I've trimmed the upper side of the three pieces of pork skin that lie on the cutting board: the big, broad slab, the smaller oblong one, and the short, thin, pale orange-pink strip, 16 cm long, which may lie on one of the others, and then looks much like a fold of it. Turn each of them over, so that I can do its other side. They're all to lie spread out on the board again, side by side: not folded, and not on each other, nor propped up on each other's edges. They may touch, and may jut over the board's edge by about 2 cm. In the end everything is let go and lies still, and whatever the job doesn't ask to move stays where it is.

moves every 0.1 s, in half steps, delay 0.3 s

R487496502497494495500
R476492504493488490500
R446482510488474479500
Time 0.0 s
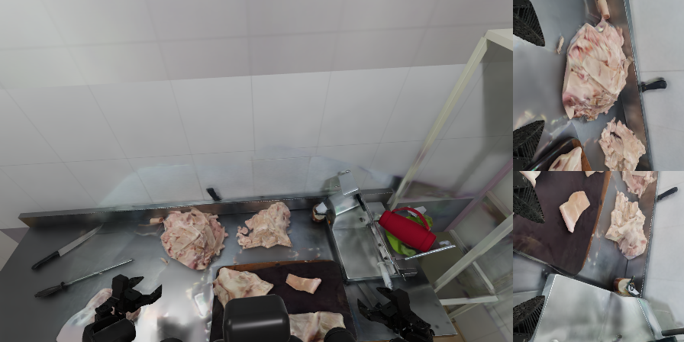C545 R600777345465558574590500543095e573755233 L382777361531557576593497465095e406763246

R426476513483464473500e596448501
R407468516480452465500e630434526
R403468514477448460500
R395464517476446458500
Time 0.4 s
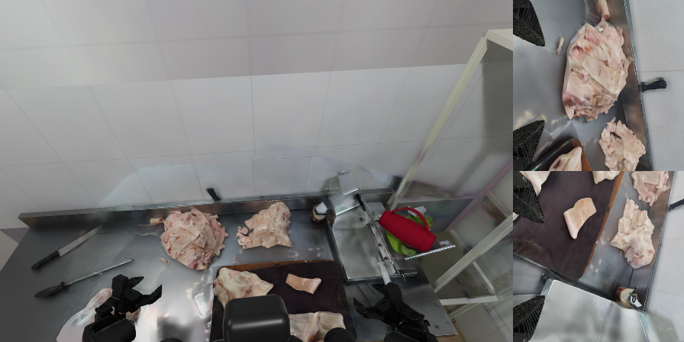C545 R591773347463567564583494555095e584750235 L382777361531557576593497465095e406763246

R394462520478444457500
R394458523480442458500
R399458524480444458500
R407452528481446455500
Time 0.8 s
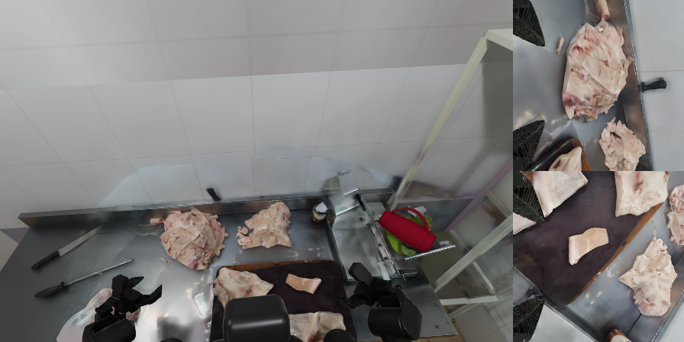C545 R572768350466586537557487581095e609734254 L382777361531557576593497465095e406763246

R411446533480446450500e471350759
R405442532478442444500e433336771
R404436533473434433500e393302788
R419434534476436427500e383286774
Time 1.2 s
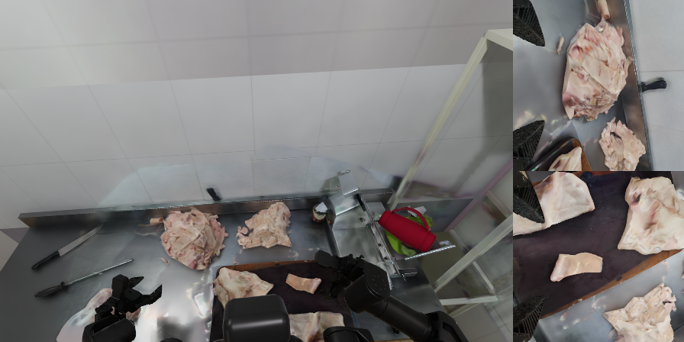C545 R554764352470594519530490595095e620719286 L382777361531557576593497465095e406763246

R437432536480438422500e375270755
R470436538486448420500e388272717
R502440535492458422500e402280675
R529444538497470426500e418294635
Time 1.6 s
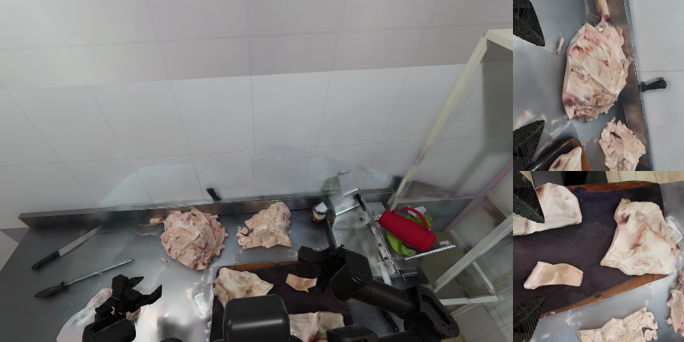C545 R538762352467594506513498599095e615715304 L382777361531557576593497465095e406763246

R546450539503480434500e437320595
R552456537505490448500e453354562
R546464534507498464500e471396532
R524474524507500483500
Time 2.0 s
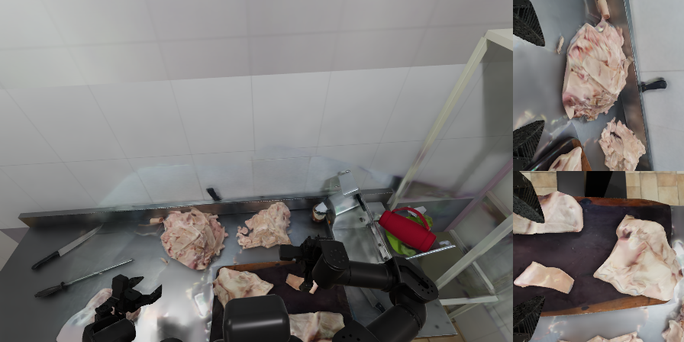C545 R533759352485599497495503600095e608703321 L382777361531557576593497465095e406763246

R506488508
hold
hold
hold
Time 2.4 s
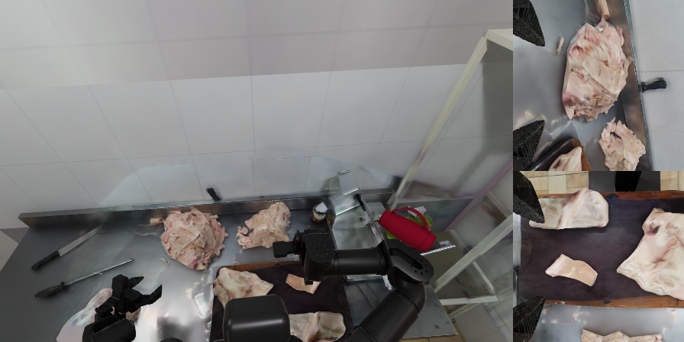C545 R539755357500600500494500600095e603689326 L382777361531557576593497465095e406763246

hold
R507510500503492505460
R514518503507484510460
R532538507514470520460
R544554511521458527472
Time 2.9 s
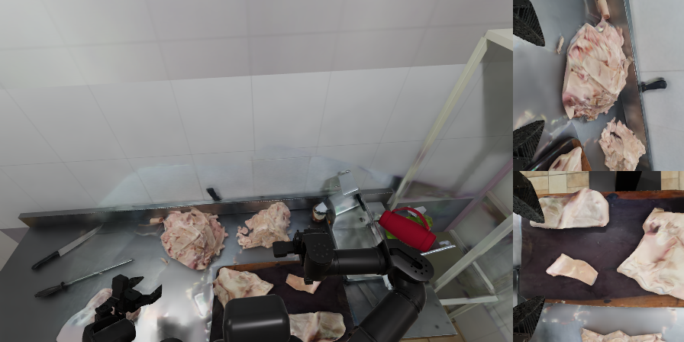C545 R538755357499600501491499600092e607691322 L382777361531557576593497465095e406763246

R567572505525454529489
R568570506525456526500
R562558501521468520500e533488365
R563562503525466519500e520486389
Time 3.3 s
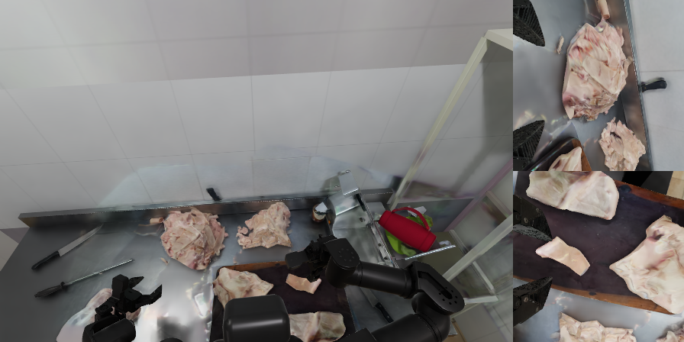C545 R543763360481597513463481591051e619696302 L382777361531557576593497465095e406763246

R552548498518478512500
R557554502519474514500
R534538503518476512500
R554560501522476511500
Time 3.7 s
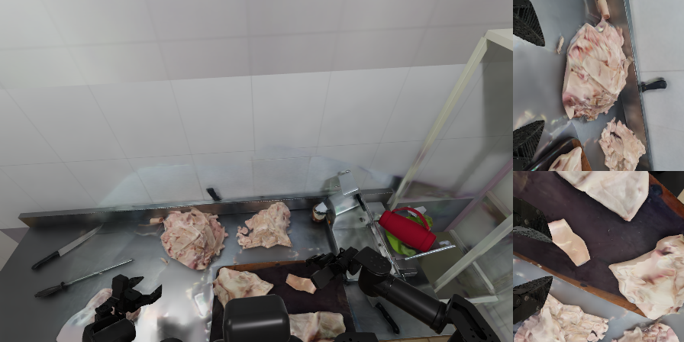C545 R552773361464591523447460575050e625695280 L382777361531557576593497465095e406763246

R547568509537462515500
R556590503527472511500
R539590500517482507500
R517582496508490504500
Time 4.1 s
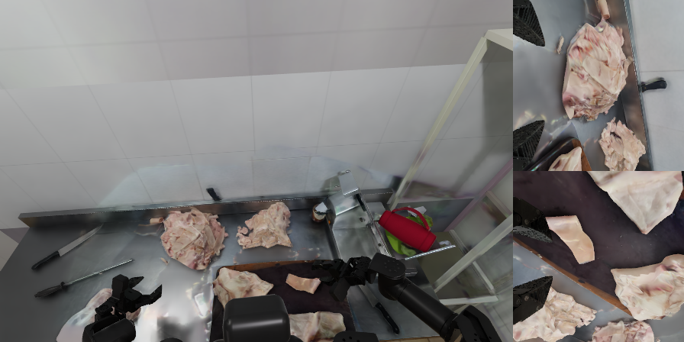C545 R558782364447579532437439547050e625695277 L382777361531557576593497465095e406763246

R509578492
R501556494
R501540494
R501520497
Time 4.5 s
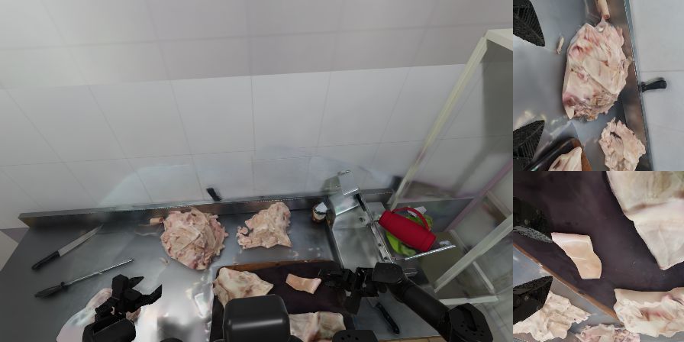C545 R563797364442574534435433537050e625698281 L382777361531557576593497465095e406763246

R502510499
R502504499
R503502498
R503502498
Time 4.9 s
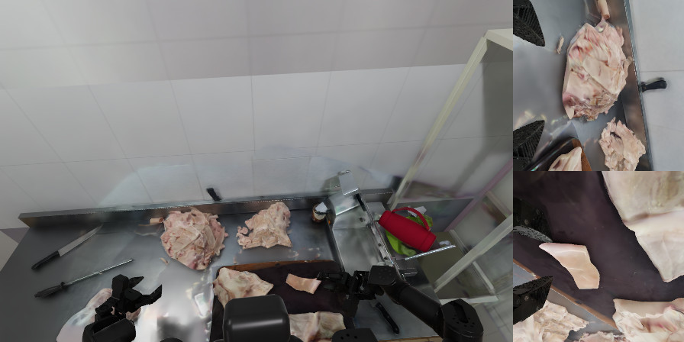C545 R563802364442574533435433537050e625700284 L382777361531557576593497465095e406763246

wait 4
R498502501
R497506502
R494508502
R494508502
R494504502
R496504501
R496506501
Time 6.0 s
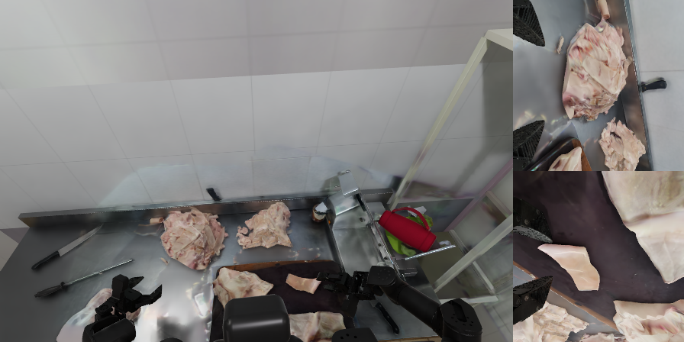C545 R562803364442575533435433537050e624700284 L382777361531557576593497465095e406763246

R493508500
R494508502
R496506501
R497506499
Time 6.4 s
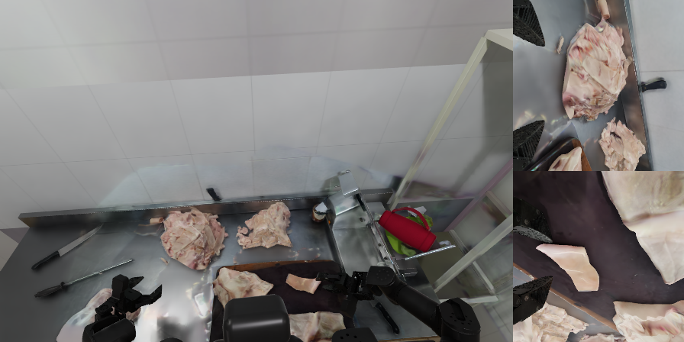C545 R562804364442575533435433537050e624700285 L382777361531557576593497465095e406763246

R497508499
R498510501
R498510501
R498506501
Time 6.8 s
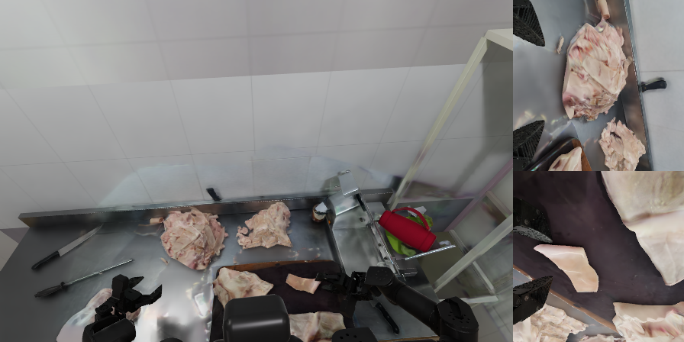C545 R561805364442575533435433537050e624701286 L382777361531557576593497465095e406763246

R499506498
R500508500
R498510501
R498510501
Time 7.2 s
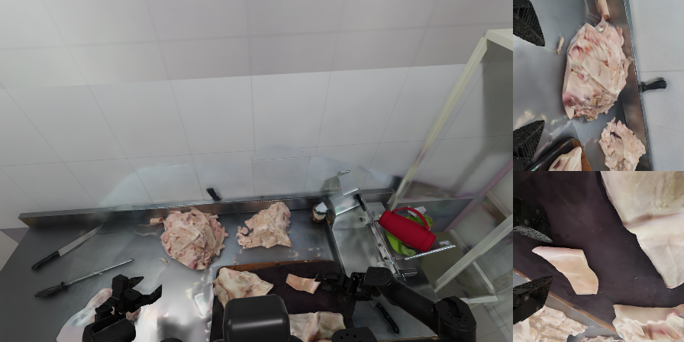C545 R561807364442574533435433537050e624701287 L382777361531557576593497465095e406763246

R497506499
R499508498
R498508501
R497510499
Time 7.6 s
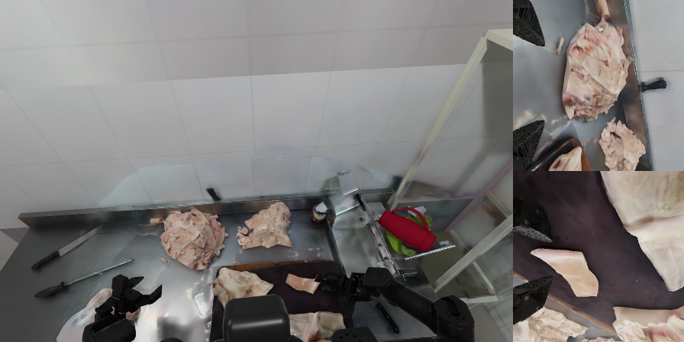C545 R561808364442575533435433537050e624702287 L382777361531557576593497465095e406763246

R500500500
R500500500
hold
hold
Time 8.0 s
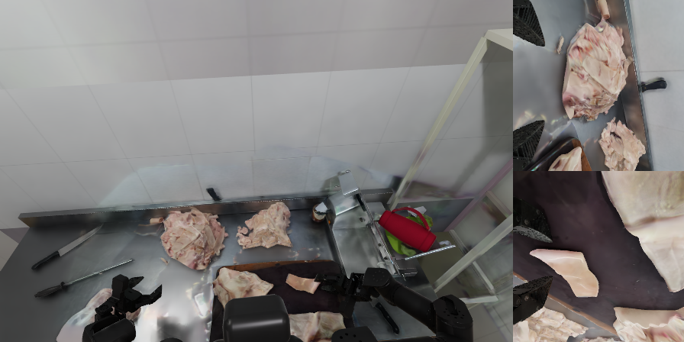C545 R561809365442574533436433537050e624702288 L382777361531557576593497465095e406763246

hold
R495498503
R487496506
R476496512
R467496516
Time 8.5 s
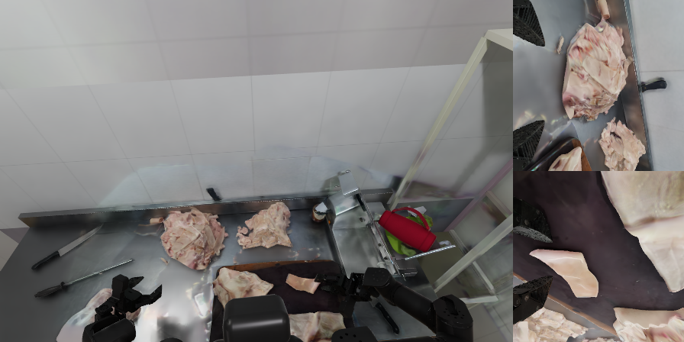C545 R561809365442575533435433537050e624702288 L382777361531557576593497465095e406763246

R472498512503500501488
R481500508503500501488
R496504498501498502474
R506508491499498503480
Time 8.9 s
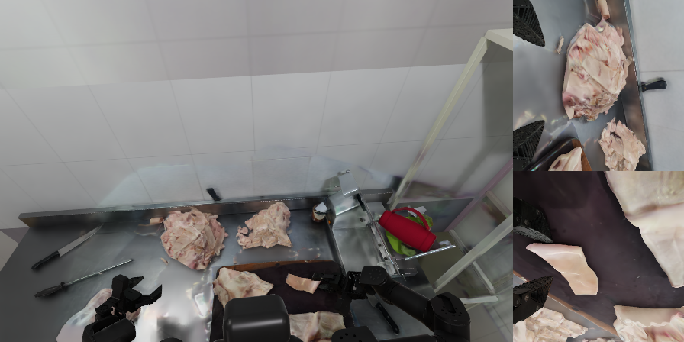C545 R557809367443575534435434537048e623703290 L382777361531557576593497465095e406763246

R513510491498500501473
R511508492500500500482
R507504495500500500479
R502502496500500500487
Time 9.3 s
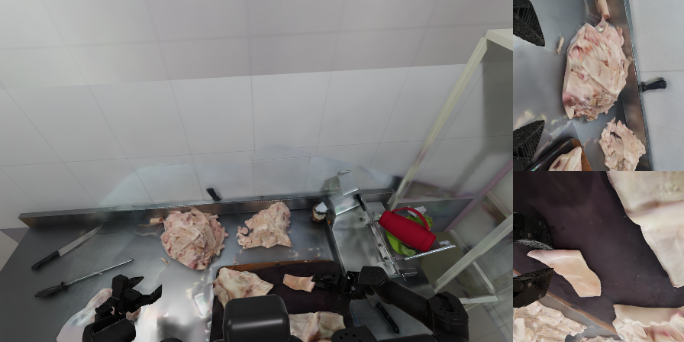C545 R558810366442574533435433537021e623703290 L382777361531557576593497465095e406763246

R501500497500500500491
R501500497500500500491
R501500497500500500491
R499502498
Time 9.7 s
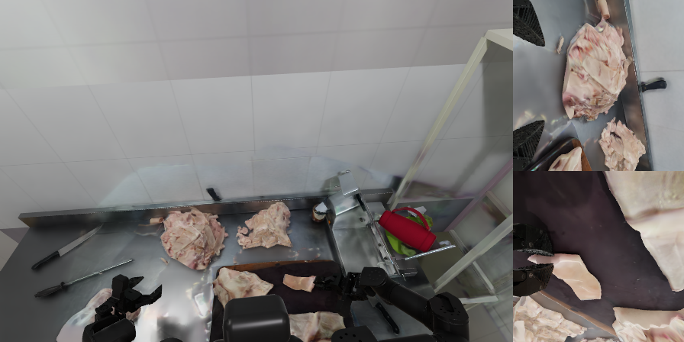C545 R558810366442574533435433536009e623703289 L382777361531557576593497465095e406763246

R499494498
R499486498
R502464499498502494491
R505442504496502488491
R507416507496500473491
R512404506494500460491
R504392509497490453491
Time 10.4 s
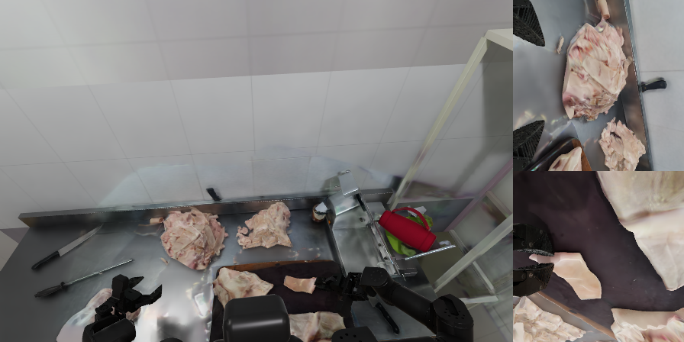C545 R559806364446578531432438539009e624701287 L382777361531557576593497465095e406763246

R501392509497480451491
R493394515501464456491
R487398516503454459491
R491410518504454461491
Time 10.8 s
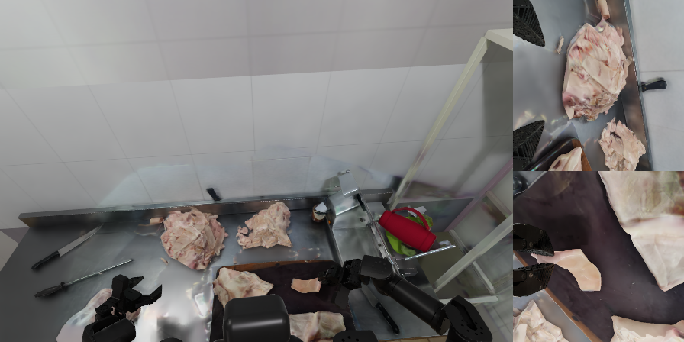C545 R564789362475594522413468538009e624697285 L382777361531557576593497465095e406763246

R490418517503458466491
R489440515503470476491
R489456515504480485491
R493478507503490493491
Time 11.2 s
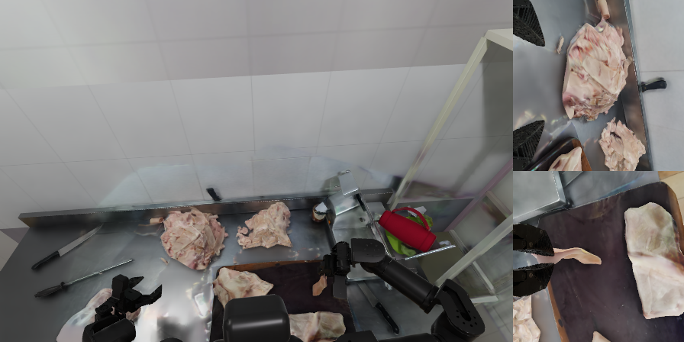C545 R564772362498599516400497509009e622697295 L382777361531557576593497465095e406763246

R496488508e497510507
R499494506e499510503
hold
hold
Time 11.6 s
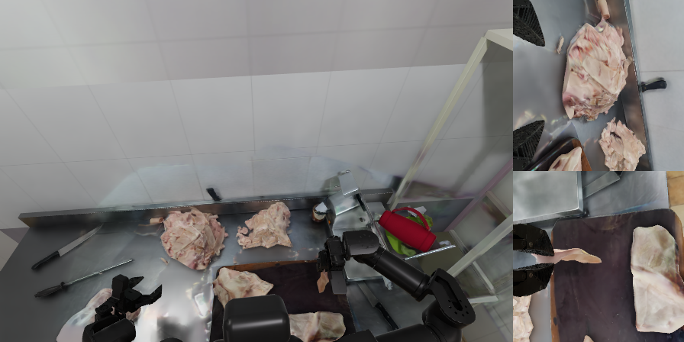C545 R563767364504598518400504500009e620697300 L382777361531557576593497465095e406763246

R497496502
R497498502
hold
hold
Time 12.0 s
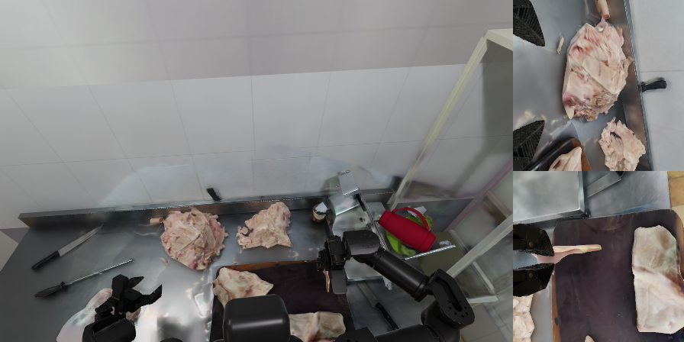C545 R562767364503598518400503500009e620698300 L382777361531557576593497465095e406763246

hold
hold
hold
hold
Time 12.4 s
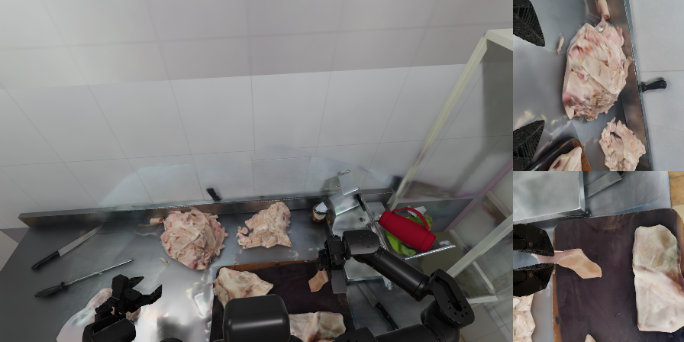C545 R562767364503598518400503500009e620698300 L382777361531557576593497465095e406763246

hold
hold
hold
R509500513498498494491
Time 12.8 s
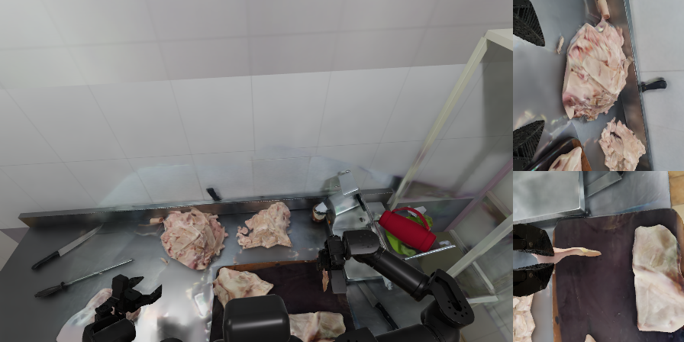C545 R562767364503598518400503500009e620698301 L382777361531557576593497465095e406763246

R517500527498494490491
R530498557495490479491
R544498581494488470491
R541506591494488467491
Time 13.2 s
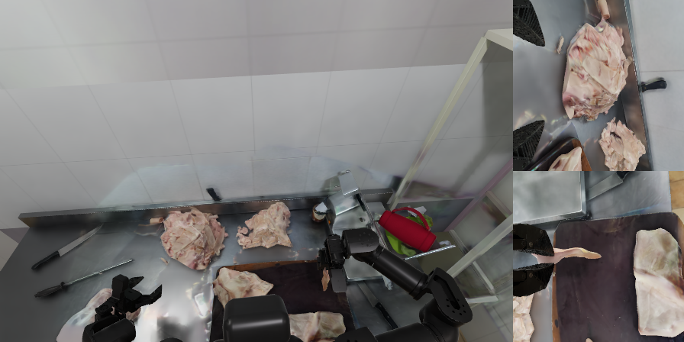C545 R564767366507598517400507498009e618699305 L382777361531557576593497465095e406763246

R539512587495488465491
R518528561496492466491
R497540534497496471491
R463552506496498473491e449502550
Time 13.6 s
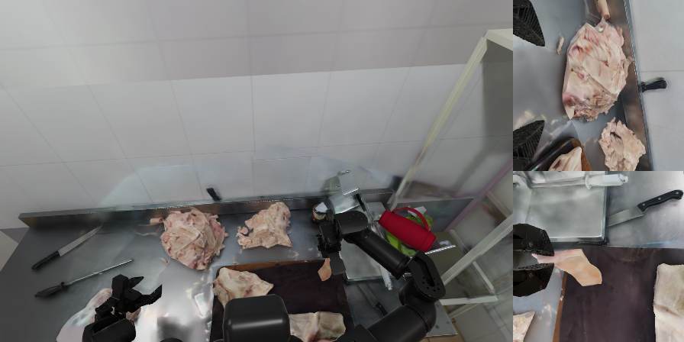C545 R575768383529595514405530489009e609701319 L382777361531557576593497465095e406763246

R441560492496500476491e445502550
R418556487498496477491
R406556485500498478491
R399568478498498480491
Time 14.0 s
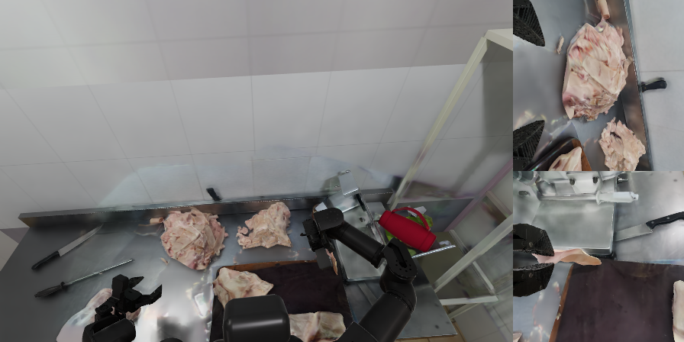C545 R570778386546588512413547488009e597704331 L382777361531557576593497465095e406763246

R405574479497498478491
R411572481498498477491
R415572483500498478491
R432564486499498484491
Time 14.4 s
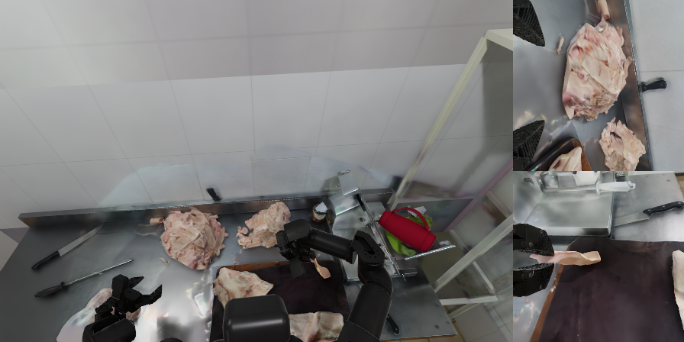C545 R552790383559580512421560489009e581709340 L382777361531557576593497465095e406763246

R445556487498498487491
R467538491499500491491e431502509
R480524492500498493491e448486509
R497502507503498493491
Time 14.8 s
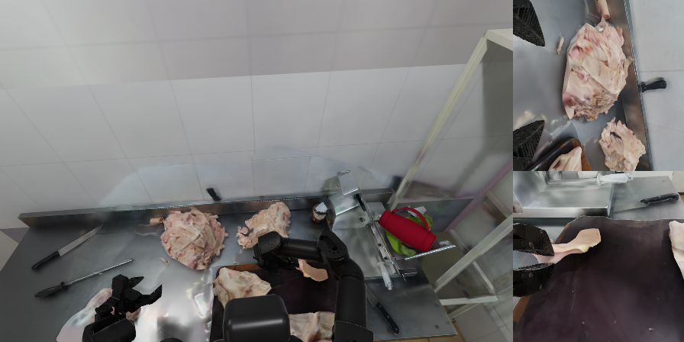C545 R538803381568573512428569489009e562713346 L382777361531557576593497465095e406763246

R499498506
hold
hold
hold
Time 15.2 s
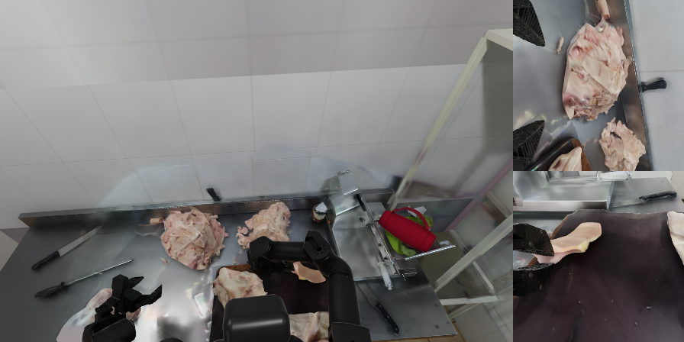C545 R535806380570571512430571488009e554714347 L382777361531557576593497465095e406763246

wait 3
R500500500500500500536
R499500498500500500536
R494498499500500500531
R492496498500500500514e480472506
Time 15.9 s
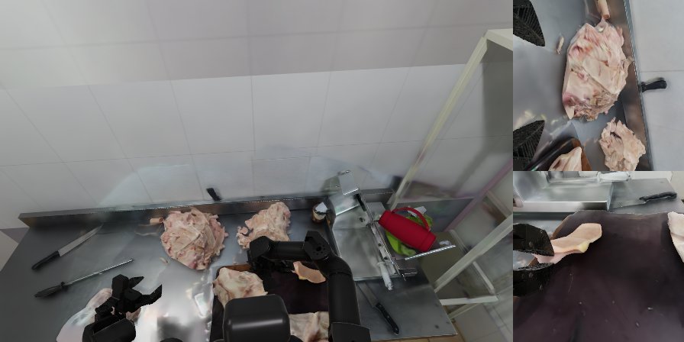C545 R535806380570571512430571488013e553713347 L382777361531557576593497465095e406763246

R482488498e474462508
R476474504503498501500
R466452500499498513500
R462432495497500524500
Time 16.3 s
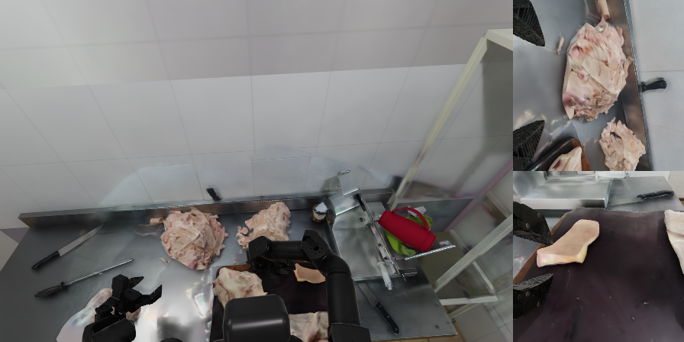C545 R533805380570571511430571488044e552710347 L382777361531557576593497465095e406763246

R470408502496502537500e566410503
R478400503495502545500e583400493
R494410512500500534500
R497434509500500524500
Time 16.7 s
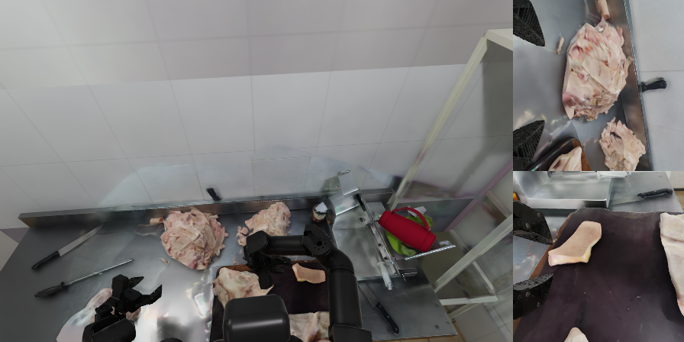C545 R526795377557582508420558485044e557700348 L382777361531557576593497465095e406763246

R498470501499500513500
R499488503e505484497
Re496490501
hold
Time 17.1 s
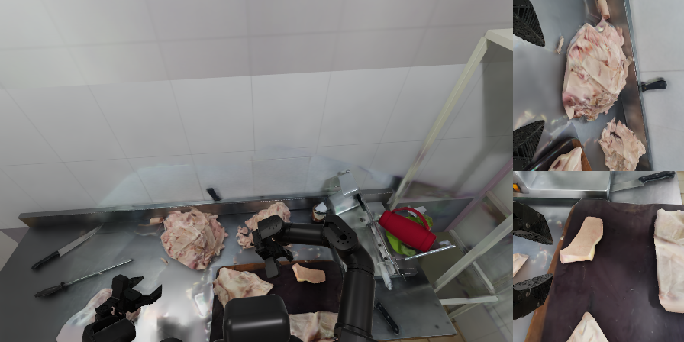C545 R525781379542591507411542485044e567689347 L382777361531557576593497465095e406763246

hold
hold
hold
R492502491503504508526
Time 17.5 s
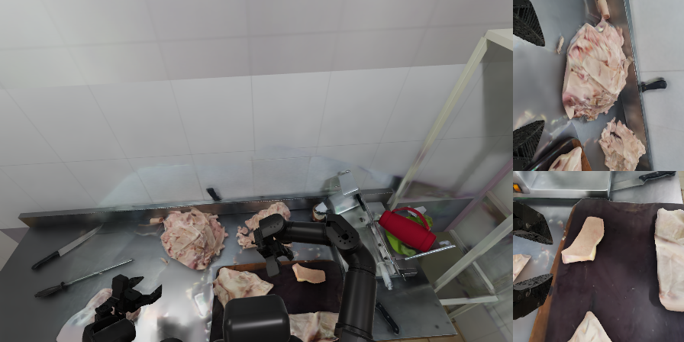C545 R524781379541591508410542485044e569687346 L382777361531557576593497465095e406763246

R482504481507508517526
R464506462512516535521
R451506447515522550508
R442508431516526562500
R438512421515528567500
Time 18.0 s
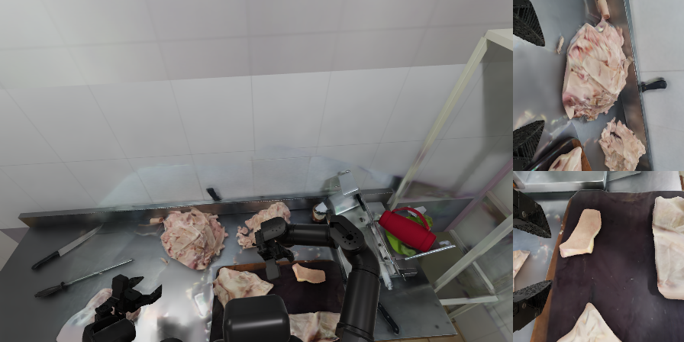C545 R520783375529595510405530493068e576688343 L382777361531557576593497465095e406763246

R437514412510528571500
R436516411506530571500
R438520411500528570500e579590418
R443528408495524567500e566594416
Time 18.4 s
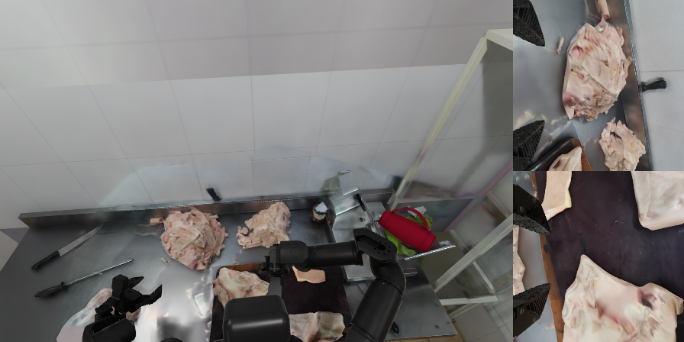C545 R505784362485597522402482513070e595695333 L382777361531557576593497465095e406763246

R459544424492520555500
R472558435491516540500
R489572459492510520500
R498578472493504507500
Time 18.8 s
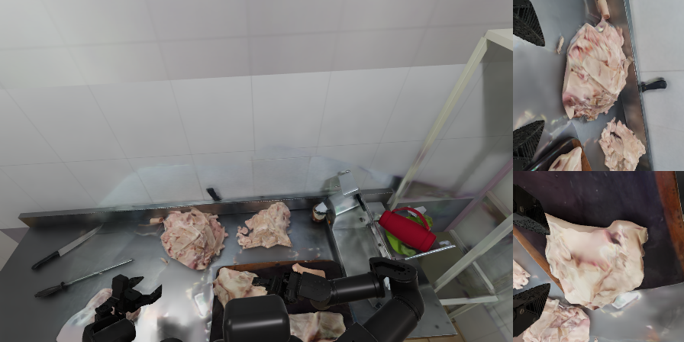C545 R492786349446579529426439527070e607710320 L382777361531557576593497465095e406763246

R502558492
R503542493
R501520497
R501508497
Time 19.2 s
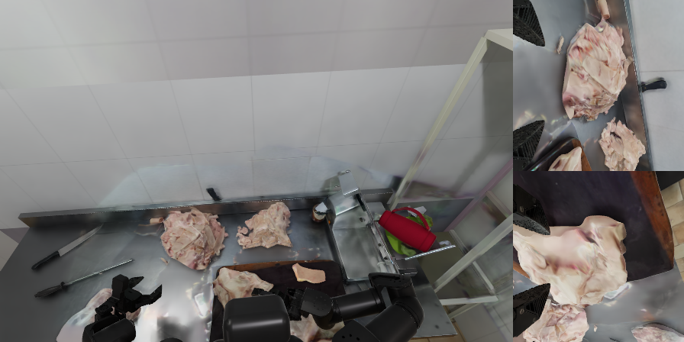C545 R490799344440574530434433532070e608718316 L382777361531557576593497465095e406763246

hold
hold
R500506500
R499508498
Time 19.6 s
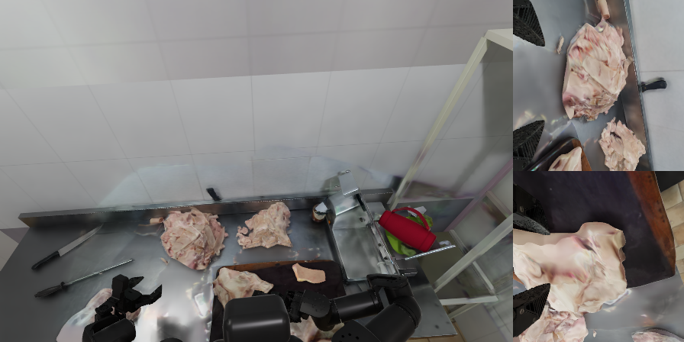C545 R490801343440574530433433533070e607719317 L382777361531557576593497465095e406763246

R497510499
R497510499
R498510501
R500510500
R498510501
R497510499
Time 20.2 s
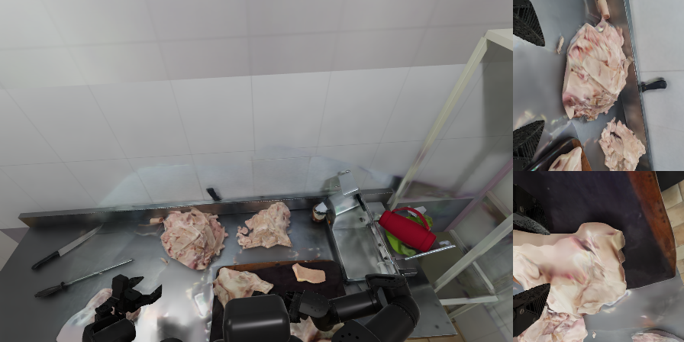C545 R490802343440574530433433532070e606720317 L382777361531557576593497465095e406763246

R497510499
R499510498
R500510500
R498510501
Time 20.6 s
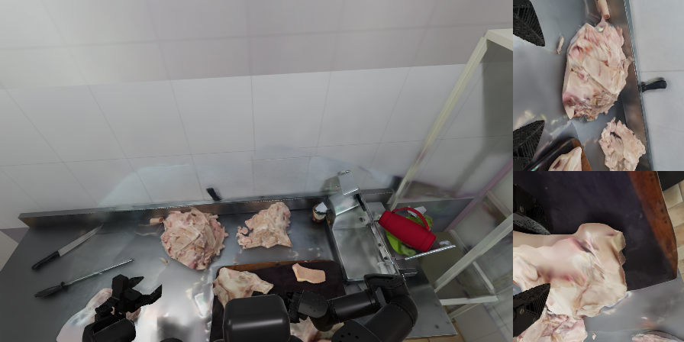C545 R489804343440574530433433533070e606721318 L382777361531557576593497465095e406763246

R498510501
R497510499
R497510499
R499510498
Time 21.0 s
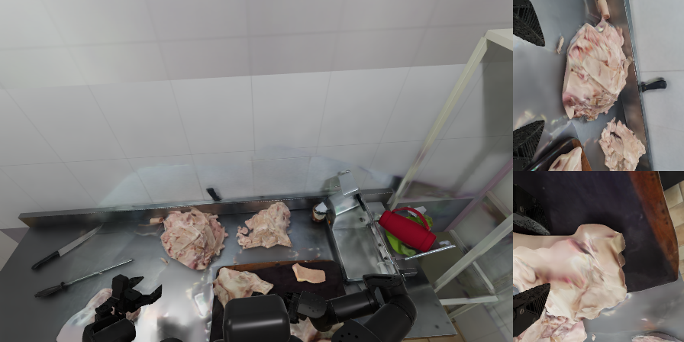C545 R489805344440574530433433532070e605722318 L382777361531557576593497465095e406763246

R500510500
R500510500
R500510500
R502510499
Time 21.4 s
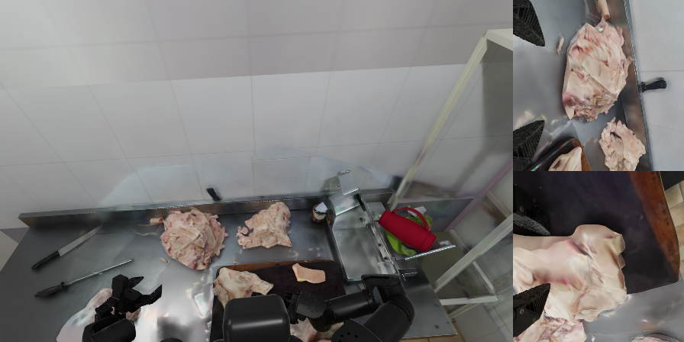C545 R488807344440574530433433533070e604723318 L382777361531557576593497465095e406763246

R502512499
R502512499
R502510499
R500500500
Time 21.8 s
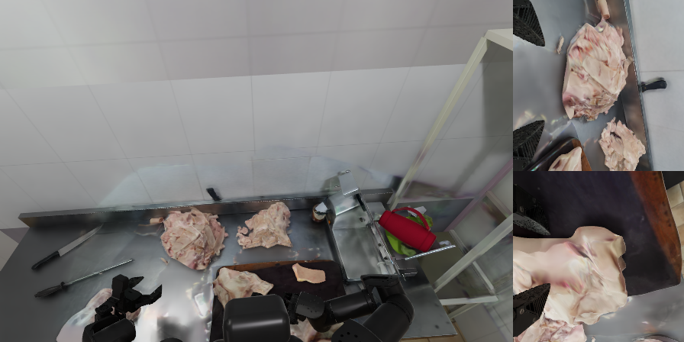C545 R488808344440574530434433533070e604723319 L382777361531557576593497465095e406763246

R500500500500500500500
hold
hold
hold
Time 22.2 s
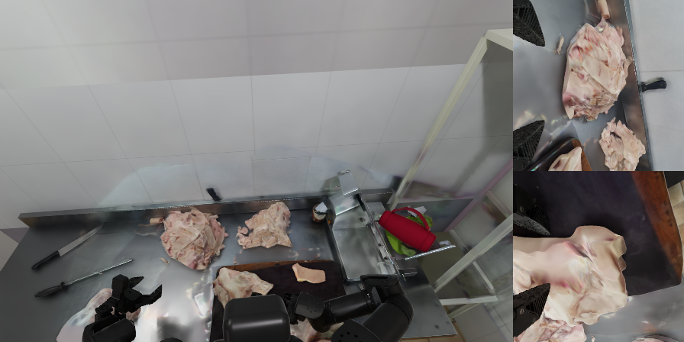C545 R488808344439574530434432532070e604723319 L382777361531557576593497465095e406763246

hold
R495500503
R489498505498500497500
R478498510
R470496516
R480498514501500502485
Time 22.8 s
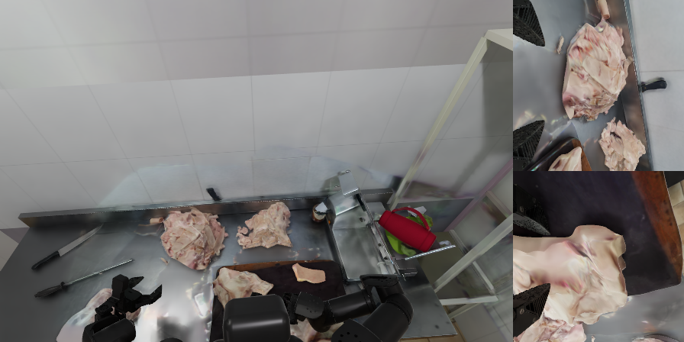C545 R487808344440574530433433533070e603724320 L382777361531557576593497465095e406763246

R495498506501500502485
R509502499500500500472
R517504493500500500479
R519506492500500500469
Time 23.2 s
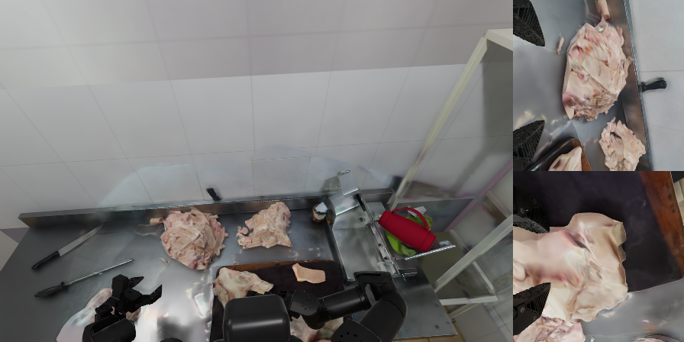C545 R483808346440574529433433533060e600725322 L382777361531557576593497465095e406763246

R517508493500500500477
R514506493500500500471
R511506495501500502480
R508504497500500500476
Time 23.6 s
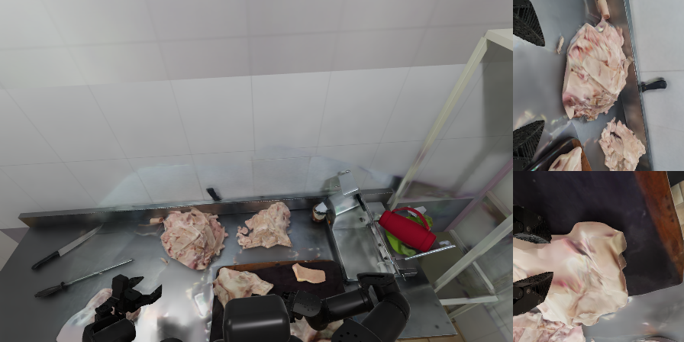C545 R487809344440575529433434533029e602724320 L382777361531557576593497465095e406763246

R508506497499500498480
R509510496498502497487
R509512496498502497489
R509512496498500497489
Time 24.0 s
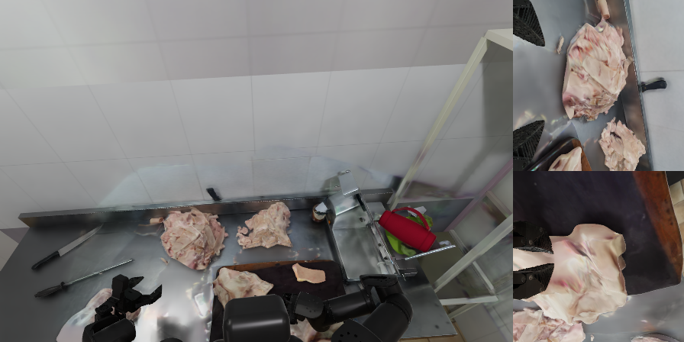C545 R487808344438573530434431531012e603724319 L382777361531557576593497465095e406763246

R511514495497500495491
R511514495497500495491
R511514495497502495491
R511514495
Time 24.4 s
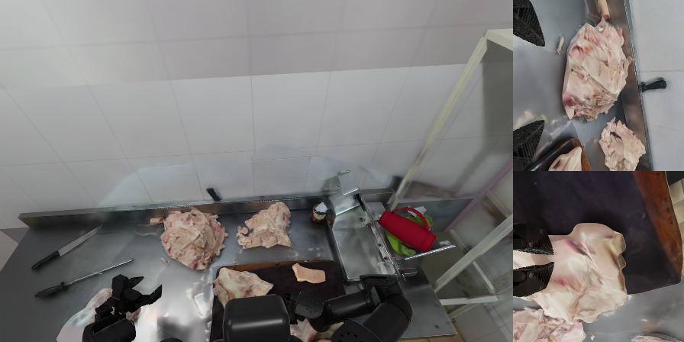C545 R487808344438573530434431531010e603724319 L382777361531557576593497465095e406763246

R511514495
R511514495
R511514495
R511506495
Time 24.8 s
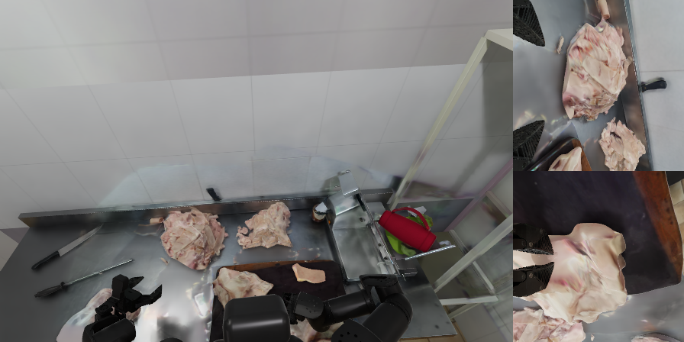C545 R487808344439573530434432531010e603724319 L382777361531557576593497465095e406763246

R511498495
R509476496495500496491
R504454499492498496491
R492424506488496494491
R480402514487496495491
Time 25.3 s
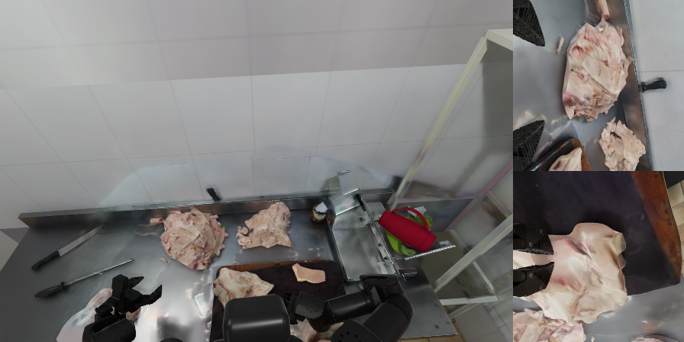C545 R488807344440574529433433533010e604722319 L382777361531557576593497465095e406763246

R467384523482498498491e494464523
R463380528479500498491e485470527
R456380531475508505491
R450384530470516509491
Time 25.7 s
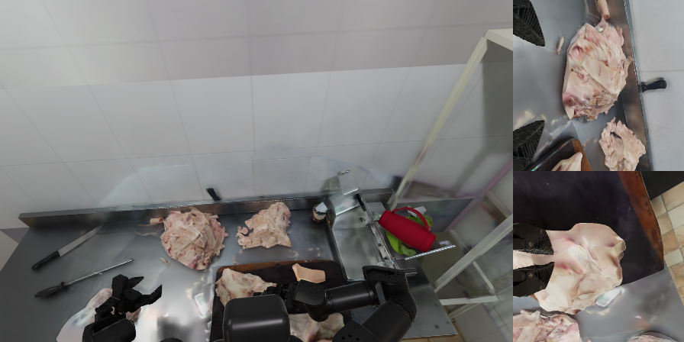C545 R486793343445582516429443541010e604716322 L382777361531557576593497465095e406763246

R452390533465526510491
R447388532465530512491
R451396527468528513491e460512530
R454404525470524513491e458518527
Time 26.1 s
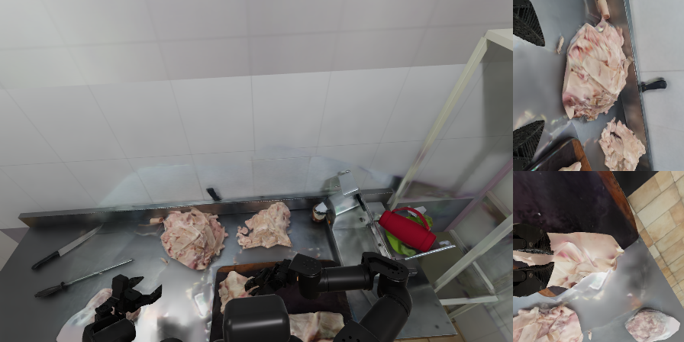C545 R479773347444583501436456563010e599713328 L382777361531557576593497465095e406763246

R464432515476518512491
R474450511487512509491
R485470506495504506491
R489480505
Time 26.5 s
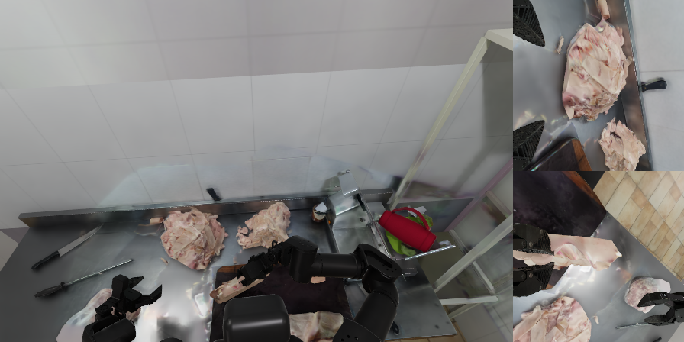C545 R472757351438579494452469582010e592714333 L382777361531557576593497465095e406763246

R494488502
R494490502
R494490502
R494488502
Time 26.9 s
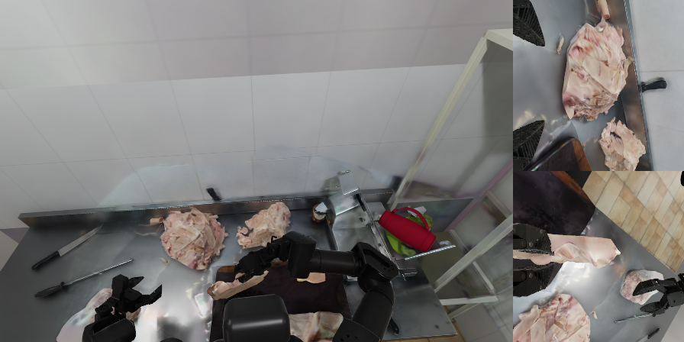C545 R471755351437577493455471584010e590714334 L382777361531557576593497465095e406763246

R497490502
R498494501
hold
hold
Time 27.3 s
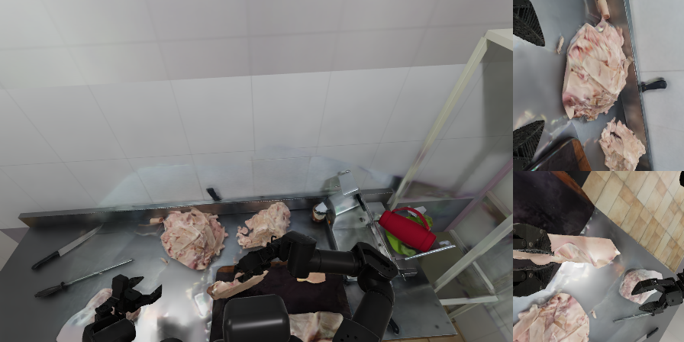C545 R470754351436577493455471584010e590715334 L382777361531557576593497465095e406763246

hold
hold
hold
hold
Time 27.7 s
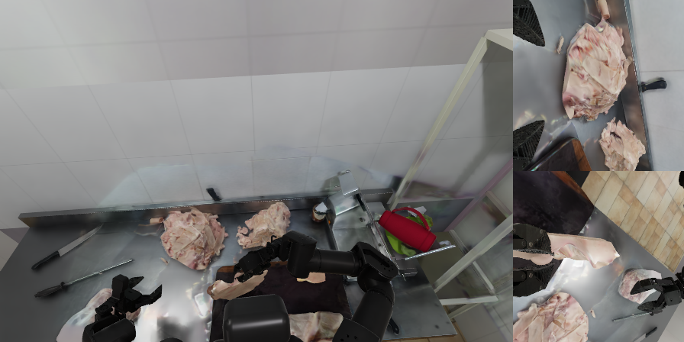C545 R470754351436577493455470584010e590714334 L382777361531557576593497465095e406763246

hold
R491500494494506499491
R485500489489512498491
R467498474476522497491
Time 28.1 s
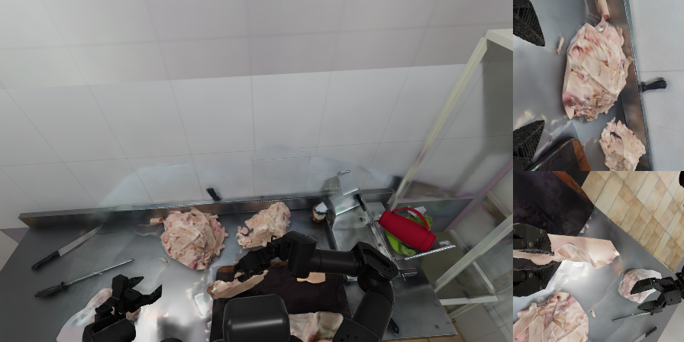C545 R470754351436577493455470584010e589715335 L382777361531557576593497465095e406763246

R455500463466530497491
R438496453459536497491
R431496446453542499491
R423492439448542499491
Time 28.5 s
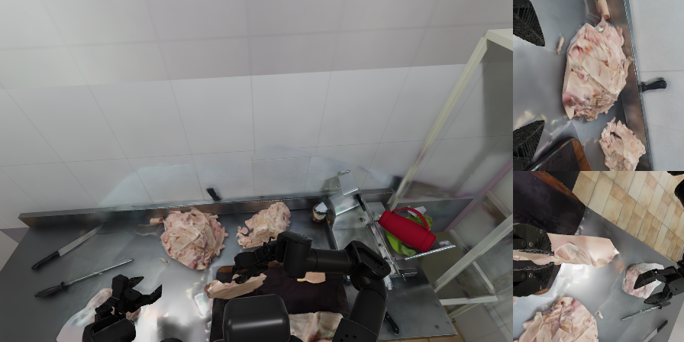C545 R466754348438578492469485594010e580719338 L382777361531557576593497465095e406763246

R428494443445546494491e426486523
R426494439437554490491e451460524
R417490433429562486491e463456523
R418494438423570480491e464464518
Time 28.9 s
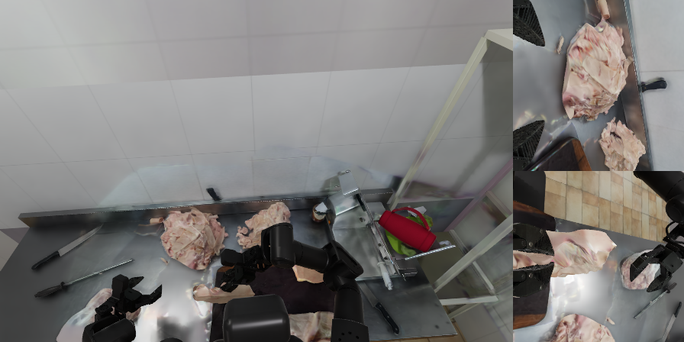C545 R456755340436576488492509599010e564725342 L382777361531557576593497465095e406763246

R422506444421574474491e464482511
R433522449426568471491e463502503
R446532447437550473491
R465536454459524482491
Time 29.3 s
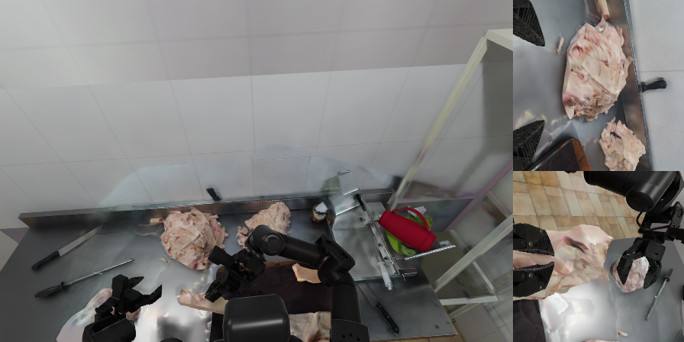C545 R441750330432571482524544587010e558722344 L382777361531557576593497465095e406763246

R475538464469512490491
R503548491479504490491
R524550510484498491491
R550544536488496494491e531488503
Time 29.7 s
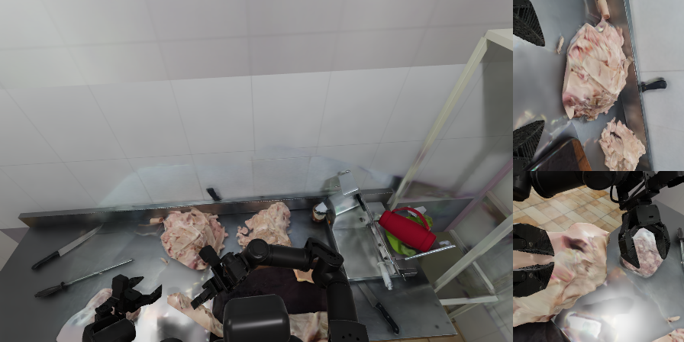C545 R433757324438574476551562559010e554724343 L382777361531557576593497465095e406763246

R567540551489496495491e544482504
R580544566492498496491
R580544566492498496491
R581554568491498494491
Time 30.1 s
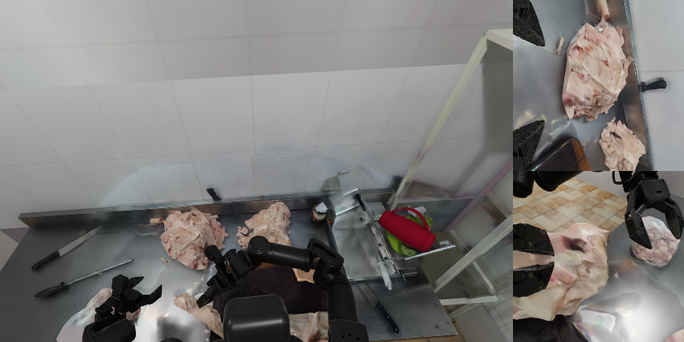C545 R441765330442575469553564555010e556724343 L382777361531557576593497465095e406763246

R575554562489498495491
R574560561489498495491
R578574560490496492491
R570574549487496495491
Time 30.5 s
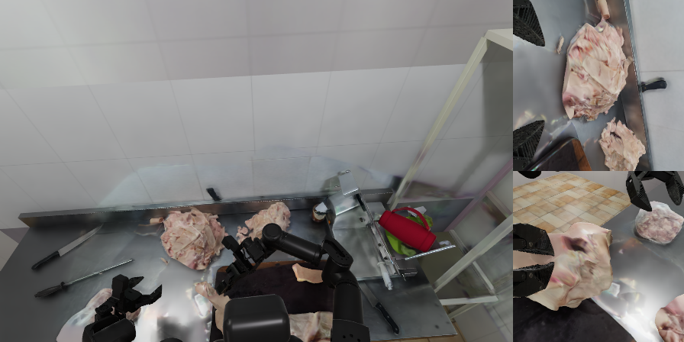C545 R456773343443574464553566553010e561723343 L382777361531557576593497465095e406763246

R562572544486498497491e471500503
R555570537486498500491e477490506
R556572539489496498491
R555578540494498495491
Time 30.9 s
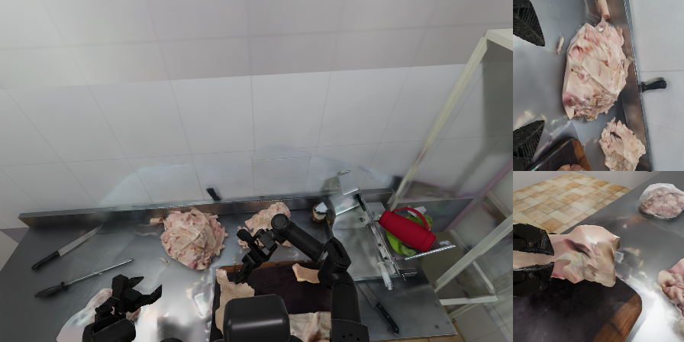C545 R470788356446574459554568550010e558722344 L382777361531557576593497465095e406763246

R554584536497498492491
R534566525501500494490
R500500500
R500500500500500500490
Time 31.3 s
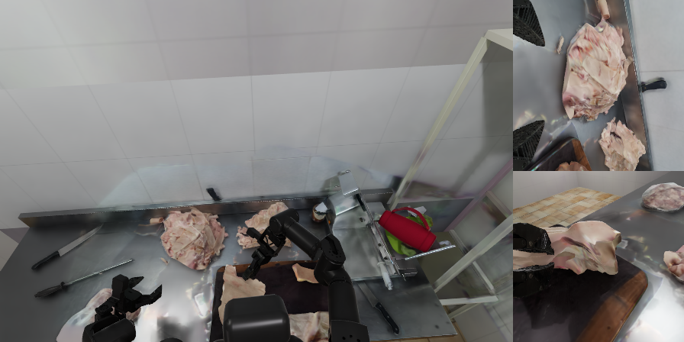C545 R479795362447571454553571547012e555720345 L382777361531557576593497465095e406763246

R495506496
R501508487
R500500486
R501502487
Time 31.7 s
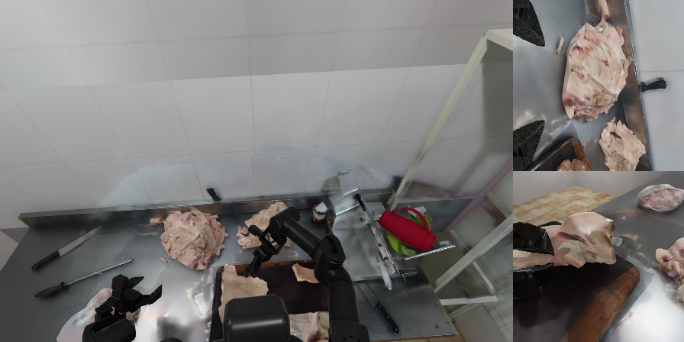C545 R477795365444570455551572548012e555719345 L382777361531557576593497465095e406763246

R502502489
R502502489
R503504491496500501514
R505506494497500499513
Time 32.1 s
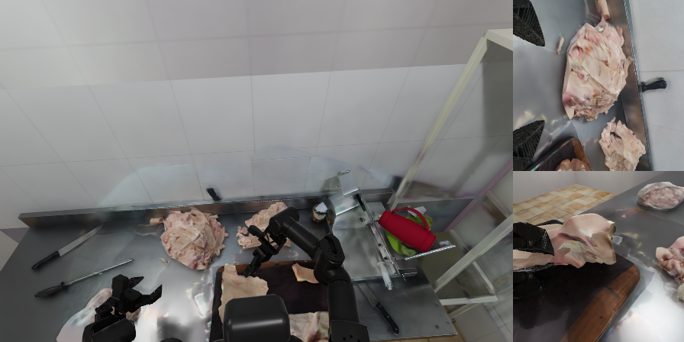C545 R477795365444570455551572548012e555719345 L382777361531557576593497465095e406763246

R510510500499500498527
R511510505499500498520e499482506
R515516507499500498524e497478507
R522520514502500496516
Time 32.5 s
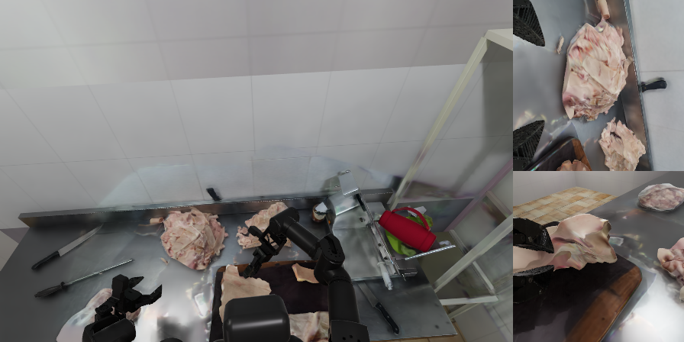C545 R477795364444568454550573547025e555719345 L382777361531557576593497465095e406763246

R526524516502500496510
R526524516
R530522518
R533520519
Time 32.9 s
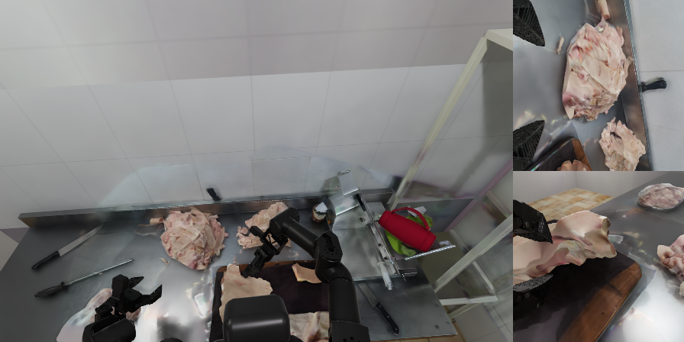C545 R479797366443568454550573546049e554717346 L382777361531557576593497465095e406763246

R538504523503500493500
R538488527506500491500
R535454527516500481500e533452509
R532430524526502475500
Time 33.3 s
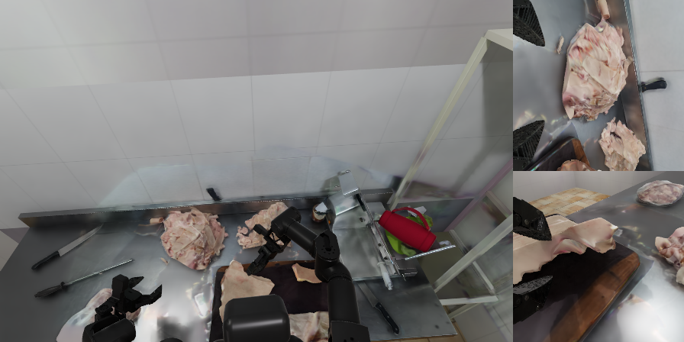C545 R484799370443569454550573547050e555715346 L382777361531557576593497465095e406763246

R522404524534502472500
R514400520537504469500
R510418510531502474500e534430500
R514428510529502475500e532418500
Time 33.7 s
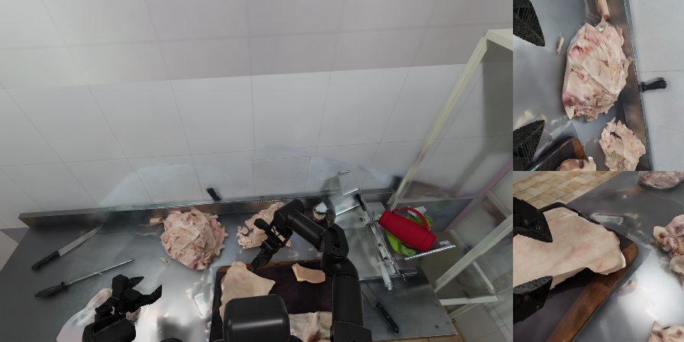C545 R490788374455583466562556555050e560707347 L382777361531557576593497465095e406763246

R521458512519502482500e522440500
R520490508507500493500
R512506504
R507504503
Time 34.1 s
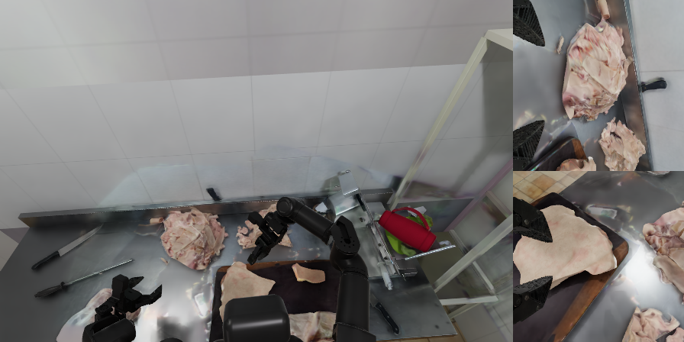C545 R489775375466592481568539562050e565699347 L382777361531557576593497465095e406763246

R504504502
R504504502
R503502501
R503502501
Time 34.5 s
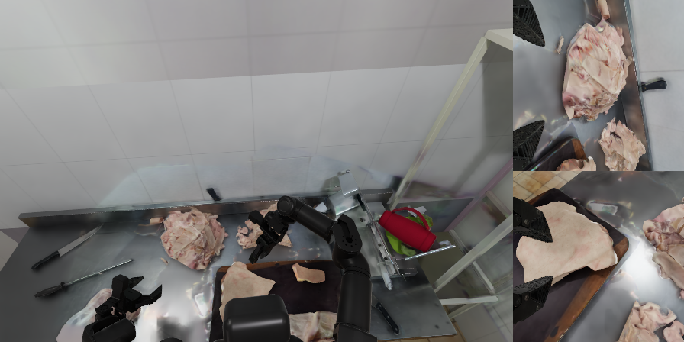C545 R491776376466592481569538562050e567697347 L382777361531557576593497465095e406763246

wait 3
R516502491498504504500
R530504484498506508500
R564508465496512519500
R586510448493516529500
R616516436490522531500
R625518428487524531500e658528373
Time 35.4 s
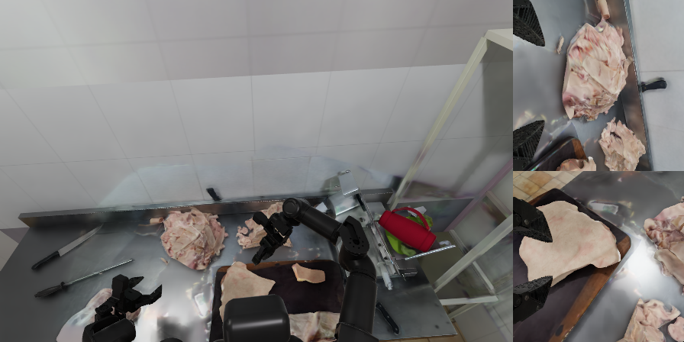C545 R496776373459590482568543559050e579699341 L382777361531557576593497465095e406763246

R630518424487524526500e634512363
R631518426488524521500
R630516427487522516500
R631518426486520512500
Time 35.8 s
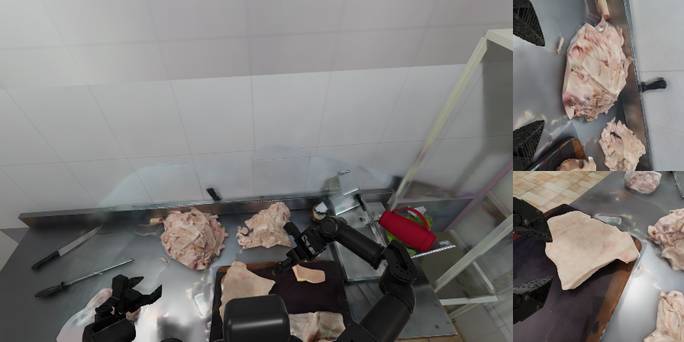C545 R519779359439577483564561546050e606704321 L382777361531557576593497465095e406763246

R630518427487520506500
R627518427488520504500
R626518425487520499500
R627518424487520495500
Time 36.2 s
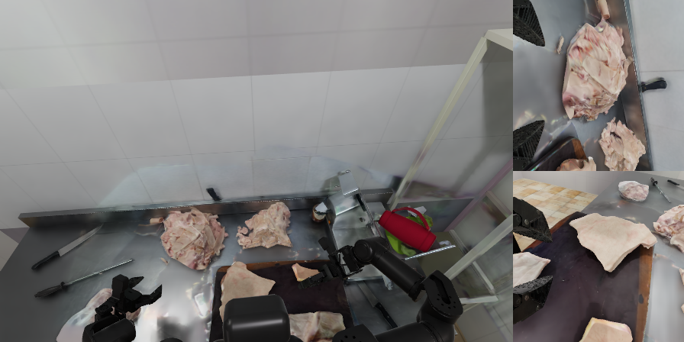C545 R544782346429569486563571532050e621701297 L382777361531557576593497465095e406763246

R622518427488518489500
R616522429488518486500
R589536443490514490500e500464461
R570550456494512492500e499474484
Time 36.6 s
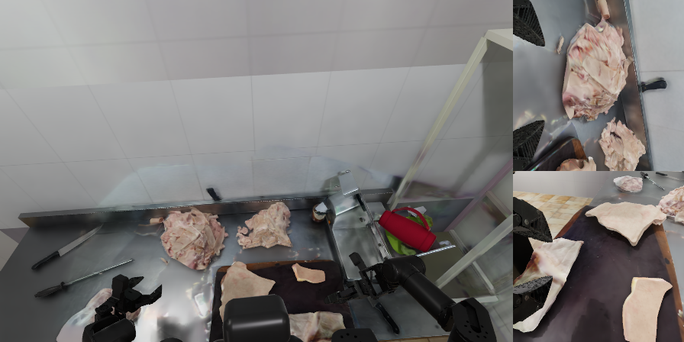C545 R569785332430570490568571518050e625694280 L382777361531557576593497465095e406763246

R539564465494506495500
R518570477495502496500
R502554492
R497538495
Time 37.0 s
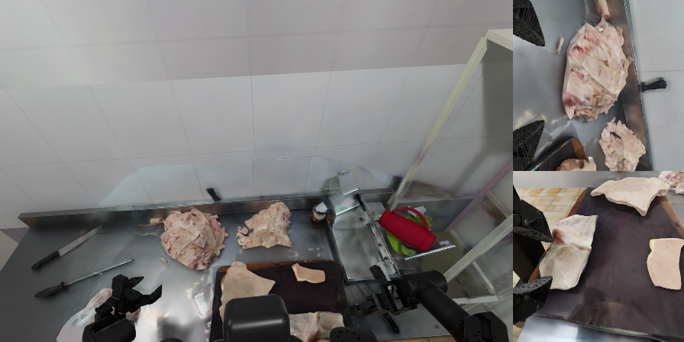C545 R584794323434575492574567509050e625690274 L382777361531557576593497465095e406763246

R499518498
R498508497
hold
hold
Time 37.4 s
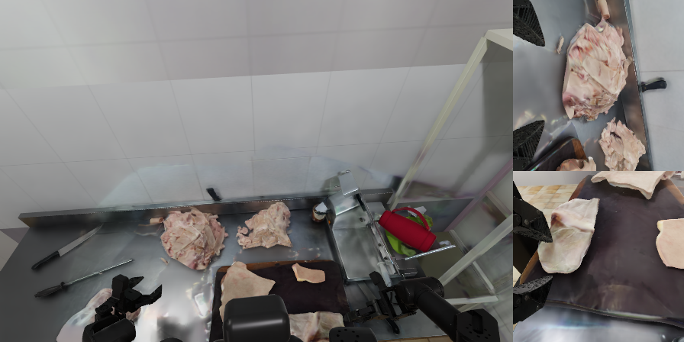C545 R584802322434575491574566509050e625692277 L382777361531557576593497465095e406763246

hold
R497504499
R494506499
R494506499
R494506499
R494506499
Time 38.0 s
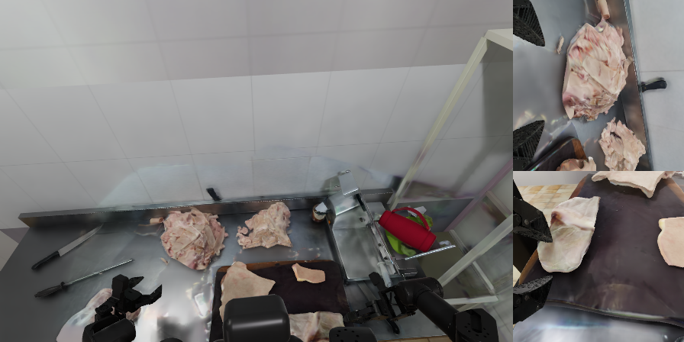C545 R583803322434575491574566509050e625693277 L382777361531557576593497465095e406763246

R494506499
R494506499
R494506499
R494506499
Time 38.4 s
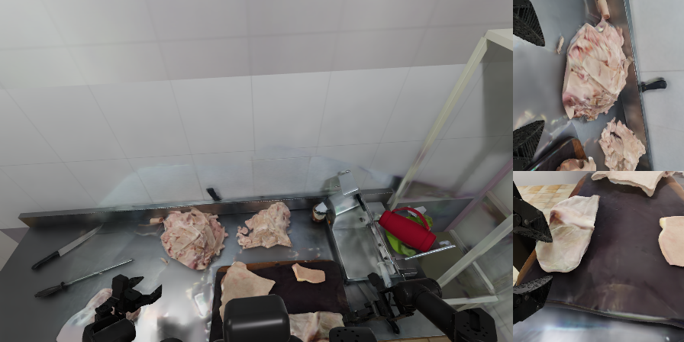C545 R583804322434575491574566509050e625693278 L382777361531557576593497465095e406763246

R494506499
R494506499
R494506499
R494506499
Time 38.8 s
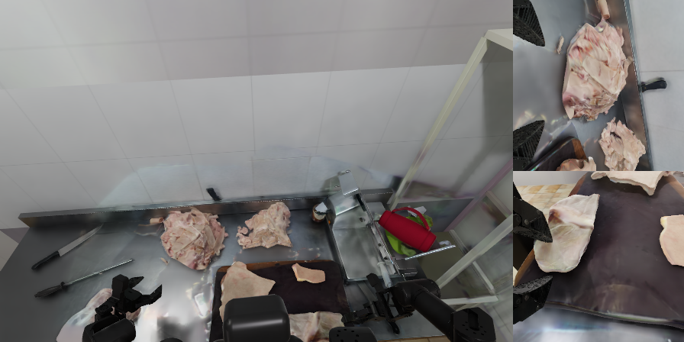C545 R582805322434575491574566509050e625694278 L382777361531557576593497465095e406763246

R494508499
R494506499
R497506499
R497508499
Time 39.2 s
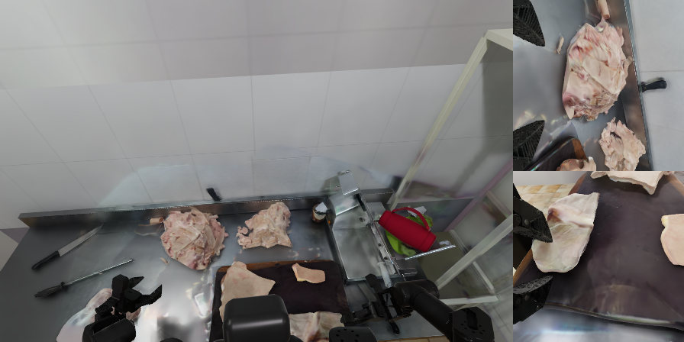C545 R581807322434575491574566509050e625694279 L382777361531557576593497465095e406763246

R499510498
R499508498
R500506500
R500508500
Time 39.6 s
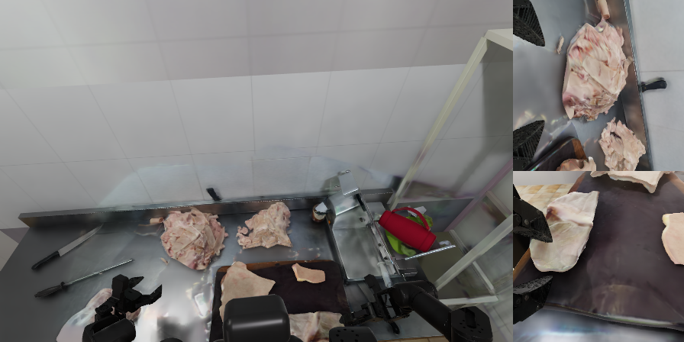C545 R580808322434575491574567509050e625695279 L382777361531557576593497465095e406763246

R500510500
R500510500
R500500500
hold
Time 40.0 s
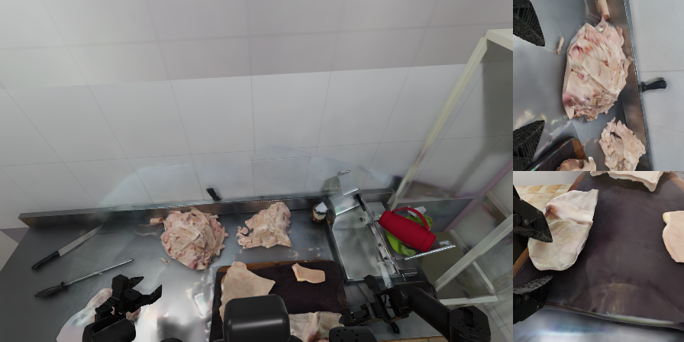C545 R580809322434574491574567508050e625696280 L382777361531557576593497465095e406763246

R500498500
R500496500
hold
hold
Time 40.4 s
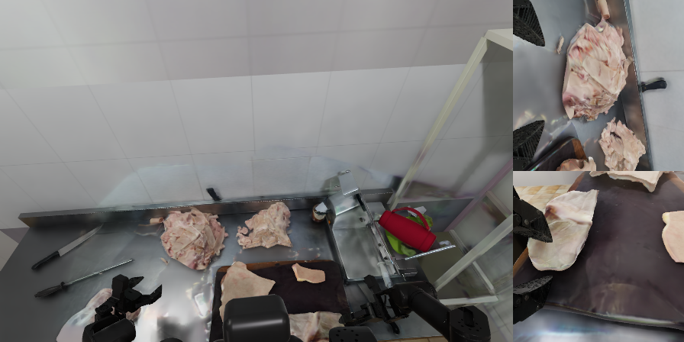C545 R580809322434574491574567509050e625696280 L382777361531557576593497465095e406763246

R501498504
R495496503501502502500
R488494501
R477496499
R471498496
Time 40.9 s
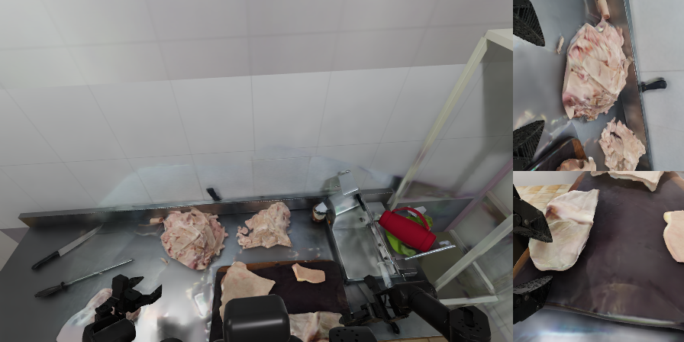C545 R580808322434574491574567508050e625695279 L382777361531557576593497465095e406763246

R473500497501498502491
R478500496501498504490
R488502496501500504476
R503506498499500503480
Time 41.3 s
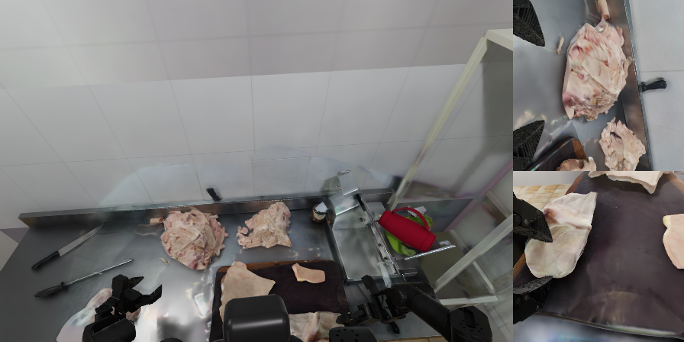C545 R577808322434575492575566508049e625695279 L382777361531557576593497465095e406763246

R505504497498500501470
R501500497498500501478
R495498496498500501477
R495496496498500501486
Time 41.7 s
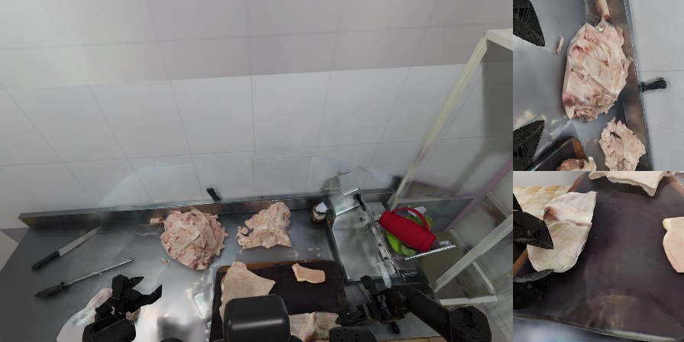C545 R576809322433574493574567509023e625695279 L382777361531557576593497465095e406763246

R496498498500500500490
R496498498500500500490
R494498499498500501490
R494498499
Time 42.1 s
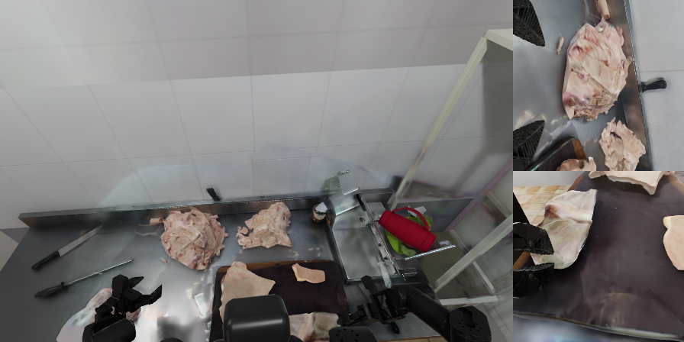C545 R576809322434574492574567509011e625695279 L382777361531557576593497465095e406763246

hold
hold
hold
R500492500
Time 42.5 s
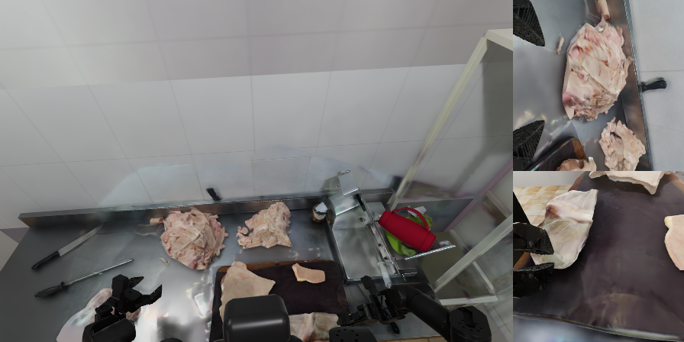C545 R576809321434574492574567508011e625695279 L382777361531557576593497465095e406763246

R503486501
R504468502
R508452504503500498490
R502432506507502495490
R493418505507502495490
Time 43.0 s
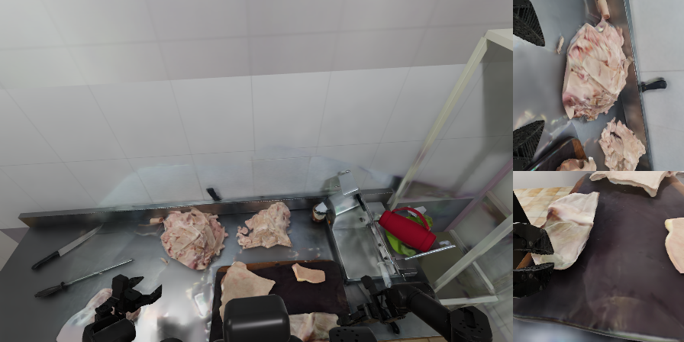C545 R576806321433574491573568508011e625693277 L382777361531557576593497465095e406763246

R489408505508502494490
R486404505509502492490
R483404504511500492490
R482406505515496494490e482442454
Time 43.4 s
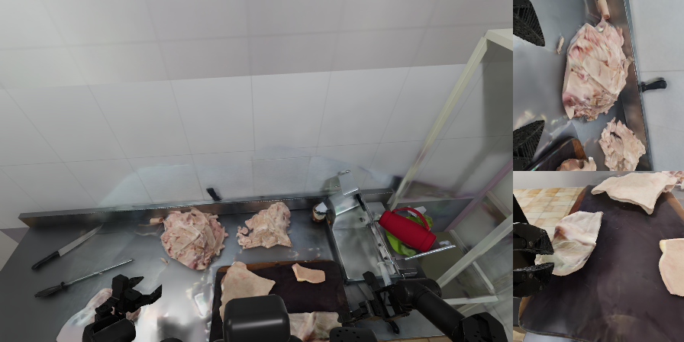C545 R573790321434575493574566509011e625686270 L382777361531557576593497465095e406763246

R477410502520490498490e480446453
R475416495522484500490
R472418495526480502490
R470416502528478502490
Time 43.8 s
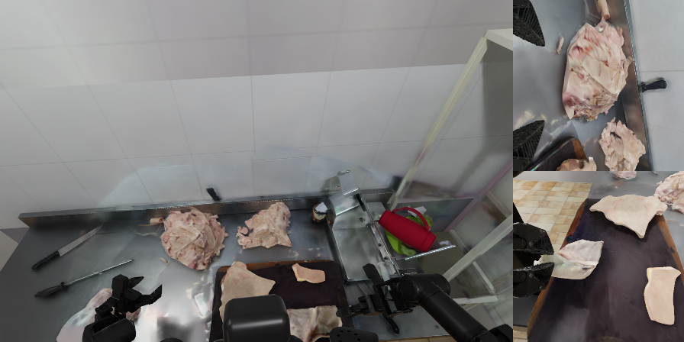C545 R567771321436576499575564518010e622678261 L382777361531557576593497465095e406763246

R467416501529476504490
R467416501529476504491
R471424503527478503491e483488461
R472430502527480503491e484490467
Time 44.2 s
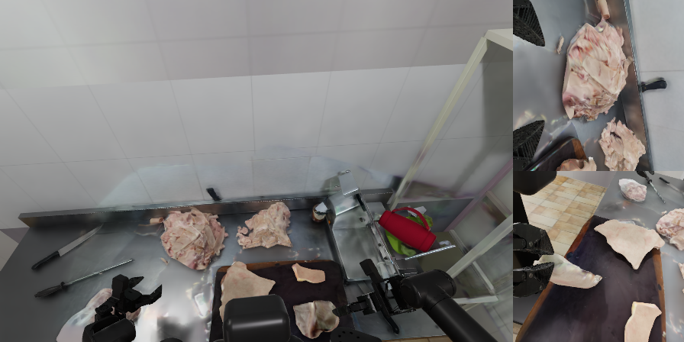C545 R560755319433574501568561540010e619673251 L382777361531557576593497465095e406763246

R482450503518486502491
R490466502513492501491
R498484504507496500491
R502494503
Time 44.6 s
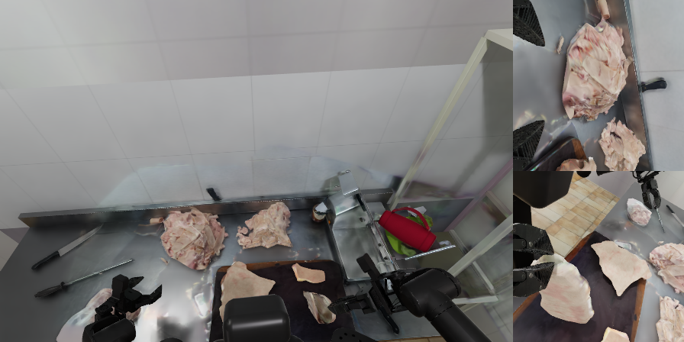C545 R554741319430571503559556558010e616672245 L382777361531557576593497465095e406763246

R503498505
R503498505
R503498505
R503498505
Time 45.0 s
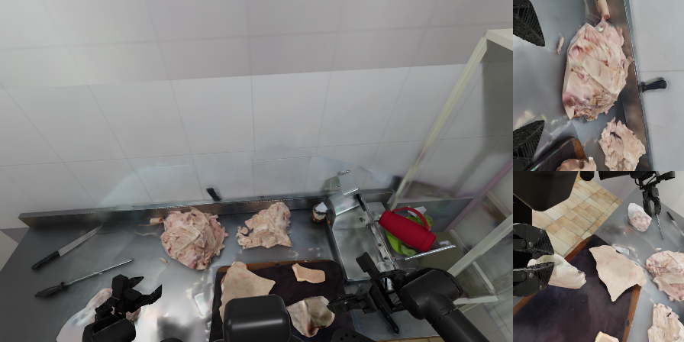C545 R553739319430571503558554561010e616673244 L382777361531557576593497465095e406763246

R502498503
hold
hold
hold
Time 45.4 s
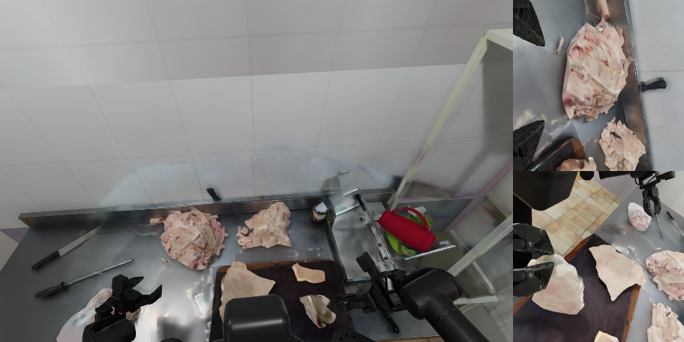C545 R554739319430571503558554561010e616673244 L382777361531557576593497465095e406763246

hold
hold
hold
hold
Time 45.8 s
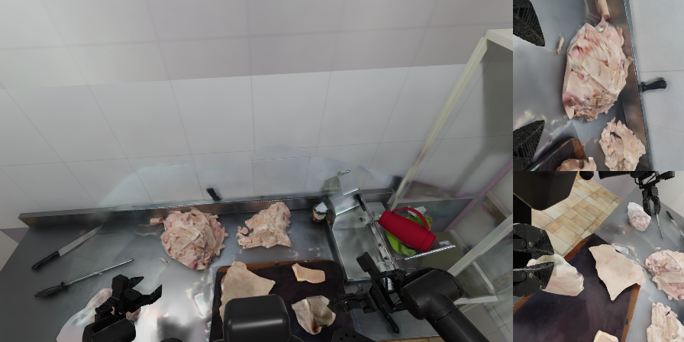C545 R554739319430571503558554561010e616673244 L382777361531557576593497465095e406763246

hold
R493502505506494498491
R488502511512488499491
R474500518524476500491
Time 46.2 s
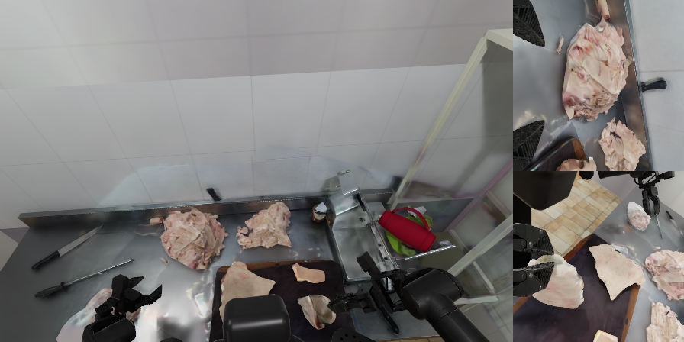C545 R554739319430571504558554561010e616673244 L382777361531557576593497465095e406763246

R465502527533468499491
R454500532540458499491
R448500534543454499491
R445500533544452501491
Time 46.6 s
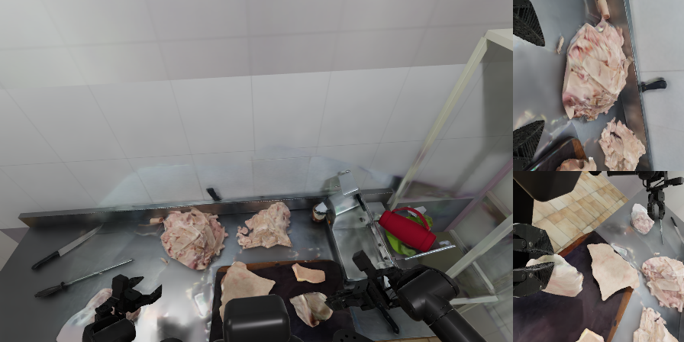C545 R550739324431572506549541577010e618676246 L382777361531557576593497465095e406763246

R447502532544452501491
R447502532545454498491
R447502532545454498491
R448502534545454498491
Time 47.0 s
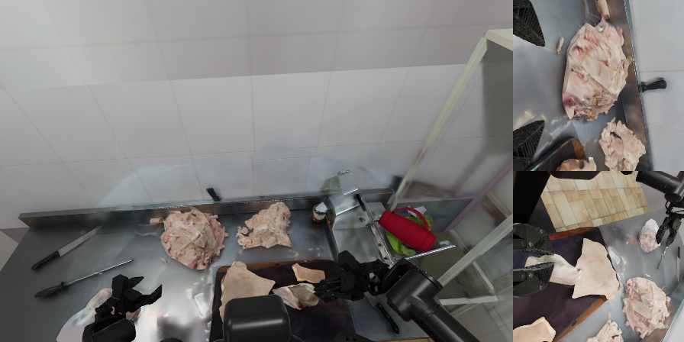C545 R541739332430571507520510597010e621682252 L382777361531557576593497465095e406763246

R450502537545454498491
R450502540547454497491
R449502538545456498491e507514573
R449502535545456498491e504516575
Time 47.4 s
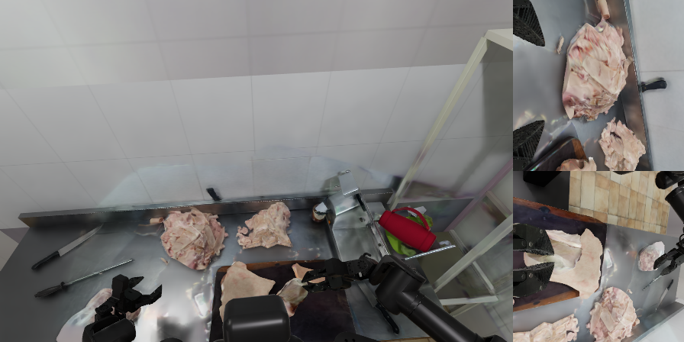C545 R532739340430571508487476596010e624687263 L382777361531557576593497465095e406763246

R449504535544456496491
R449504538544456496491
R447502539547454497491
R452508536542460498491
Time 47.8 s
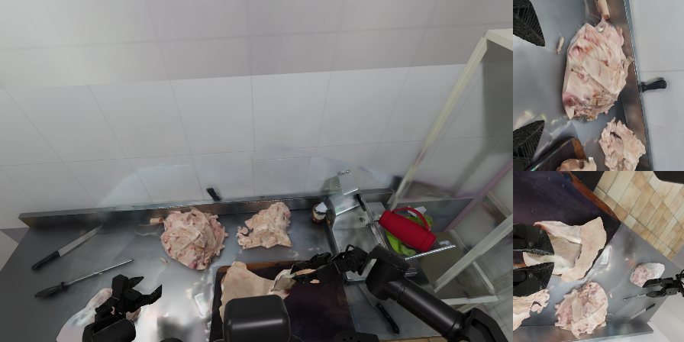C545 R523739348430571510457447574010e625690277 L382777361531557576593497465095e406763246

R456514531537466497491
R468530520525478497491
R476542512516486499491
R496556498508496497491
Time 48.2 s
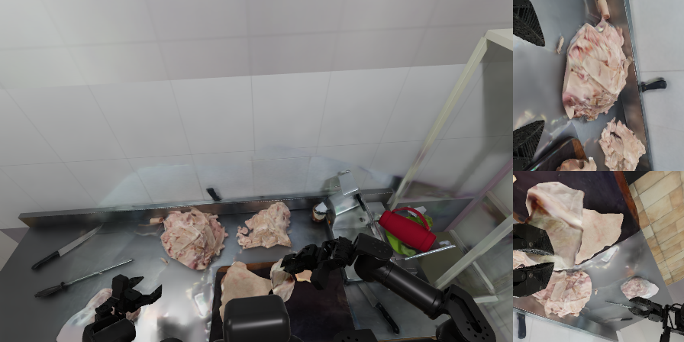C545 R514741356430570512438432539010e623695290 L382777361531557576593497465095e406763246

R509562492504500495491
R535562480502502496491
R555562474503502498491
R580564464
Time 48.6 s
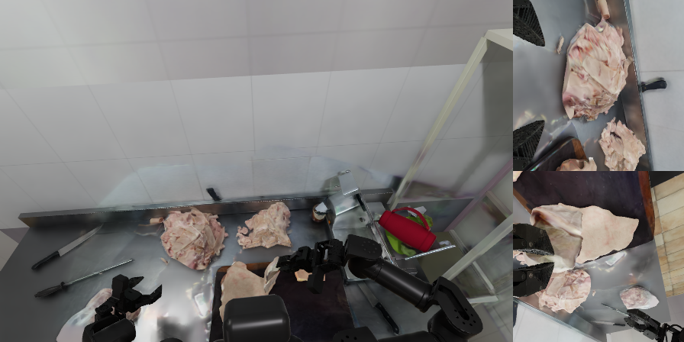C545 R513750358431571515434430529010e623697292 L382777361531557576593497465095e406763246

R592560461501504497491
R601560466501508497491
R601560466502506499491
R598562466e496454452
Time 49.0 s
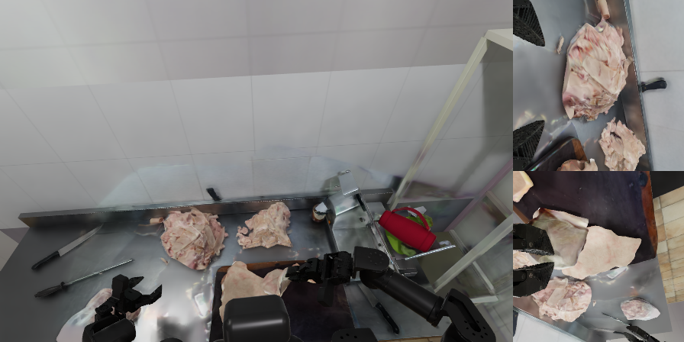C545 R526761352432571517434430526010e625694282 L382777361531557576593497465095e406763246

R598564466501506497491e494454463
R598570459499506496491
R595568458
R593568462500504500491
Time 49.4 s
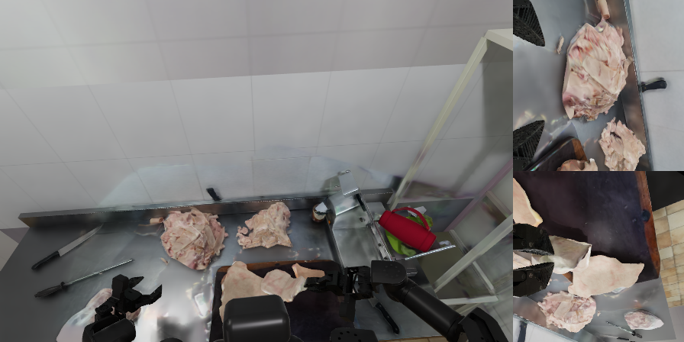C545 R545772346432571521434429525010e625687271 L382777361531557576593497465095e406763246

R590568464
R588568466501504502491
R584568463501502504491
R575568467
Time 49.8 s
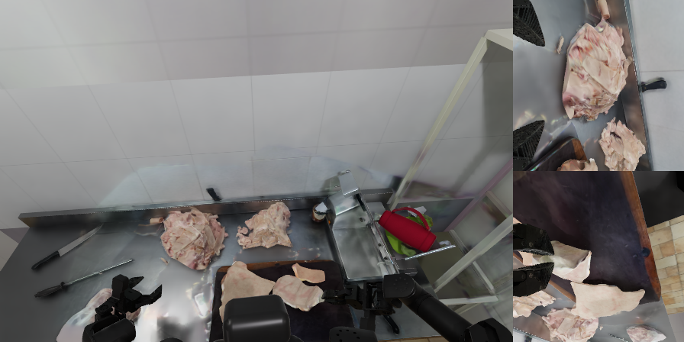C545 R564784339433570523434429524010e624684267 L382777361531557576593497465095e406763246

R565564472499502503491e504510524
R549552476e502510523
R542548473498502501491
R526534482
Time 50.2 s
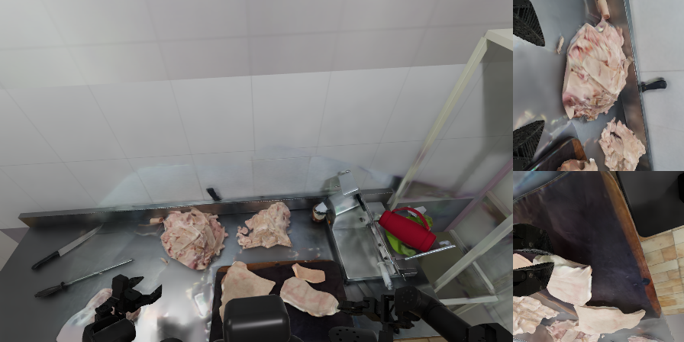C545 R579796334431568525436427523010e625686269 L382777361531557576593497465095e406763246

R519526485
R506514491
R502508492
R500504493
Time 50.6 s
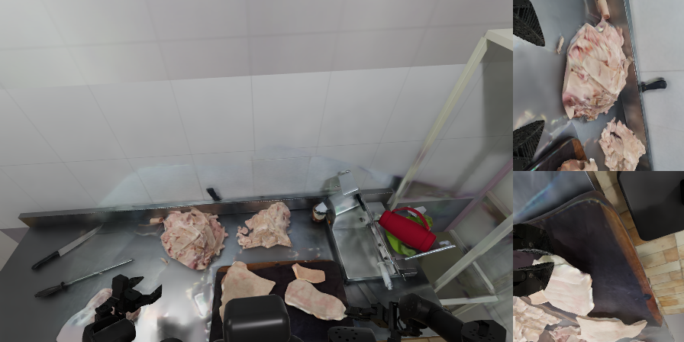C545 R585802331431568526437426524010e625688272 L382777361531557576593497465095e406763246

R500504493
R500504493
R498504494
R499502496
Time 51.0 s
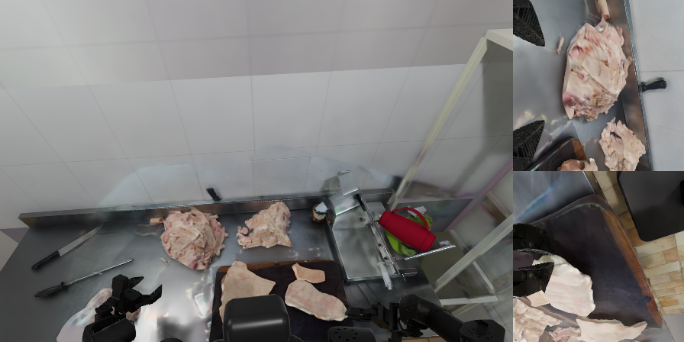C545 R585803331431568526437426524010e625688272 L382777361531557576593497465095e406763246

hold
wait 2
R499500498501500502536
R499500498501500502536
R504500502500500500531
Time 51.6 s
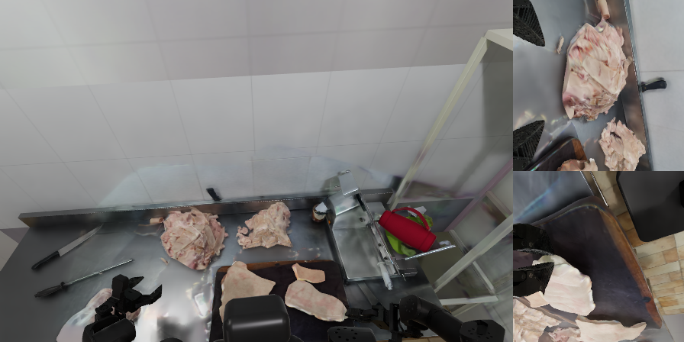C545 R585803330431568526437426524010e625688272 L382777361531557576593497465095e406763246

R505498504502500499514
R511492502
R518488497
R527476496501500497500
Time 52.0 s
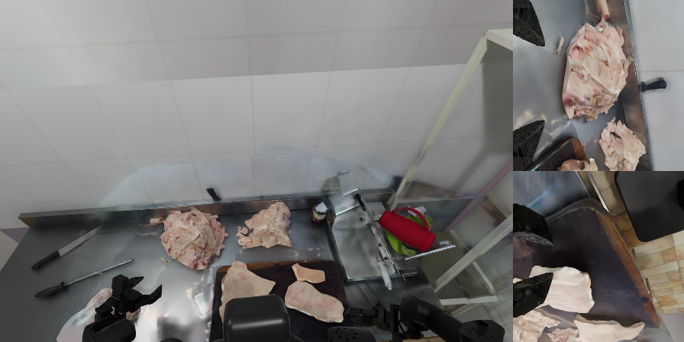C545 R586804329431568525437426524044e625688272 L382777361531557576593497465095e406763246

R533466494498502494500
R532444497495502479500
R528430498492500467500
R519414506491498462500
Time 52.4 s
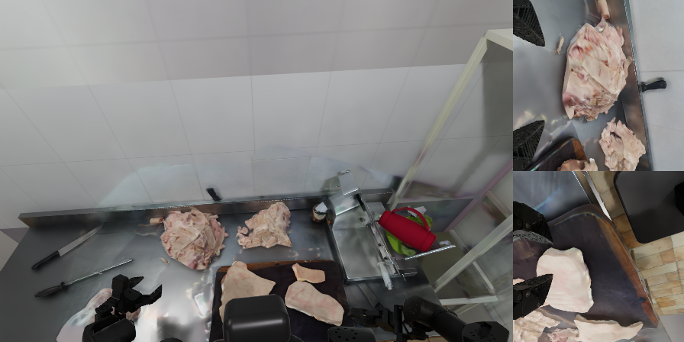C545 R590800327432569524435428525044e624684269 L382777361531557576593497465095e406763246

R515416507489498459500
R508434509494498470500e477440484
R505456504496498481500e482452495
R505482497496500488500
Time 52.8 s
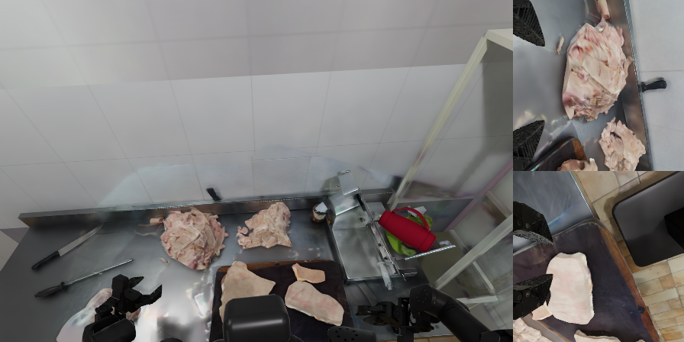C545 R595787326453587516419451532044e621674262 L382777361531557576593497465095e406763246

R500492500
hold
R501498504
R501498504
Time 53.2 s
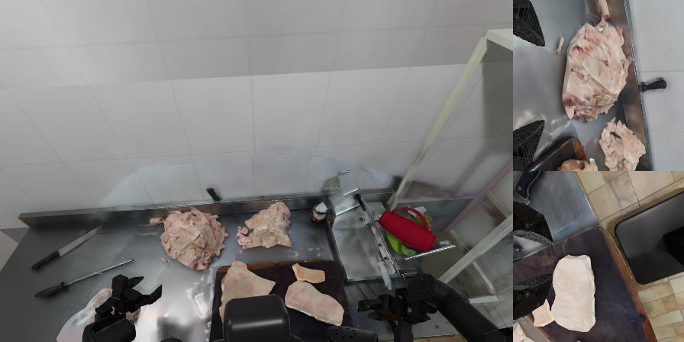C545 R595781326461591514415459532044e619667261 L382777361531557576593497465095e406763246

hold
hold
hold
R485494510497508499510
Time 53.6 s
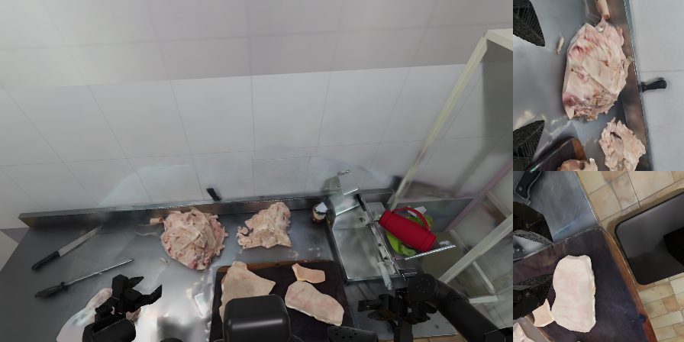C545 R595781326461591514415459532044e618667261 L382777361531557576593497465095e406763246

R472490522496516498510
R445480540490528492518
R424472552485540489513
R401466564482548488519
R390464569481554486513
R384464568483550490518
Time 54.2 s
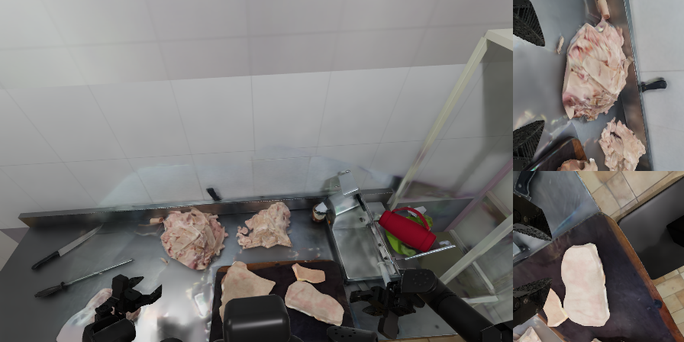C545 R586777335469594516422465553060e619666264 L382777361531557576593497465095e406763246

R415476539489528495513
R421480540492522496509
R444482534491524497500e519582570
R402470548490534500511e502728625
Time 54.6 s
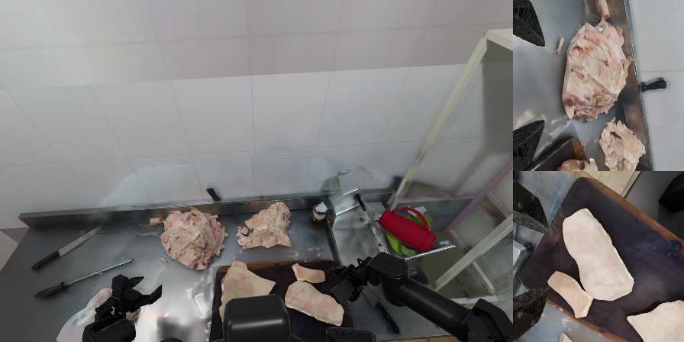C545 R568771348483598514443479580079e621673274 L382777361531557576593497465095e406763246

R394466569483550490510
R348458576481558501510e394698744
R323446582481562504506e356546766
R345436578488550496500e361452735
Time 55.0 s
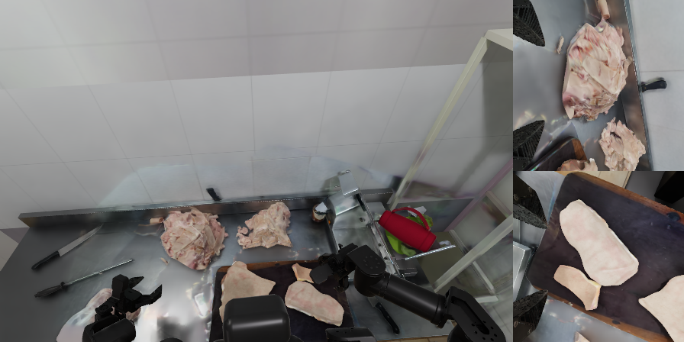C545 R563768356498600509461491592088e621693291 L382777361531557576593497465095e406763246

R374434575491542487500e369412703
R415440559497530485500e396410648
R452452543503516486500e429426591
R481468525506504491500
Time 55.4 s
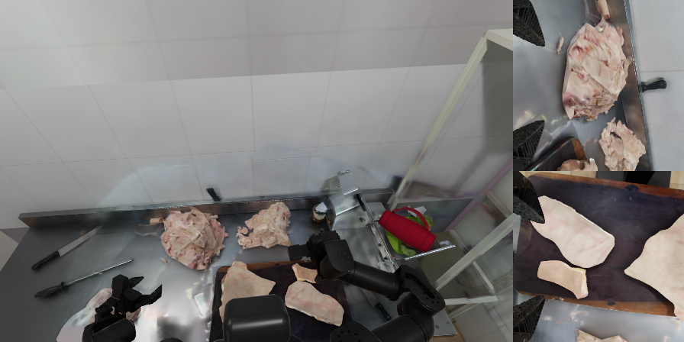C545 R544766364494600498487501599094e610709315 L382777361531557576593497465095e406763246

R497490507
hold
hold
hold
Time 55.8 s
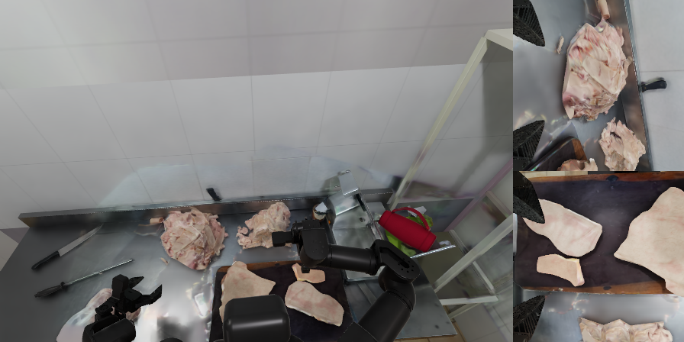C545 R538760369500600499494501600094e601701329 L382777361531557576593497465095e406763246

hold
hold
hold
hold
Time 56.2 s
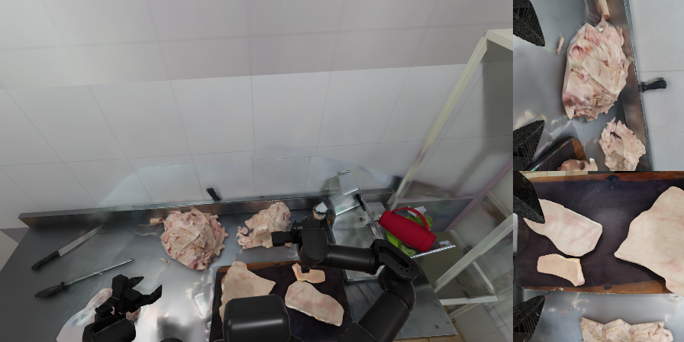C545 R538760369500600499495501600094e600701329 L382777361531557576593497465095e406763246

hold
hold
hold
hold
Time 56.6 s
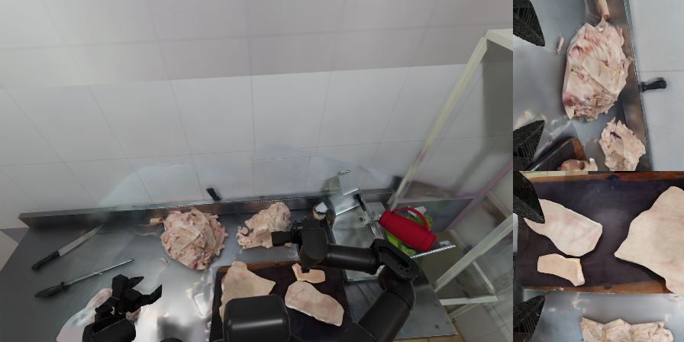C545 R538760369500600499495501600094e600701329 L382777361531557576593497465095e406763246

hold
hold
hold
hold
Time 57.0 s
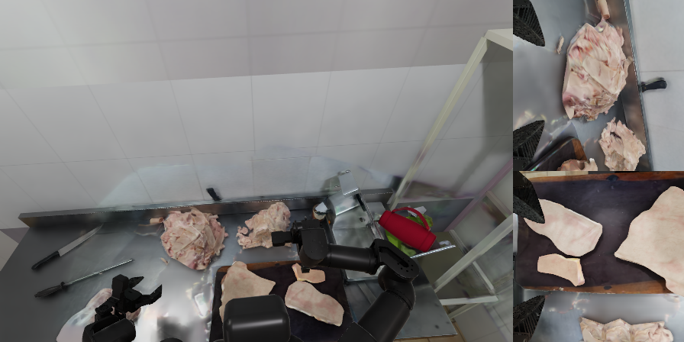C545 R538760369500600499495501600094e600701329 L382777361531557576593497465095e406763246

done
